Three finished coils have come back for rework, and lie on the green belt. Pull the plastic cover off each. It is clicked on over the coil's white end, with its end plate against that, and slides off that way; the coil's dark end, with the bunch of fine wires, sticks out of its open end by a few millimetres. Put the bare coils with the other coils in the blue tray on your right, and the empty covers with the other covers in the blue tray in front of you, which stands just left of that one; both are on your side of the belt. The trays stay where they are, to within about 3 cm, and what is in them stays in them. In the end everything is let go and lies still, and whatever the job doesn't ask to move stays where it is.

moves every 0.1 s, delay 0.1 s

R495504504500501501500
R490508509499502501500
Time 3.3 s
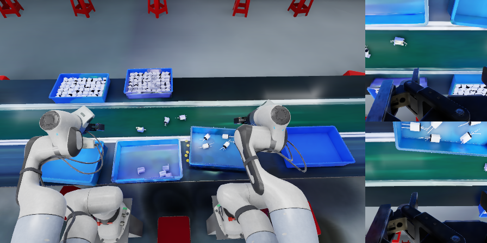C555 R582708400498586550400500496088e574669248 L385715390498589545400500494088e407669243

R479516519498505503500
R468523528497508505500
R453533540495513507500
R445540548493516509500
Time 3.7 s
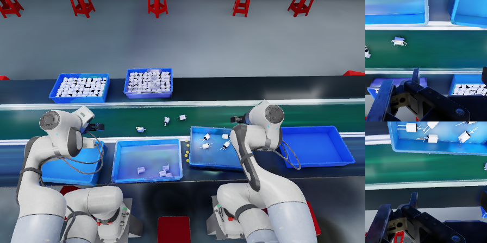C555 R578712403499587549400498501088e573665252 L385715390498589545400500494088e407669243

R439545555490520511500
R437547558489523512500
R436546562488526513500
R437545564487528514500
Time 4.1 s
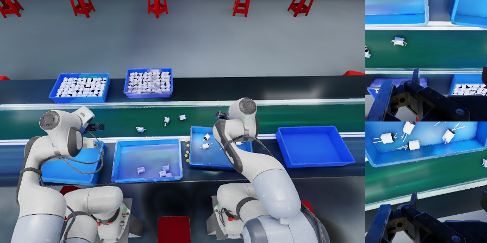C555 R561726415500591542403491521088e570653270 L385715390498589545400500494088e407669243

R439545565487530514500
R440544566487532513500
R439544567487533512500
R438544567487534511500
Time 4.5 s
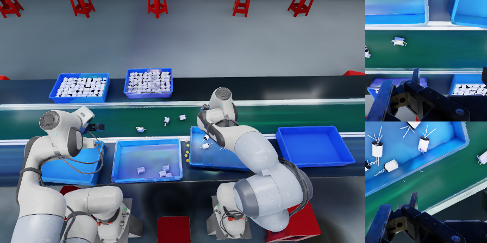C555 R542740429500595530415484551088e565644299 L385715390498589545400500494088e407669243

R440545566487533509500
R441545565486533507500
R443548564486532506500
R443550564487531505500
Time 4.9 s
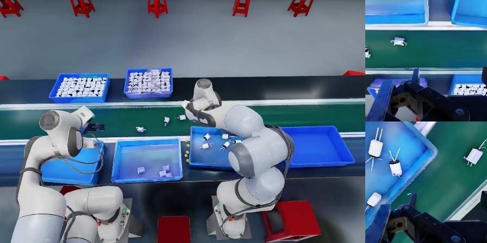C555 R524754445500598518439486578088e564646330 L385715390498589545400500494088e407669243

R444556561488528504500
R446561558489526502500
R455567552491523500500
R462570548492521499500
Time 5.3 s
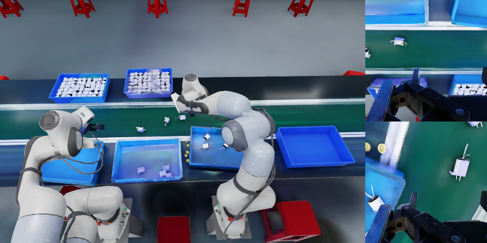C555 R507770459498600506464494593088e563660358 L385715390498589545400500494088e407669243

R474565538495514498500
R483558531497509497500
R492542523499505497500
R496528517501503497500
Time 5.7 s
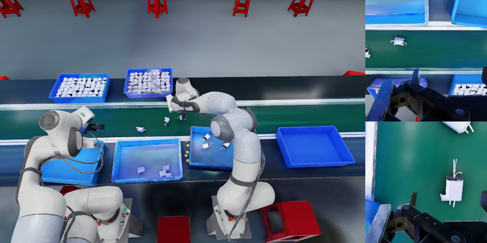C555 R499792467498600499477501597088e556676374 L385715390498589545400500494088e407669243

R499511513502502497500
R500501510502501498500
R500496509502501498500
R500495508502501498500
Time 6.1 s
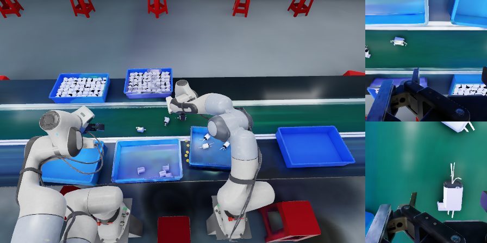C555 R498798469498600498478502598088e555682377 L385715390498589545400500494088e407669243

R500496506502501498500
R500497505502500497500
R501498504
R500499502
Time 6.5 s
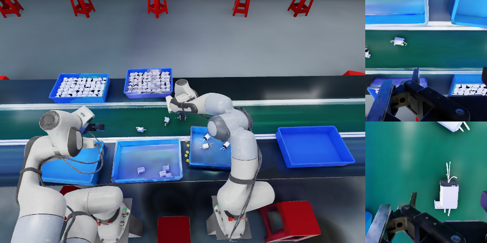C555 R498796470499600500478500598088e554682377 L385715390498589545400500494088e407669243

hold
hold
hold
hold
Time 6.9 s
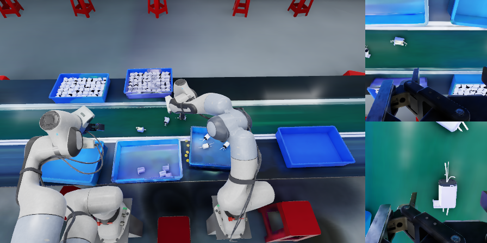C555 R498796471500600500478500598088e554682377 L385715390498589545400500494088e407669243

hold
hold
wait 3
R497505501500500501466
R494510501500500501466
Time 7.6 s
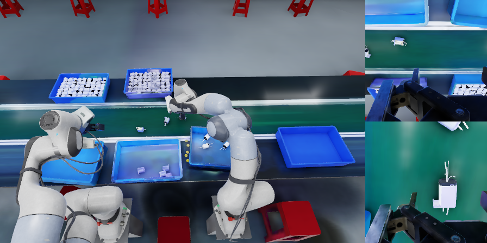C555 R498796471501600500478500598087e554683377 L385715390498589545400500494088e407669243

R491517502500500501469
R489523503500500501487
R489523503
R491520504
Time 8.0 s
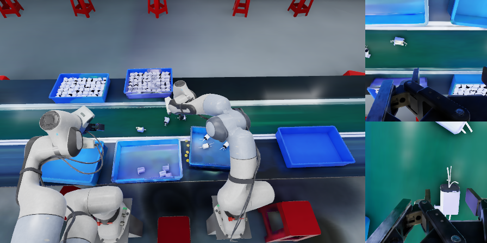C555 R496801470501600499478501598054e553685378 L385715390498589545400500494088e407669243

R493516505
R495511505
R496506505
R497503505
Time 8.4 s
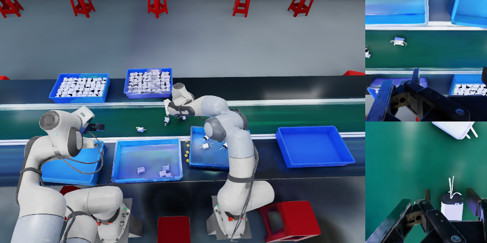C555 R495806470501600498478502598054e551688380 L385715390498589545400500494088e407669243

R498501504
R498500504
R498500503 L505503506500500500475
R498500503 L511507512500501500475
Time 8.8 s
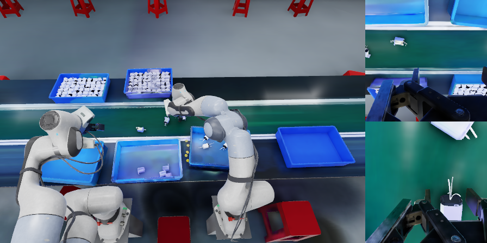C555 R494806470500600498478502598054e551689380 L385715390498589545400500494088e407668243

R499501502 L523514525500502501477
L536521538500503501492
R500501500500500500460 L550529552499503501500
R500501499500500500460 L560535561498504501500
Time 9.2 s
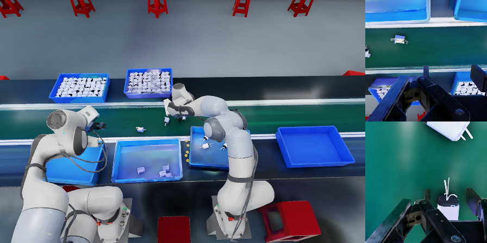C555 R494806471500600500478500598053e551689380 L389718395496589546400498497063e406665247

R500500499500500500460 L564538567498505501500
R500500499500500500465 L565539570497506501500
R500500499500500500471 L565537572497506501500
R500500499500500500471 L565536573497506501500
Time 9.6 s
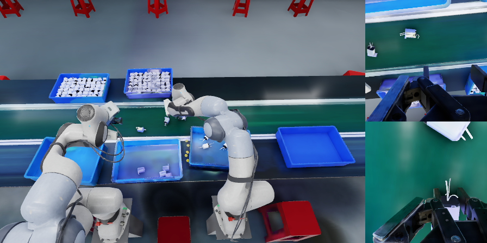C555 R494806471500600500478500598030e551689380 L405728412496588547400494502063e405652266

R500490499500500500471 L565535574497507501500
R500481499 L564536574498507502500
R500466499500496500490 L561536574499507503500
R500452498500493500490 L558536575499506503500
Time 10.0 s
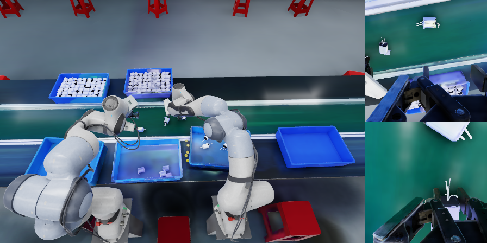C555 R494805472500600500478499598030e551688379 L424739431498589545401492511063e407643293

R500449495500474500490 L554533570496507497500
R500452492499456501490 L550530566493507492500
R501461489500443503490 L541524557487508482500
R503470489501437505490 L536520548481510474500
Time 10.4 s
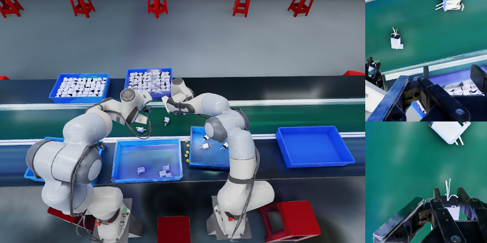C555 R492793473499600503454497589030e552684377 L439749448503591541402495518063e407644319

R506476488503435506490 L532516538477512469500
R505478489505435507490 L530511535477513466500
R503478489508435507490 L530508533478512464500
R501477488510435507490 L531507533478511462500
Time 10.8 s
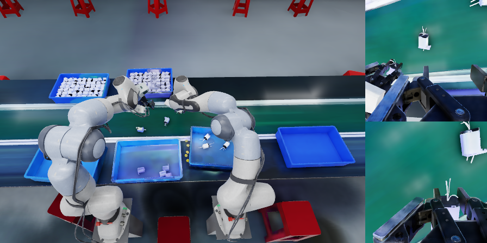C555 R492788473491600503410490543030e559680377 L446755457533592519407528524063e404650337

R500476487512435506490 L533508533478511461500
R500476486514436506490 L534508533479511460500
R499476486516436505490 L537509534479510459500
R499476486517436505490 L539510534480509458500
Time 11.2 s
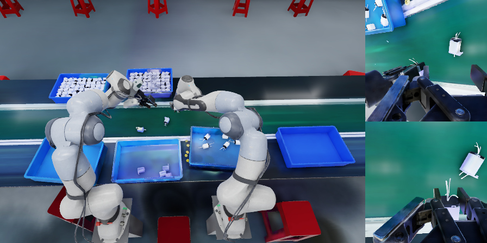C555 R490783472480598506404482477030e567678376 L453759462564576494426564522063e396663356

R498476485519437505490 L544512530482508461500
R496476484521438505490 L549513527485506465500
R493479482521443504490 L544510519491504475500
R491481481520447503490 L538504513496502484500
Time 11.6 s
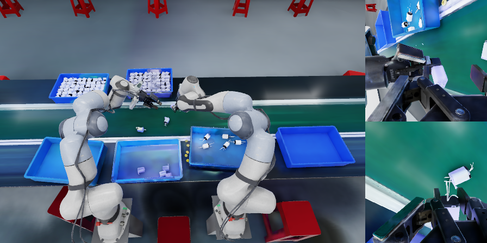C555 R489778470470595508438488422030e575676375 L464765467585548477454588512063e389684373

R493487484514464502490 L526496509499501491500
R495490489508479502490 L516488505501501495500
R498493494504490502490 L509485504501500496500
R500494496502494502490 L505486503500500497500
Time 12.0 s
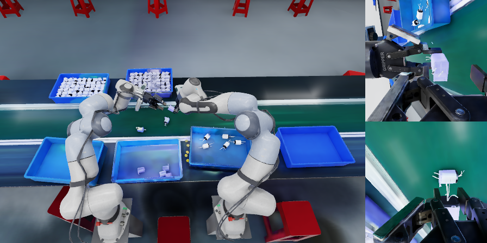C555 R487775466466594510469498405030e580675374 L471768469588540475461592510063e390694378

R501494497502496502490 L503489502500500497500
R501494498501497502490 L503490501
R501495498 L503492501
R501497499 L503495500
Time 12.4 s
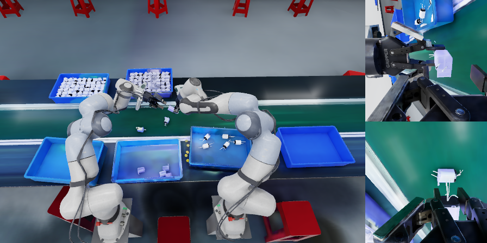C555 R486774465465593510472500404030e581674373 L471766470589539475463592510063e390694378

L502497500
hold
R498501499
hold
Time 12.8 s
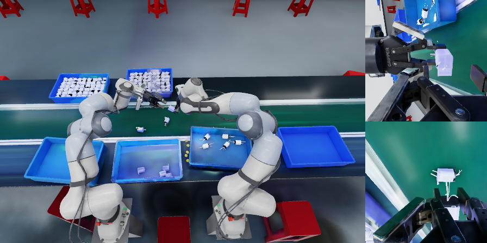C555 R487773465464593510473500404030e582674373 L472765470589538475464593510063e390694378

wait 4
L511505494
L522510488
L532515485
L537519485
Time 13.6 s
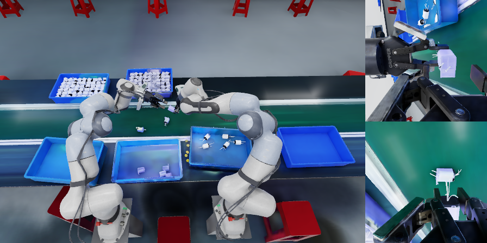C555 R487774465464593510473499404030e582674373 L475766469589537474464593510063e391694378

L527515489
L514510493
L503506498
L497504500
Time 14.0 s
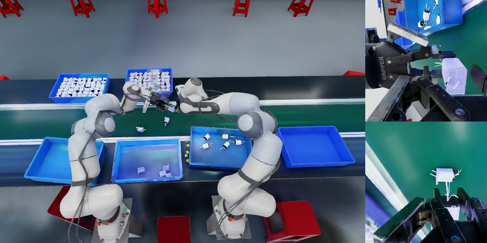C555 R487774465464593510473499404030e582674373 L483769466589537473464593510063e394694379

L496504500
L496504500
L497503499501499500460
L498502498500499500460
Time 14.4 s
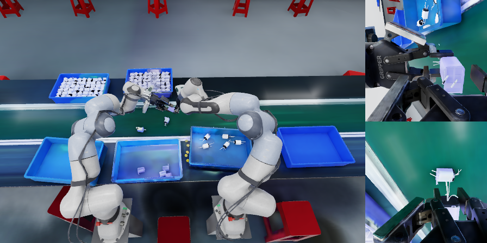C555 R487774465464593510473499404030e582674373 L483770466589538474464593510063e394694379

L500500498500499500460
L501498498500500500460
L501497498500500500468
L500499498500501501473
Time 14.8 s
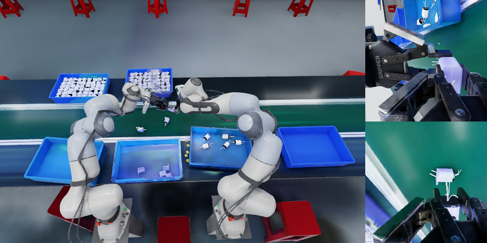C555 R487774465464593510473499404030e582674373 L483770466590537475464593510027e393694379

L499498498500501501473
L497498498500501501473
L494497499
L491496500
L485493502
R502502500 L479491503
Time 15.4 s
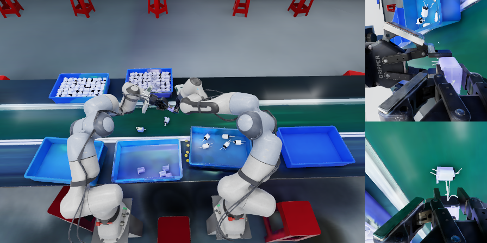C555 R486773465464593510473500404030e582674373 L482769467590538476464593510027e393693378

R503503499 L470488506
R505504499 L461485509
R505504499 L457483511
R503502498 L459484511
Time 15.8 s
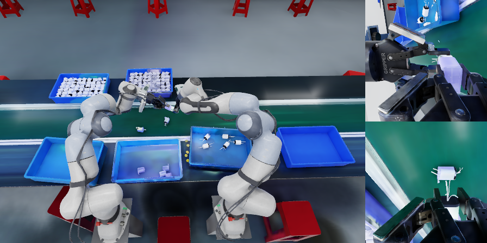C555 R486773466464593510472500404030e582675373 L475767468590537477465593510027e391692378

R500501497 L469488509499502502490
R499499496 L477494507499503503490
R499498497 L486500504499503503490
R499498497 L492503502499503504490
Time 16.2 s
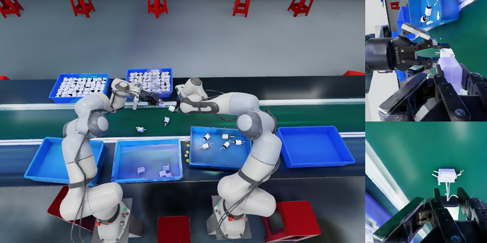C555 R487774466464593510472499404030e582675373 L467761470591535477466594511027e387692377

R499498497 L494505501499503504490
R499498497 L495505501498503504490
R500498498 L495505501498503504490
R501498499 L495505501498503504490
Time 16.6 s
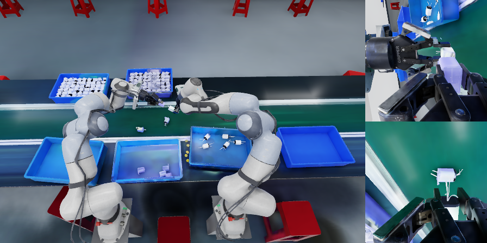C555 R486774465464593510472499404030e582675373 L466761470591535477466594511027e387692377

R502499500 L495505503499502503490
R502499500 L498504505
L500504505
L502504504
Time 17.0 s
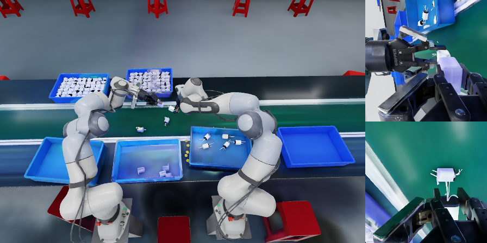C555 R487774465464593510472499404030e582675373 L464761470589538475464593511027e387692377

L502503503
L501502502
hold
L499498500
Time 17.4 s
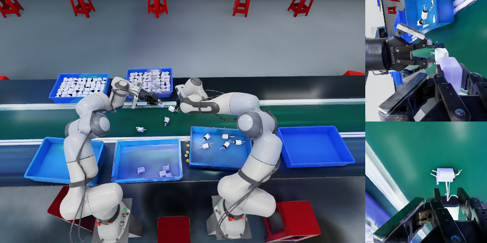C555 R487774465464593510472499404030e582675373 L465763471589538474464593510027e388694378

L499497499
L499497499
L500498498
L500498498
L500498498
L500498498
L500498498
R505500494499501498490 L497500491500500502490
R511500488499501496490 L493501483500500503490
R523500475495506489490 L486504467503499513490
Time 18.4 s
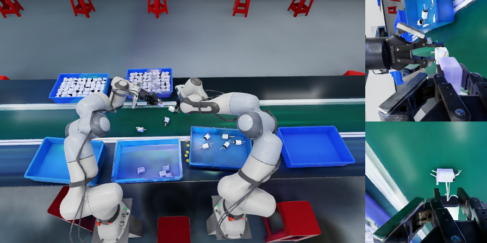C555 R487774465464593509473499404030e582675373 L465763471589538475464593511027e388694378

R534500465492512483490 L479507454507499522490
R545498453489521475490 L474508445511499533490
R553497447488528470490 L471507438513499540490
R558495443491535475490 L469507437514499543490
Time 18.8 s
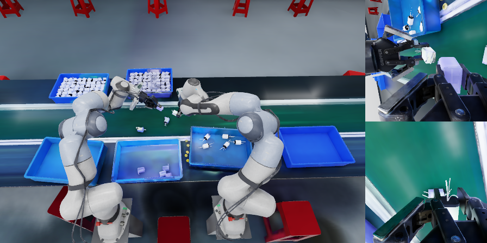C555 R496775455480598502463495407030e580668367 L462765463581554476448584514027e389680370

R558494441495540482490 L468507439514498545490
R560494438498545491490 L468508442514498545490
R565496436500548495490 L469508444515497544490
R568496437502550497490 L468508444515497542490
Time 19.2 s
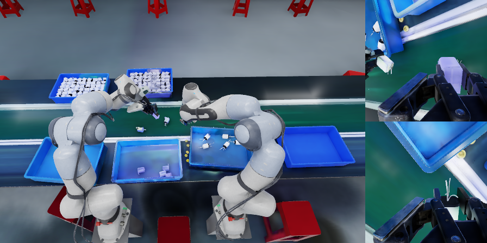C555 R511775437498600496430496428030e574655352 L456767447549586484417551523027e399659353

R568496437504551497490 L467507442515497541490
R565495437505550496490 L464507434513497534490
R563493439506548495490 L461506427511497526490
R562493441506545494490 L458508420508497516490
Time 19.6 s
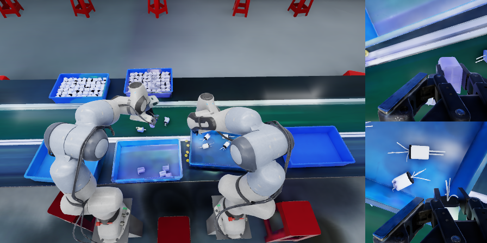C555 R531777417496600493405494470030e565645329 L450771431510599494404511525027e407649335

R561492444507542495490 L454510416506497508490
R554507451507535496490 L455521419505498504490
R545522457507529497490 L459531423504497501490
R527539473506519499490 L471544438503498499490
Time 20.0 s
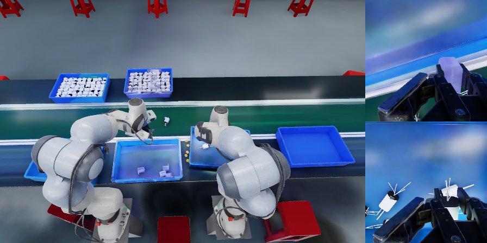C555 R550780399500600495400500509030e553644308 L439776409498600498403499524027e409644319

R512551486505511501490 L480553454503499498490
R498547499504506503490 L490549473502500497490
R488543507502503504490 L496544486
R485534512501501505490 L500536495
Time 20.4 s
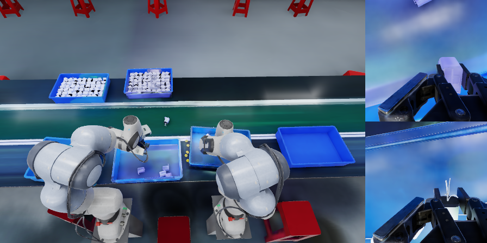C555 R560792390504600499402504522030e554644310 L433790394498600500403498523027e409643315

R484527515501501505490 L501531501
R484521515501501505490 L500526503
R485517516502501504490 L499522503
R484510516502500505490 L499515504
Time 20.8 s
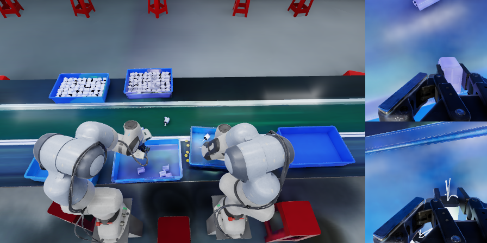C555 R560801390504600498403504522030e562644323 L433798393499600500403499524027e409645323

R484504517503501505490 L499510505
R484500518503500504490 L499505505
R486497518503499503490 L499503506
R487497518503500503490 L499503506
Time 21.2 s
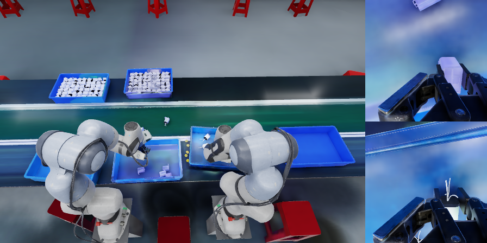C555 R559804389502600497403503523030e566644328 L433800392500600500403500524027e408646326

R487497517503500503490 L498503505
R488498514502500503515 L499503504501499500517
R491500509501500502515 L500504503500499500517
R494501504500500502515 L501503501500500500517
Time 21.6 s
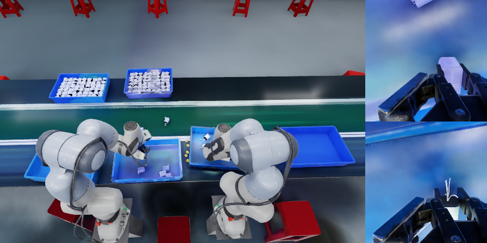C555 R557803393501600500403501522033e567645328 L433800394500600501403499523030e408646326

R498502501500500501507 L502502501500500500510
R501501499 L501500500
R503501498
R503500498
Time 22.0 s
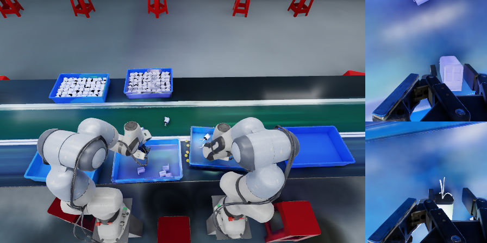C555 R555803394499600500403499522044e569645330 L433801394500600500403500522044e408646328

R503500499
R503500499
R503500499
R503500499
R502500498
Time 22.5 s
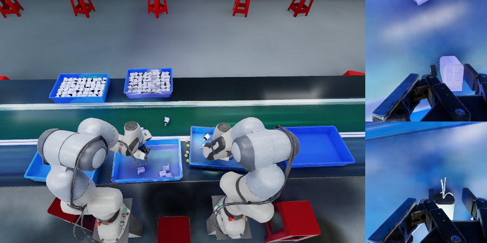C555 R555803394499600500402499522044e569645330 L433801394500600500403500523044e408646328

R501500498
hold
hold
hold
R501490499 L499491499
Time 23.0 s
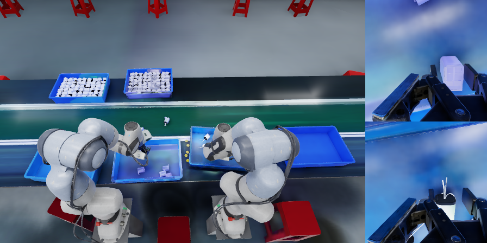C555 R555803394499600500402499522044e568645330 L433801394500600500403500523044e408646328

R501480500 L499484499
R500457501 L499469499
R498435502501499497500 L499456498
R484419515502498496500 L500443497
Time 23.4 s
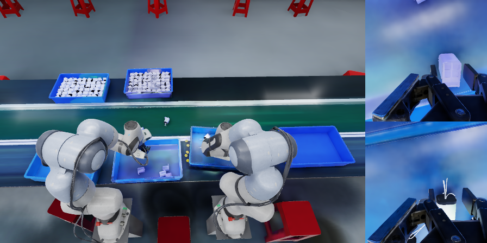C555 R556800393496600497403497524044e564644324 L433798395499600501402499522044e408645324

R469411528503498496500 L501435495
R448430540503499498510 L502435494
R433454548502501501510 L502439493
R423479553500502503509 L502452493499502498500
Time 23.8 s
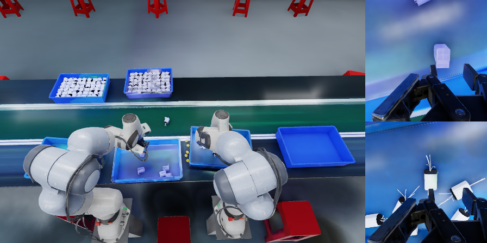C555 R549778401503600501403502524049e551645306 L433782396497600501402497521044e408643308

R420496557497502504500 L502464493499502497500
R422504557495502506500 L503479494498502496500
R434504549495502510500 L504490494497502496500
R430503552494502513500 L505496495497502496500
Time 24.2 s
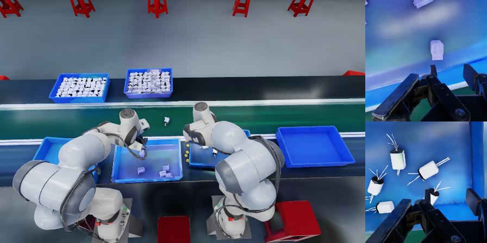C555 R531775415511599505404509525054e555645318 L432771395496600503402496520044e408643297

R428502555494503513500 L505498495497502496500
R420502559494503510500 L506498496497502496500
R415505560493503508500 L506498496497503496500
R415507560493503504500 L505498497498502497500
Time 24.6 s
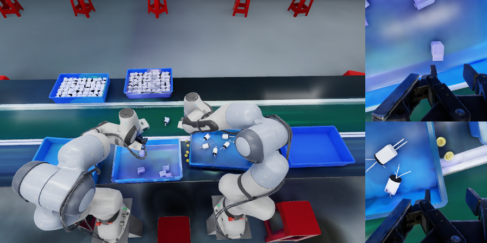C555 R512775430502600505404501527054e572651344 L432771394497600502402497521044e408643296

R417506561494503502500 L503498498
R419505562495503501500
R423515562496502501500
R427525561496502501500
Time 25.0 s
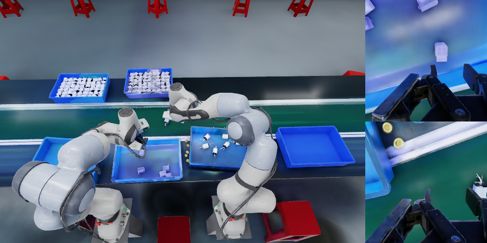C555 R489776446500600503404499529054e567665365 L433771394500600500402500522044e408643296

R443545548496502500500
R457562536495502500500
R475560522495502500500
R487550512496501500500
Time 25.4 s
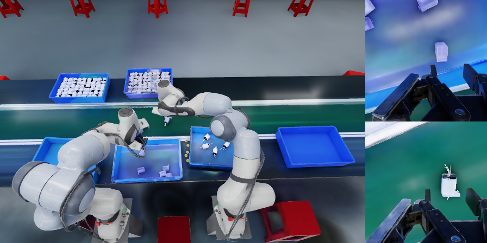C555 R473787459500600503405499530054e554682377 L433771394500600500403500522044e408643296

R493527507497501501500
R495509504
R495499503
R495497501
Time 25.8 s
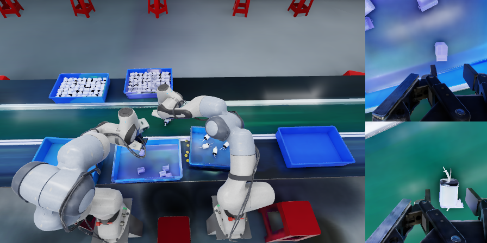C555 R472797461500600501405500532054e551691381 L433770394500600500403500522044e408643296

R495498499
R495499498
R495500497
R496500497
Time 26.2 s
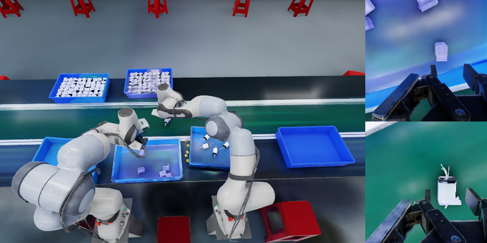C555 R471796462500600501405499532054e551691381 L433770394500600500403500522044e408643296

R498501497
R499501498
R499502499
R499502499
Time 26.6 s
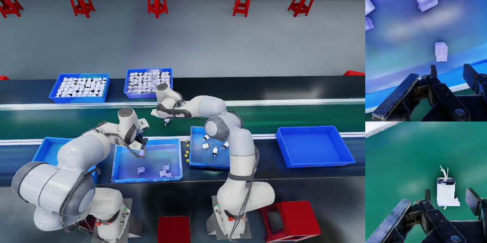C555 R471796462500600501405500532054e550691381 L433770394500600500403500522044e408643296

R498501499
R498500499
hold
hold
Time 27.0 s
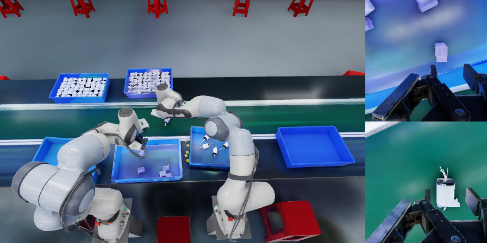C555 R470797462500600500405500532054e550692381 L433771394500600500403500522044e408643296

hold
hold
hold
R499505496
R498510494
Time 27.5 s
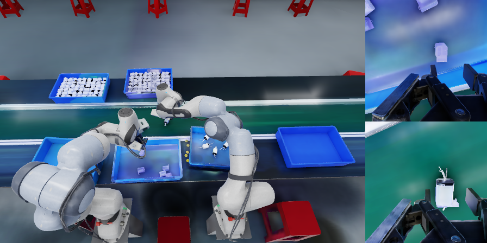C555 R470797462500600500405500531054e550692381 L433771394500600500403500522044e408643296

R497518492
R496524490
R496524491
R497522494
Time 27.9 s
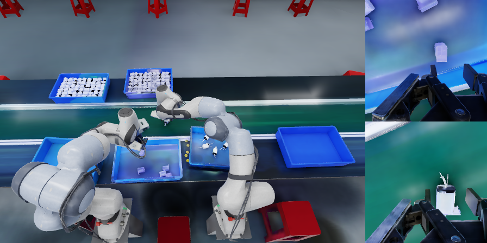C555 R469800459499600498405500531054e550694382 L433770394500600500403500522044e408643296

R500517497
R501514499503501499500
R502509500503501499500
R502506501504501499500
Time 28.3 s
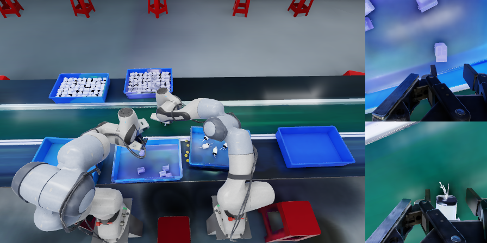C555 R468805458499600497405500530054e549696382 L433771394500600500403500522044e408643296

R502504501504501499500
R502503501504501499500
R503503501503501498500
R503503501503501498500
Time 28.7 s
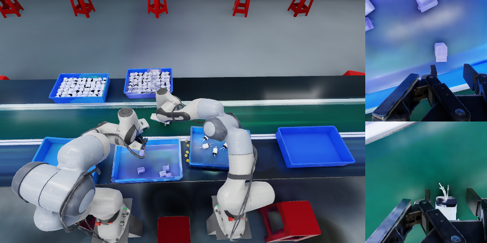C555 R468806458498600497405499530054e549696382 L433771394500600500403500522044e408643296

R503502501503501498500
R503500500503501499500
R503498500502501499460
R504496500502500498460
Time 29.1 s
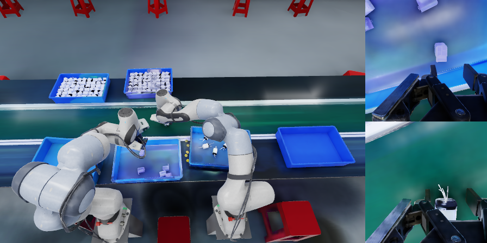C555 R468807458498600498405499531053e548696382 L433770394500600500403500522044e408643296

R505495501501500498460
R503496501501499499466
R502498501501499499471
R501500500500500499471
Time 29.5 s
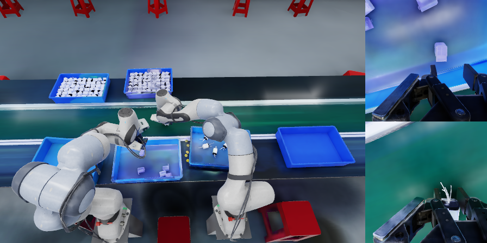C555 R468806458499600500405500531029e548695382 L433771394500600500403500522044e408643296

R501493500500500500471 L503499509499500497520
R500485500 L506499517499500495520
R501468500500498500490 L514497536496501487518
R502453499499495500490 L521496553493502480506
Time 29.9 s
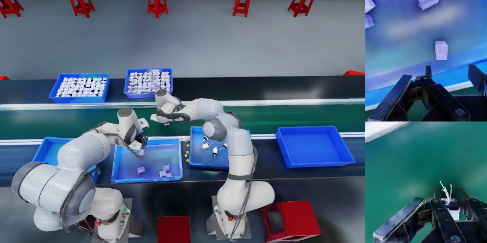C555 R469804459500600501405500531029e549693381 L434770395502600501402501521061e408643297

R505447498498477500490 L527497570489503470500
R507445496497460500490 L530501581485504463500
R510453496497448503490 L531506586483505459500
R513462497497444505490 L530510588483505458500
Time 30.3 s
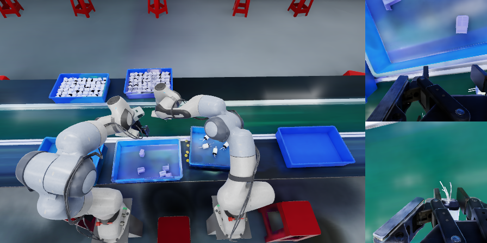C555 R470790461502600504400502508029e551687379 L441763410531595496407531521064e406643310

R516471498500443509490 L529511589484505457500
R518476498502443512490 L529511589485505457500
R518479500506444516490 L529509593486505457500
R520480501509445517490 L529509596487505457500
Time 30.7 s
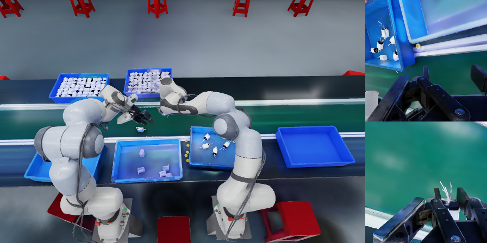C555 R475781462494600505412497452029e560681377 L449760432568572484430570516064e402652340

R523482502513447518490 L531510599490504465500
R525482503515448518490 L534513599493504473500
R524485503514457516490 L541520582496504483500
R521486504513466513490 L548524564496503491500
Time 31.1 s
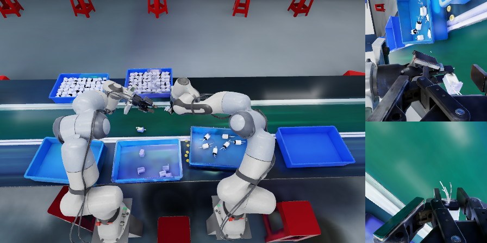C555 R483777464476597508450495413029e576678376 L458758457587544478458590512064e396672365

R510488504508479510490 L544526538497502495500
R498490504505489508490 L537527518497502498500
R491491505502494507490 L522525507497501500500
R488491506501497506490 L509523505497500501500
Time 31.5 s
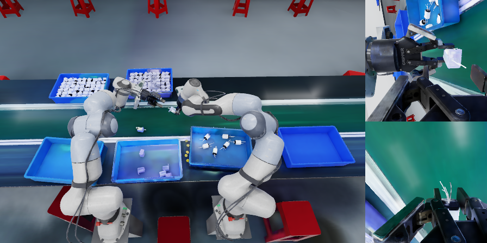C555 R489776463469595510470500405029e586677374 L470760468589538475464593513064e398686375

R490491508501498506490 L501521506497499501500
R492491509501498505490 L498521506497499501500
R494493509501499505490 L498522506497499501500
R497495508500499504490 L498522505497499501500
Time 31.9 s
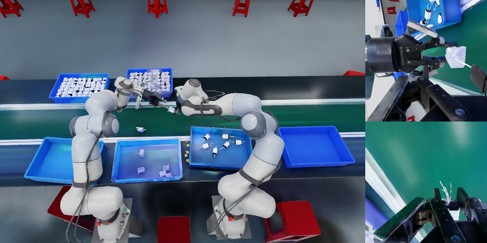C555 R487775463467594510472501404029e586677374 L472760468589538475464592513064e399687376

R498498507499500503490 L498521505497499501500
R499499504 L499518504
L500512503
R499500498 L502505501
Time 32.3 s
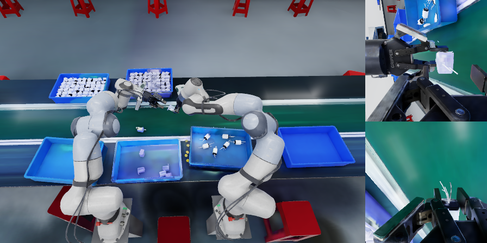C555 R487774466464593510472500404029e587679375 L471765469589538475464593510064e399690377

R500500497 L502499499
R501499497 L502496498
R501499498 L500495497
R501499498 L499497497
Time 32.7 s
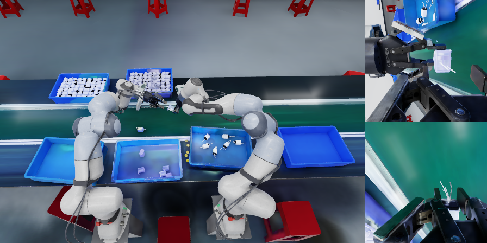C555 R486774465463592510473499404029e588680376 L472766470589538475463593510064e400692378

L498498496
L497498496
L498498496
L499497496
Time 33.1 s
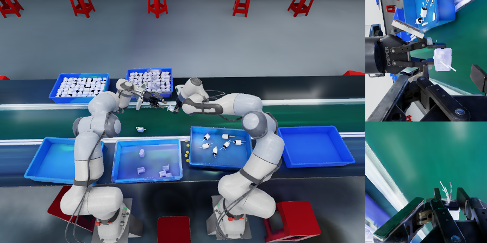C555 R486774465463593509473499404029e588680376 L472766470589538475463592510064e400692378

L499498496
L499498497
L499499497
L499500497
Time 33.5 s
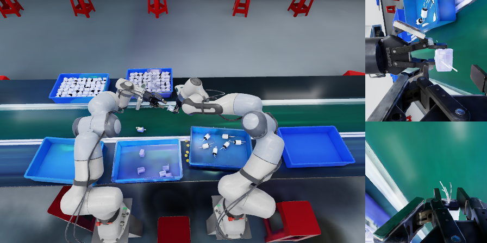C555 R486774465464593509473499404029e587680376 L472765470589538475463592510064e400692378

L499501498
R502502500
R501502500
R501502500
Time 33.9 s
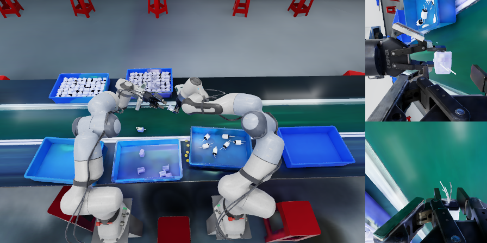C555 R487773465464593509473499404029e587679375 L472765469589538474463592510064e400691378

hold
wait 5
L514503497
L526506493
L536510490
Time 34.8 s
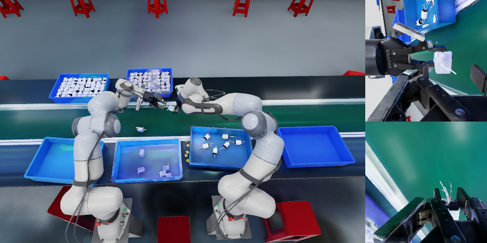C555 R487774465465593509473499404029e587679375 L472766469589538475463592510064e400691378

L542514488
L532511491
L519506494
L507502498
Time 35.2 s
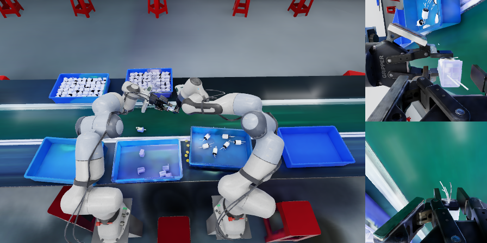C555 R487774465465593509473499404029e587679375 L482769466589538474463592509064e403691378

hold
hold
hold
L500499501501500499460
L501500500500500499460
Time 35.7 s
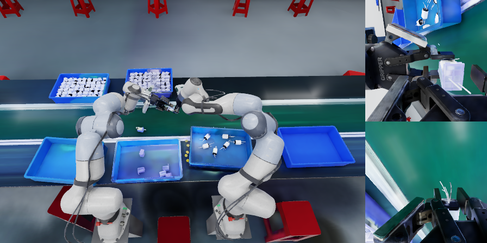C555 R487774465464593510473499404029e587679375 L483769466589538475463592510063e404690378

L501500500500500499460
L501500500500500500460
L500500500500500500468
L500500500500500500473
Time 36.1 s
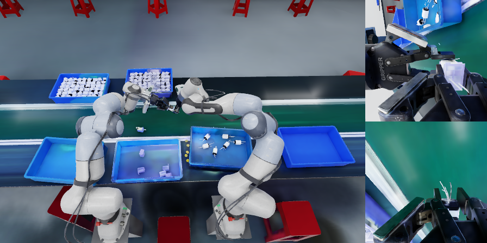C555 R487774465464593510473499404029e587679375 L483769466589538475464593510027e404690378

L499499500500500500473
L497499501500500500473
L494497502
L490496503
L484494505
R501501498 L479492506
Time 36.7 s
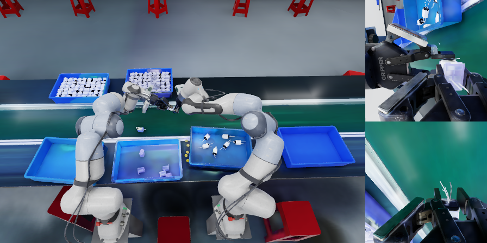C555 R486773466464593510472500404029e587679375 L483769466589538475464593510027e403690377

R502502498 L470488509
R504503498 L462485512
R504502499 L457482513
R503500499 L459482511
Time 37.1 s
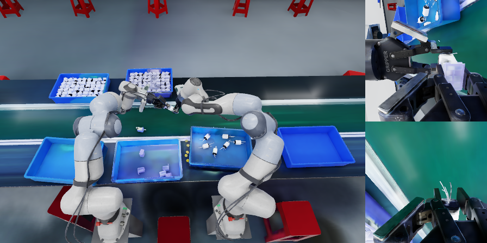C555 R486774465464593510472499404029e587679375 L476766469590537477464593510027e401690377

L470487507499503502490
R500498500 L478492505499504503490
R500498500 L488499501499504504490
R500498500 L494503499498504504490
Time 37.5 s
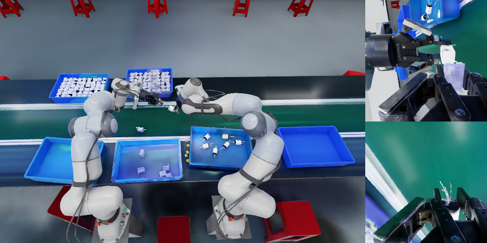C555 R487774465465593509472499404029e587679375 L467761471591535478467594511027e397689377

R500498500 L496505498498504504490
L496506498498504504490
L496506498498503504490
L496506499498503504490
L497505500498503504490
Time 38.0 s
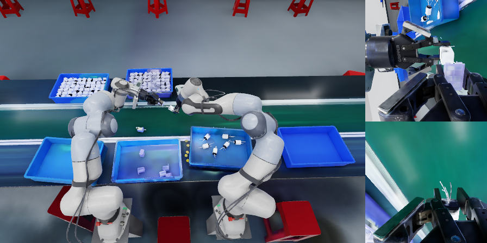C555 R487774465465593510472499404029e587679375 L466761471591536477466593511027e396689377

L498503502498502503490
L500503503
L501504504
L502504502
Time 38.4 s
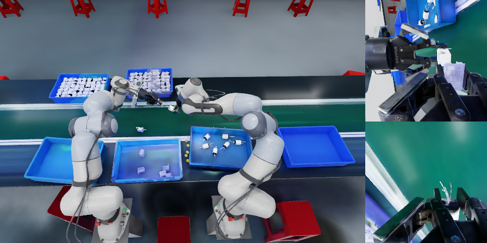C555 R487774465465593510472499404029e587679375 L465761471589538475463593510027e397691377

L502502501
hold
hold
L499498499
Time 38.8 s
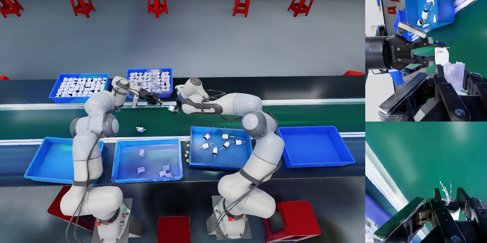C555 R487774465465593510472499404029e587679375 L466762471589538474463593510027e397692378

L499498499
L499499499
L500498499
L500498499
L500498499
L500498499
L500498499
R507500496500500498490 L496499492501500501490
R514501491499500496490 L492501485
R531501480497498488490 L482504470506501511490
R546500471496497480490 L474507456511502520490
R563497461494495472490 L469507448516503530490
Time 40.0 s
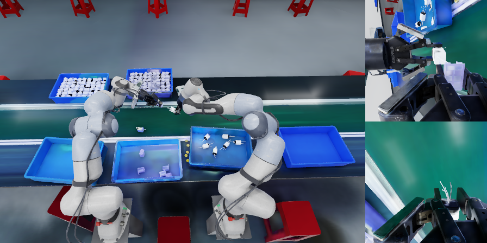C555 R491775462469595506474498404029e588677374 L463763469587542474459591511027e398688376

R574494454494493467490 L469504442519503536490
R580493450497491474490 L470502440521505539490
R583493450500490482490 L471503440521506539490
R586495448502490490490 L470506440520507539490
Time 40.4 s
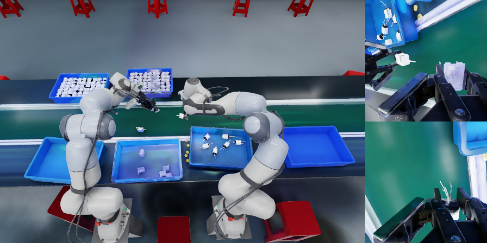C555 R509775450494600498482497402029e587667365 L455765457565573480432568526027e403668362

R589498446502490495490 L469509442518507539490
R588499446503489497490 L468510442517507538490
R582500449504490497490 L467509441516508538490
R560501463504493496490 L476506455512506526490
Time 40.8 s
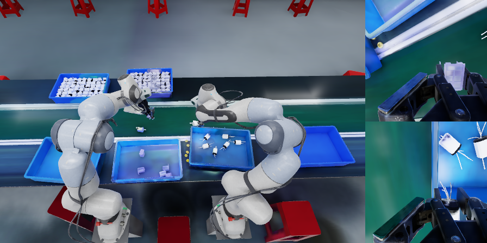C555 R534774435496600496494496400029e593655348 L447767443527596490413529541027e409653344

R554502468504493496490 L473505448510509519490
R537501480504495496490 L478504463506507510490
R544498477504493498490 L468507452506509512490
R556496473504491499490 L463508441505511508490
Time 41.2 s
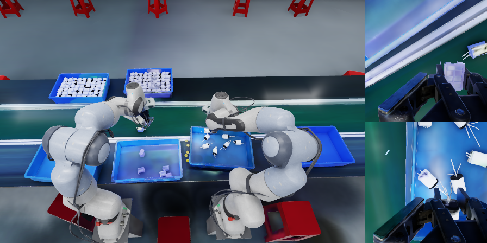C555 R551776422499600496502496400029e595649332 L441769431506600497413507549027e409648331

R568496468505489499490 L459509427505514505490
R573494463505489501490 L457509417504515502490
R569491461505489505490 L454509413503516500490
R562500463505490507490 L455520417503515500490
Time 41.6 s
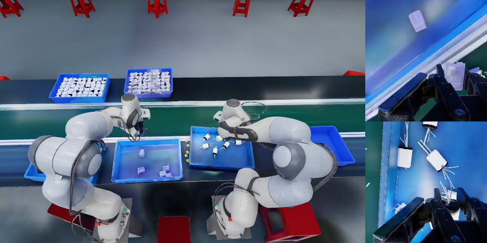C555 R573778410506600494511494401029e603649318 L431773414500600497418501558027e406644319

R558510466506491507490 L458531423503514499490
R540531478507494505490 L467546440504510499490
R526549488506496503490 L476556456503507500490
R510552501505497502490 L485553473503505500490
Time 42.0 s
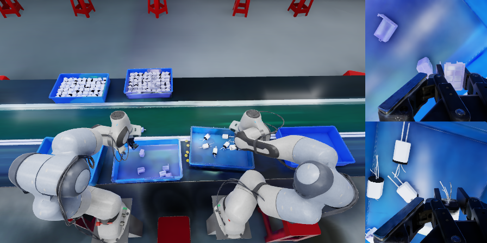C555 R591784397500600496518496402029e615655303 L420782393500600499424501565027e402642306

R504548509504497499490 L491547486501505501490
R505535515503498496490 L494538496500504501490
R508525518504498493490 L496533501500504501490
R512517520504499492490 L497527502500504500490
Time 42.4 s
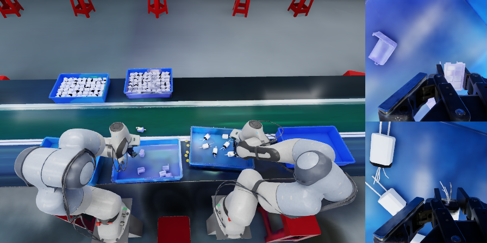C555 R590799393494600496520497402029e619657310 L418794387500600500425500566027e403643312

R514512520504500493490e492497529 L497523502500504500490
R513507519504500494490e495499520 L498516503500504500490
R511502518504500495490 L498511503500503500490
R509499517505501496490 L499507504
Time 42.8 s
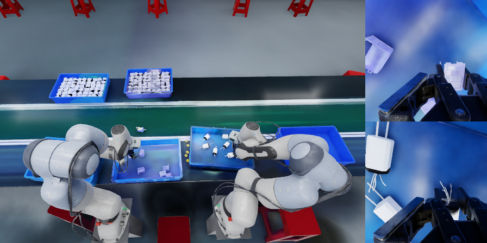C555 R591804394496600495521496402029e617656317 L417800387499600500425500566027e404644319

R508498517505501496490 L499505503
R507498516505501496490 L499505503
R507498516504501496490 L499505502
R506498513503500496515 L499505502500502499517
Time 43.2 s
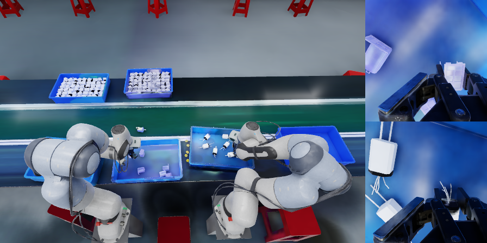C555 R592804395497600497521498402029e617656317 L417800388499600500426499567027e405644320

R505499509502500497515 L499504501500501499517
R504499505501500498515 L499503501500500499517
R503500501500500499507 L500501501500500500510
R502500498
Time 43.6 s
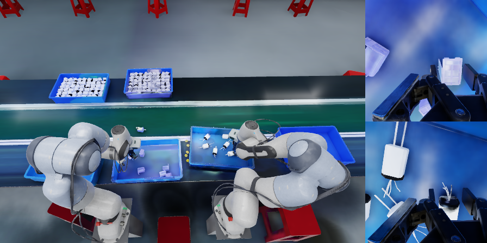C555 R593803398500600500521500402044e616656319 L417801388500600500427500568044e405644322

R500501498
R499501498
R499501498
R498500498
R498500499
R498500499
R498500499
R498500499
R498500499
R498500499
R498492499 L500491498
R498483499 L500484498
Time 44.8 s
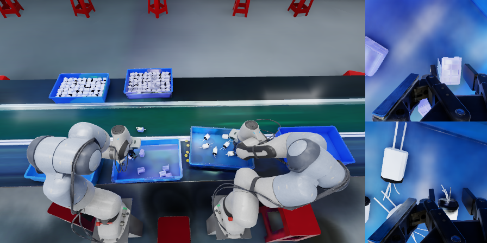C555 R594803398501600500521499402044e615656319 L417801388500600500427500568044e405644322

R497463499 L500467499
R497446497 L500452499
R484432504500501502500 L499437499
R469424512501502504500 L496428498
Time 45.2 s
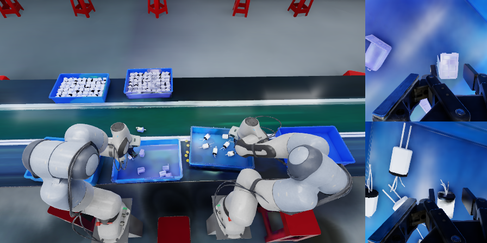C555 R593794399504600499521498402044e613654312 L417796389500600498427501568044e404643316

R445438525502503506500 L484429496
R428453535502504506500 L473434495
R419472542501506505500 L458450494
R414485546500506503500 L447464495
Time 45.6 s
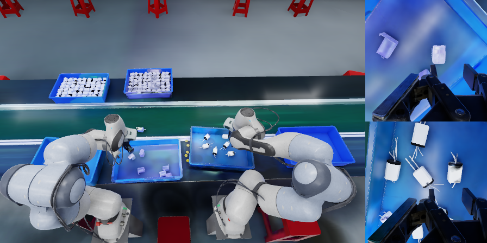C555 R578778404500600502519502402044e613654306 L414777389500600499426501568044e399642296

R414491549499507501511 L442478495
R418496553500508499511 L442488495
R421497554501508497510e421481565 L454494495
R426497552502508496500e416485555 L465496495
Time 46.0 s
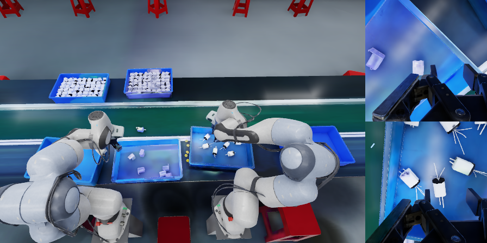C555 R550776413493600500514501401055e605651323 L398771389500600500426500567044e397644287

R447494542503507496500 L481496495
R450492537503507498500 L490496496
R465491529503506499500 L496496497
R454493528502507501500 L497495497
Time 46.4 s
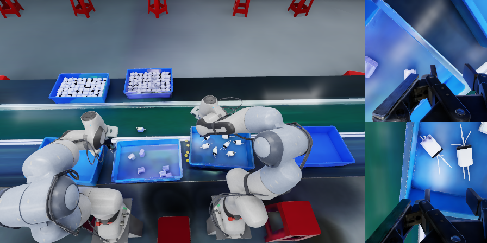C555 R530777423497600502510503401055e586648336 L392771388500600500425500567044e397644286

R462495521500506502500 L497495497
R445496522500507502500 L497495497
R430498522500507503500 L498495497
R415500522499508504500 L500496498
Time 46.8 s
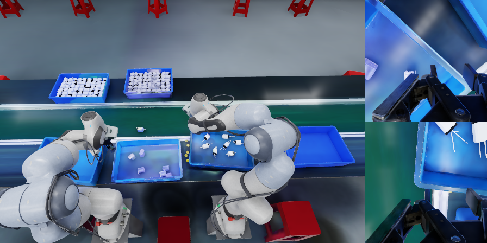C555 R517775429497600506505507400055e579650342 L391770388499600500426500568044e397644286

R406505520497508504500 L501497498
R405509519496508504500 L503499499
R406513521495508504500e468543561 L503501499
R407515522496508503500e460547557 L503503499
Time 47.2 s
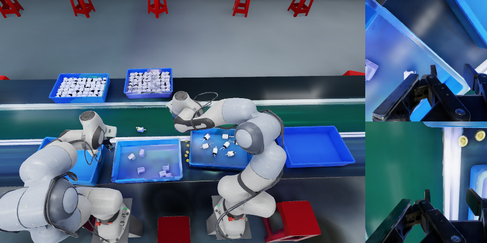C555 R489772432494599510498510401055e571656353 L390769387499600500427499568044e396644284

R408516523496507502500 L502503499
R408516522497507501500 L501502500
R408517523496507501500
R409519524497507500500
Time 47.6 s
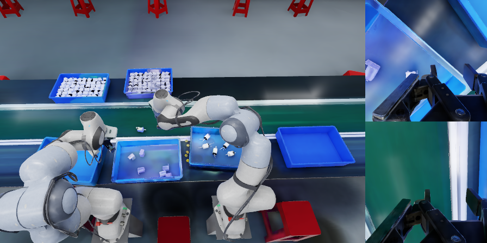C555 R460772435490599510492509401055e558666364 L391769387500600500427500569044e396645284

R409521525497507500500e427571528
R411532525497507499500
R413542524497507499500
R434559520497506498500
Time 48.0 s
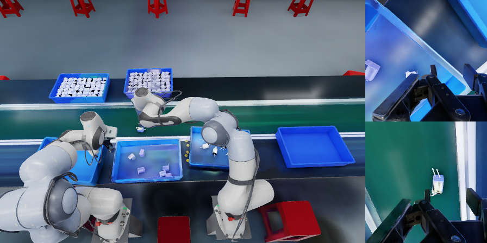C555 R432773439488599511487509401055e540681370 L391769387500600500427500569044e396645284

R455573518497505498500
R480572516497504498500
R497562514497504497500
R505541512498503497500
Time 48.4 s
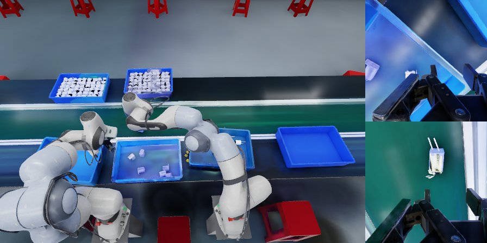C555 R416787441487599510484508402055e524699371 L391769387500600500427499569044e396645284

R507524509499502497500
R506515505500501497500
R505513501500500497500
R506515499499500496500
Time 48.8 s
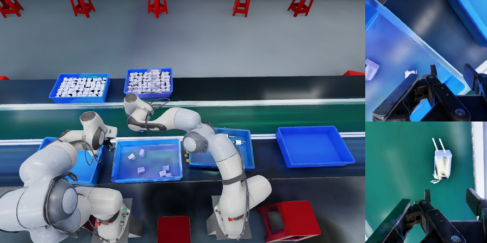C555 R416791444487599510481507402055e523705371 L391769387500600501427499569044e396645284

R506516499499500496500
R506516499499500497500
R504513501
R502508501
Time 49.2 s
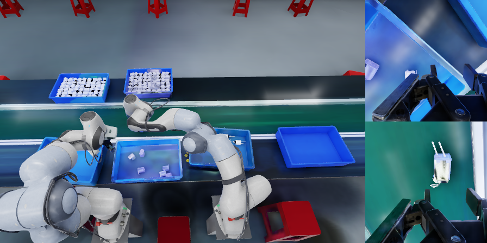C555 R417793443489599509482507402055e522706371 L391769387500600501427499568044e396645284

R501503501
hold
R500497500
R500497499
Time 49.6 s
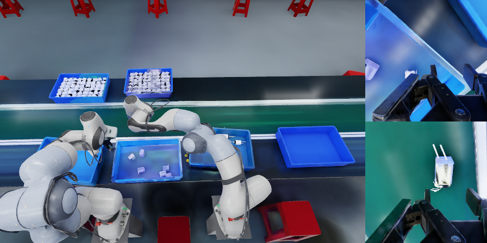C555 R417795444489599509482507402055e522708372 L391769387500600501427499568044e396644284

R500498499
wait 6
R501505501
R500511502
R499519504
R498527505
R496529505
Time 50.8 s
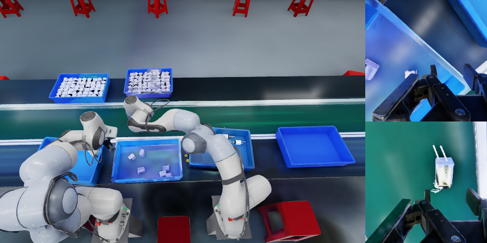C555 R418797444490599509481507402055e522709371 L391769387500600500427499568044e396644284

R494527506
R493521506
R493517507
R494511506
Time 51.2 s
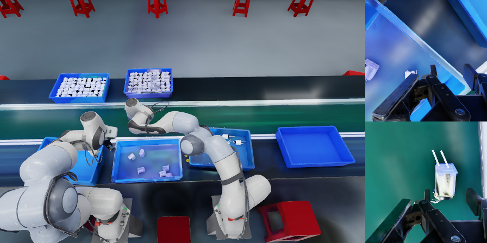C555 R418803444491599508481506402055e520713371 L391770387500600500427500568044e396644284

R494507506
R495505506
R495504506
R495504505
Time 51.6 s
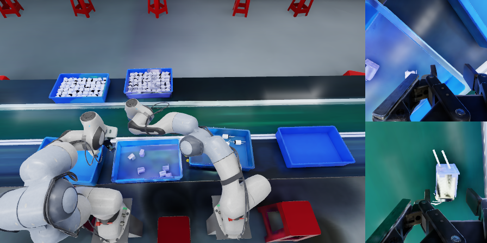C555 R418805444491599508481506402055e520715371 L391770387500600500427500568044e396644284

R495504505
R495505504
R496504503
R498503502501500501460
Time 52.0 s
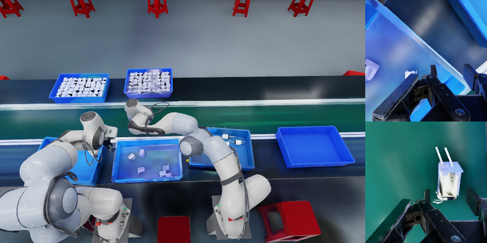C555 R417805445490599509482507402055e519716371 L391770387500600500427500568044e396644284

R499500501500500500460
R500499500500500500460
R501498500500500500465
R501499499500500499473
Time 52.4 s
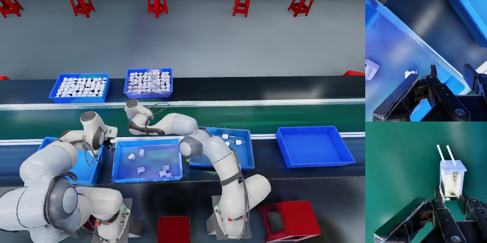C555 R416806446489599509482507402027e519717371 L391770387500600500427500568044e396644284

R502499498500500499473
R501491498500500499473
R502482499
R504463499499503500490
R506446499499506500490
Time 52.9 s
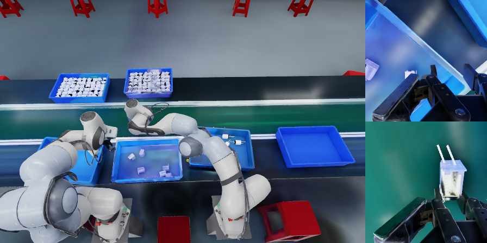C555 R415805446489599510482508402027e519716371 L391770387500600500427499568044e396644284

R519432499496523501490
R532426498493540503490
R548437497490553505490 L506499505500501500520
R560452495488559506490 L512498511500502500520
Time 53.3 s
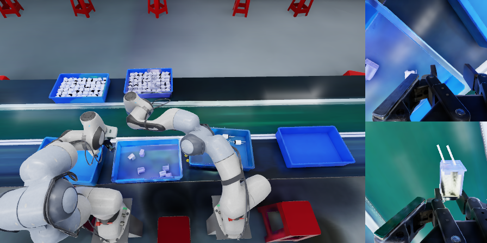C555 R417787450488598514459508409027e522707371 L391769387500600501427499568044e396644285

R568472494487561506490 L527496525500505499518
R570486494488563506490e543432492 L540494536499508498506
R568495493489564506490e537439487 L555493550498512492500
R566498493490564506490 L565493559497516487500
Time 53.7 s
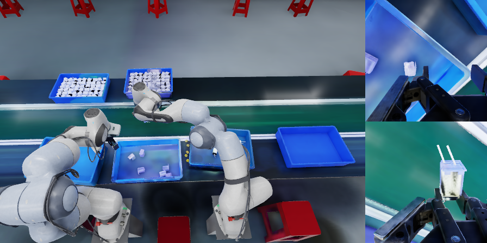C555 R433777454488599511414496449027e532691372 L397767394500600502431498572064e396644289

R563497493490565506490 L569494564497521481500
R562496493490565507490 L567494565496524478500
R562495494491565508490 L564494566497526474500
R562494495491566508490 L563492567499526472500
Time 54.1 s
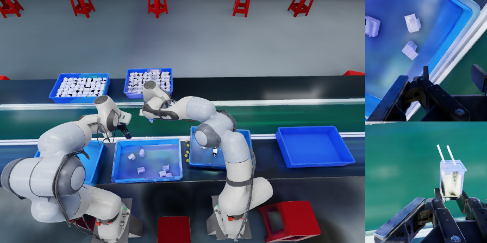C555 R448777457490599511401489511027e538681370 L418764411518598500447509584064e398643307

R563494495491566508490 L563490568502527470500
R563494496491566508490 L563489569505526469500
R563493496490564511490 L564488569507525468500
R563493497490563514490 L564487570509524468500
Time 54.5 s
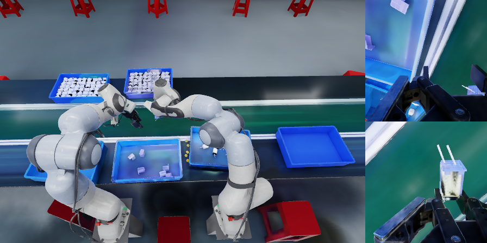C555 R464776461490599511429485569027e544674367 L437761429545589494474519595064e405646328

R560494496488556522490 L563486571511522469500
R559494496487550529490 L563485573512520470500
R558494495485543534490 L564486572513517474500
R558493495484539535490e549476487 L566488570513515477500
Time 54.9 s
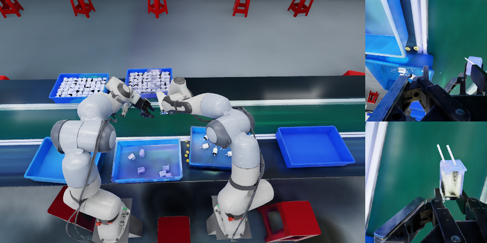C555 R478776465474596509477485596027e552668365 L457758448566574490499514599064e411656347

R549493493486530528490e540481488 L562496557511512483500
R540493492489522521490 L559504545509509488500
R522493490493514512490 L544507529507506492500
R508493487496509507490 L532507518505503494500
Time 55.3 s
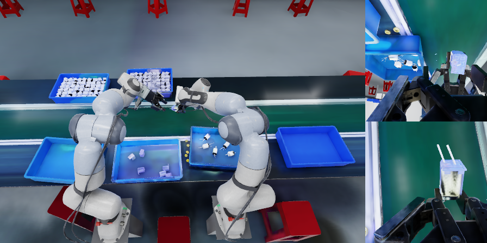C555 R493775467451587507508496600027e563665365 L475760462574566487512505599064e415668361

R501493487497506504490 L516501513505501495500
R500493487498504503490 L506495511505500496500
R503494489498504503490 L501491509505499496500
R505495489498505502490 L499490509504499496500
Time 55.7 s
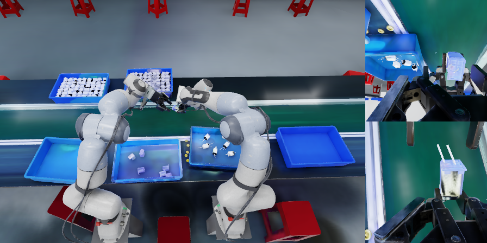C555 R492775466449586507510499599027e565665365 L481763464575565486515505599064e417672365

R506496490499504502490 L499490508504499496500
R506497492 L499490508504499496500
R504499494 L498492507504499497500
R502500498 L497494504
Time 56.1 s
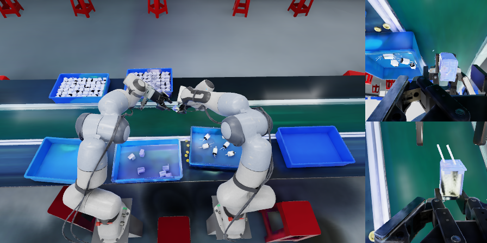C555 R494773464448585508514500599027e565663363 L482762465576563488514502599064e417672365

L497496501
R498502502 L498497499
R498502503 L499498498
R498502503 L500498497
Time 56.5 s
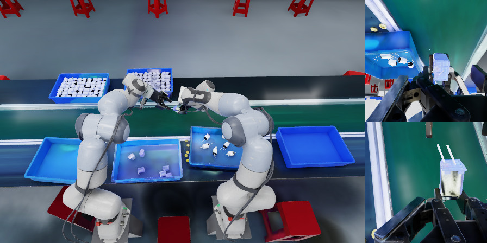C555 R494773463448585508514500599027e566662362 L481761467577563489514500599064e416672365

R498502503 L500498497
R498502503 L500499497
R498502503 L500500497
R498502503 L500501497
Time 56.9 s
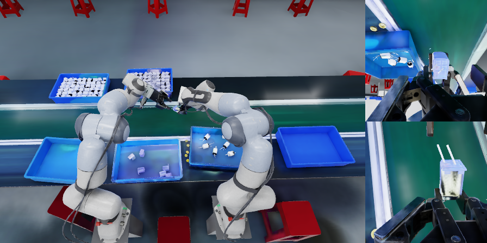C555 R494773463448585508514500599027e566662362 L481761467577563490514499599064e416672364

R498502503 L500501497
R498501503 L500501497
R498500503 L500500498
R498499503
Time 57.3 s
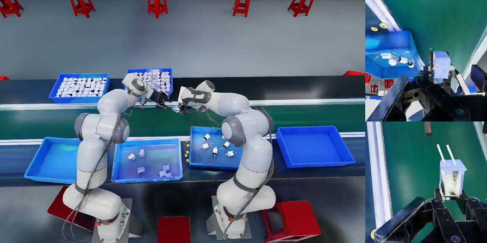C555 R494774463448585508514500599027e566662362 L481761466577563489514500599064e416672364

R499499503
hold
hold
hold
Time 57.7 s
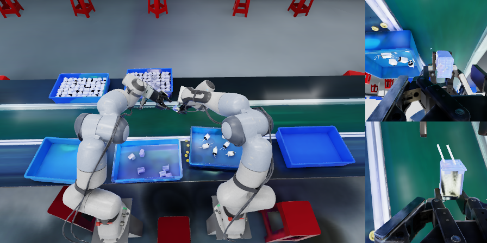C555 R494773464447585508514500599027e566663363 L481761466577563489514500599064e416671364

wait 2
L511509498502503500500
L521517496505505500500
L529524495505504500500
L533529496503503500500
L525524499
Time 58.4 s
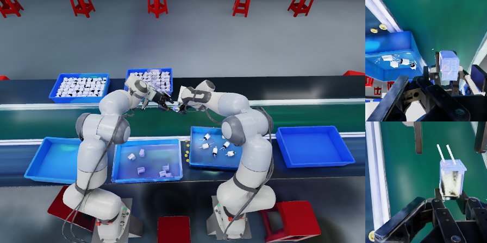C555 R494774464447585508514500599027e566663363 L486763464577563489517497599064e418672364

L514518503
L505511507
L501506509
L500504509
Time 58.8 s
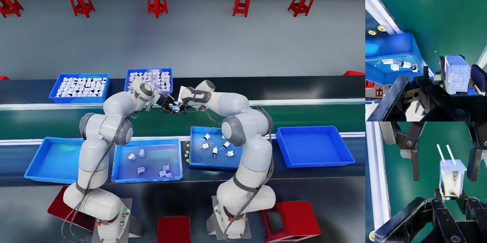C555 R494774464447585508514500599027e566663363 L491767462576564488518497598064e420673364

L500504509
L501504508501500498460
L501504507501500499460
L502503505500500499460
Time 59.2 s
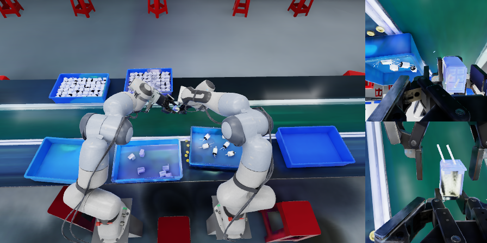C555 R494774464447585508514500599027e566663363 L491768463577563489518496598055e420674365

L502501503500500499460
L502499501500500499468
L501499500500500500473
L500498500500500500473
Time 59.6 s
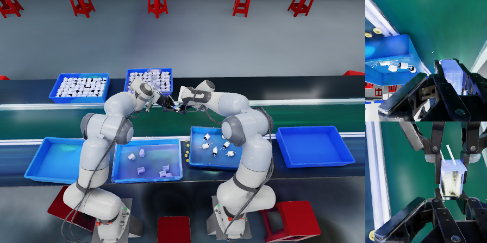C555 R494774464447585508514500599027e566663363 L491769464577563489518495598027e420675366

L498497500500500500473
L495495500
L492492500
R499501498 L487488501
R500501498 L481484502
R501502497 L473477503
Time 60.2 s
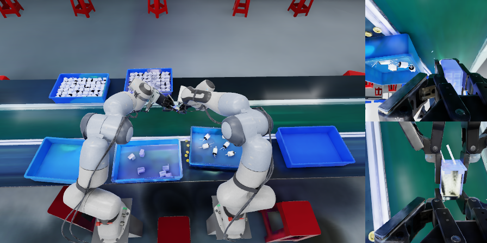C555 R493773465447584508514499599027e565663363 L490768465577562489518495598027e419675366

R503503497 L466471504
R505505496 L461467505
R508507495 L456463505
R507507494 L460466503501500503490
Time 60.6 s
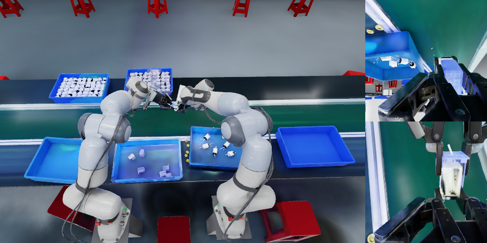C555 R492772465447584509514499599027e565663363 L485764466579560489517496598027e417674366

R504505494 L468474500501501504490
L480485494500502505490
R499495504 L488494489499502505490
R499493506 L492499487498502505490
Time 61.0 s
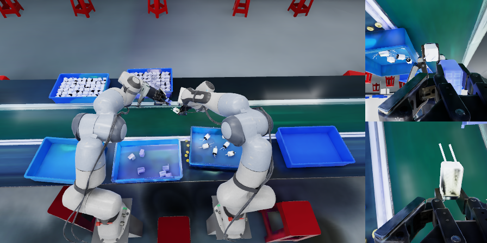C555 R494775462448585506514502599027e565663363 L478756470580560492516493599027e413672365

R499493506 L493500487498502505490
R499493506 L493500487498502505490
R499495505 L493500487498502505490
R499497503 L493499488498502505490
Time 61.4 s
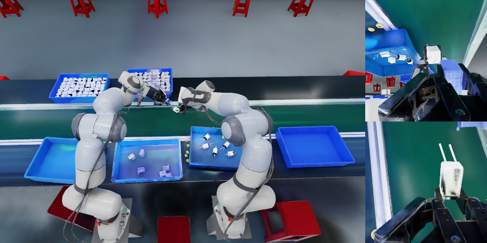C555 R494774463447585507514501599027e565662362 L477756469579560491517493598027e413672365

L495497490498501504490
L496497493
L498499495
L500501497
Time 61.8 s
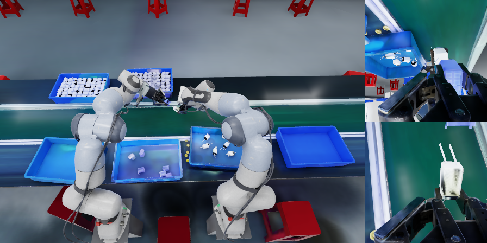C555 R494773464447585508514500599027e565662362 L476756467577563489519495598027e413671364

L500502499
L500502501
L500501502
L500501502
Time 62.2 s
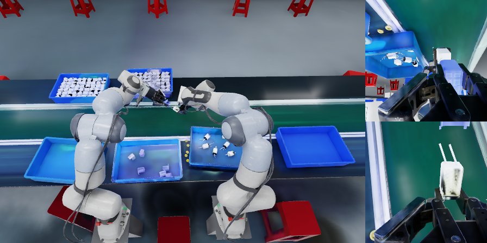C555 R494773464447585508514500599027e565662362 L476756466577563488518496598027e413670363

L501500502
L501500502
L501500502
L501500502
L501500502
R505502492499499496490 L499503493501499501490
R510502484499499492490 L497505485501499502490
R520502468499495480490 L492509464503500512490
R529501454499491468490 L487512445505501521490
R536496442498487460490 L484511431507501532490
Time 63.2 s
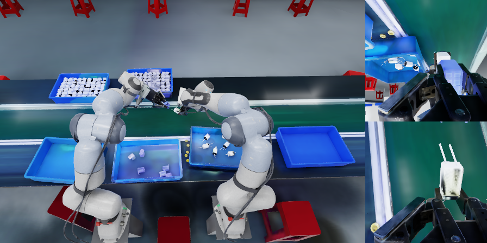C555 R497776461455589506510499600027e564661361 L474759463572568489518496598027e414667360

R538491436498484457490 L483508422507500538490
R545488428500478466490 L482507419508500541490
R551489423501473475490 L481508419509500541490
R559491418502468485490 L478512416508500539490
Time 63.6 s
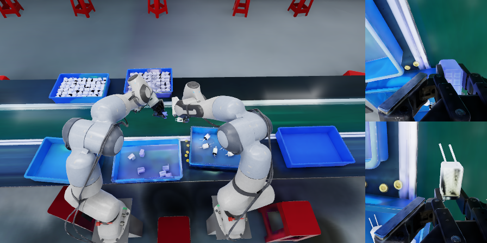C555 R504777444490599500488499599027e559655351 L471763444538592493521498598027e417655343

R566493413502464491490 L475516413508500538490
R567492411502464495490 L474518409505500525490
R565491410503464497490 L474519407503501512490
R559499411502468499490 L473527409502501503490
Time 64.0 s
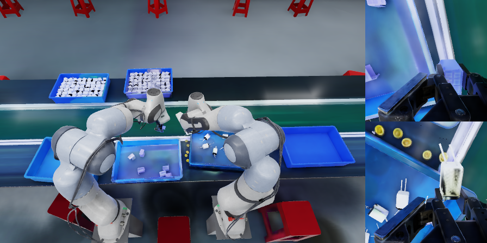C555 R521777422500600498452502588027e562647333 L467768419502600499522501598027e416647327

R554507413503472501490 L470534411
R542528430503481502490 L475547425
R531547446503489502490 L482558438
R517551468502495502490 L490557461
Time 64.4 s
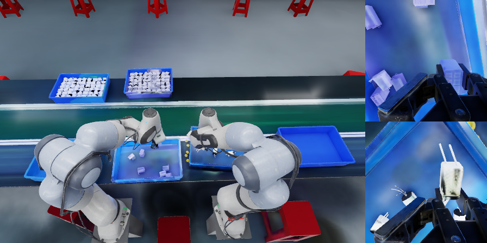C555 R536783399501600499429502570027e565643316 L460780395501600500522500598027e410644317

R507550483 L495553477
R501540496 L500543491
R499532504 L504536499
R500525506 L506530501
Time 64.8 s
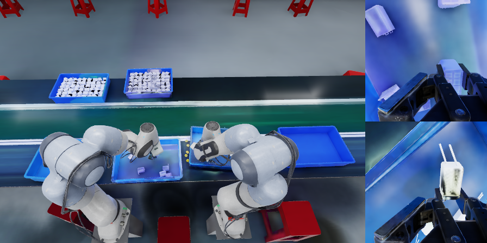C555 R539796392500600501426499567027e565643321 L457794387501600502523498597027e412645320

R501520507 L506525501
R501512508 L507518501
R501506508 L507512502
R502502508 L508508502
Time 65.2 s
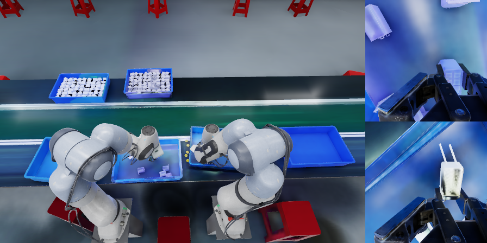C555 R539802392499600500425500567027e564645329 L456800387500600502523498597027e416646324

R502499507 L508505503
R502499506 L507505502
R501500503 L507505502
R500501500499501500517 L505506501498500500517
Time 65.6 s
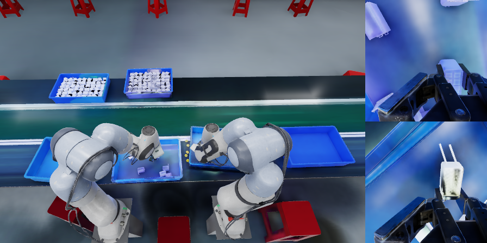C555 R539802394499600501427499568027e564645330 L457800387500600502522498597027e417647325

R499501499499500500517 L503505502498501500517
R498501498499500500517 L501504502499501500517
R498500498499500500509 L499502502499501500510
R499500498 L497500501
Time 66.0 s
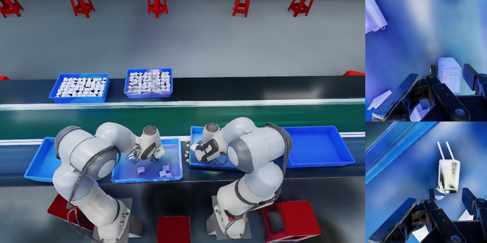C555 R540803394499600500427499568044e564645331 L459802387501600501522499598044e419647327

R499500498 L497498500
L498497499
L499497499
L499497498
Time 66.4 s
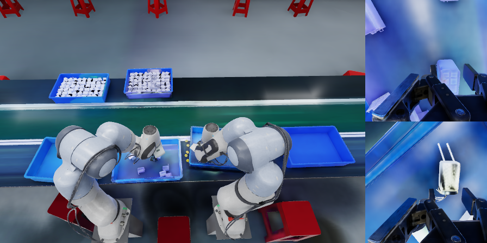C555 R539803393500600500427500568044e564645331 L458802388501600500522500597044e419648327

L499497498
L499497498
L499497498
L500497499
L500497499
L500497499
R499493500 L500488499
R499486500 L500479499
R500473500 L499462499
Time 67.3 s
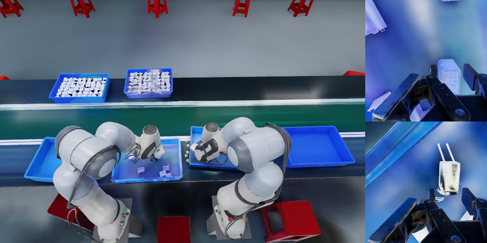C555 R539803393500600499428500569044e564645330 L459801387500600500523500597044e418647326

R501460500 L499448500
R502446499502498499500 L498439501
R502437498503497499500 L497435501
R503437497503497499500 L495445502503500501500
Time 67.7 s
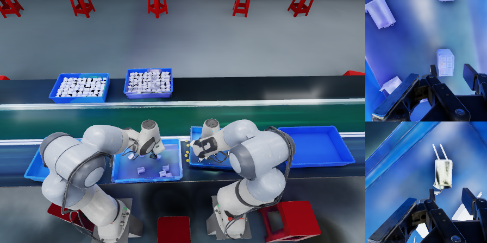C555 R539795394499600497429502570044e565644323 L460788387502600498523502597044e411644317

R504440496503497500500 L494458502503500502500
R504452496503498500500 L494477503503499503500
R505464497503498500500 L495491504502499504500
R505478498502498500500 L496500505502499504500
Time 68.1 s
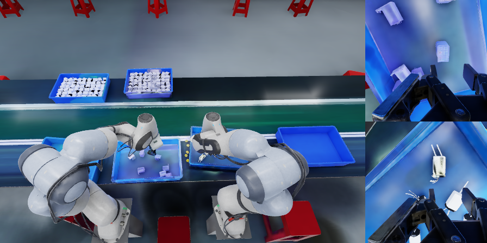C555 R538779394500600498428501570044e567642307 L459774386504600498524501597044e403642307

R505488498 L496503505502498504500
R504494498 L496503506503498504500
R504496499 L496503506503498504500
R504496499 L497503505502499503500
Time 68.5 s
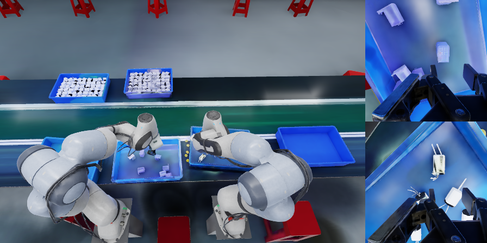C555 R538776394500600499428501570044e568642302 L459774386502600499524501597044e402642306

R504496499 L499503504
R504496499 L500503503
R503497499 L501503503
R503497499 L501503503
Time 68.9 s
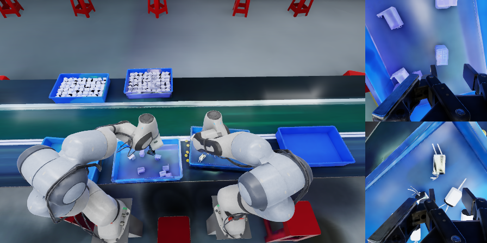C555 R539775394500600499427501568044e568642302 L458774387500600500523500597044e402642306

R502499498 L501503503
R502500498 L502503503
R502501498 L502502503
R502502499 L501501502
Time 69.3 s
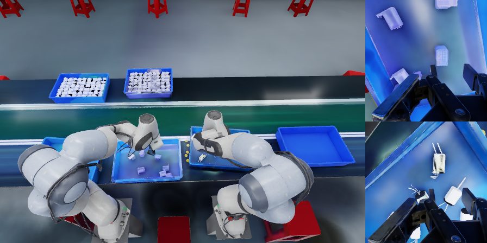C555 R539775394500600500427500568044e568643300 L458774387500600500523500597044e403642307

hold
hold
hold
hold
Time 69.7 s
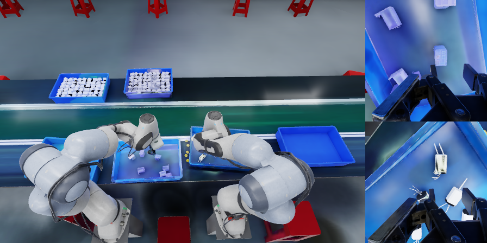C555 R539775393500600499427500568044e569643300 L458775388500600500523500597044e403642307

hold
hold
hold
hold
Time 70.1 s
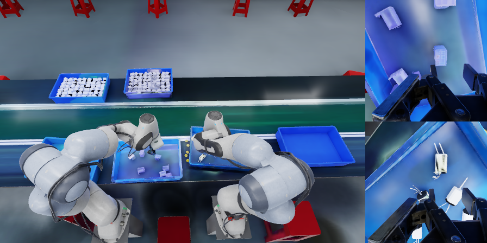C555 R540775393500600499427500568044e569643300 L458775388500600500523500597044e403642307

hold
hold
hold
hold
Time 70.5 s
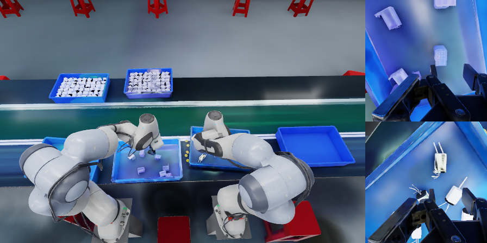C555 R540775393500600500427500568044e569643300 L458775388500600500523500597044e403642307

hold
hold
hold
hold
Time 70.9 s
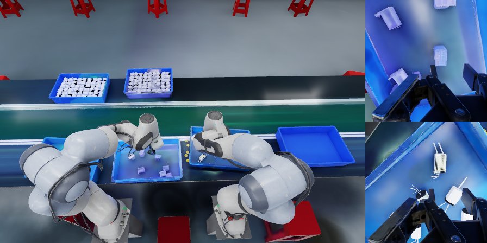C555 R539775393500600500427500568044e568643300 L458775388500600500523500597044e403642307

done
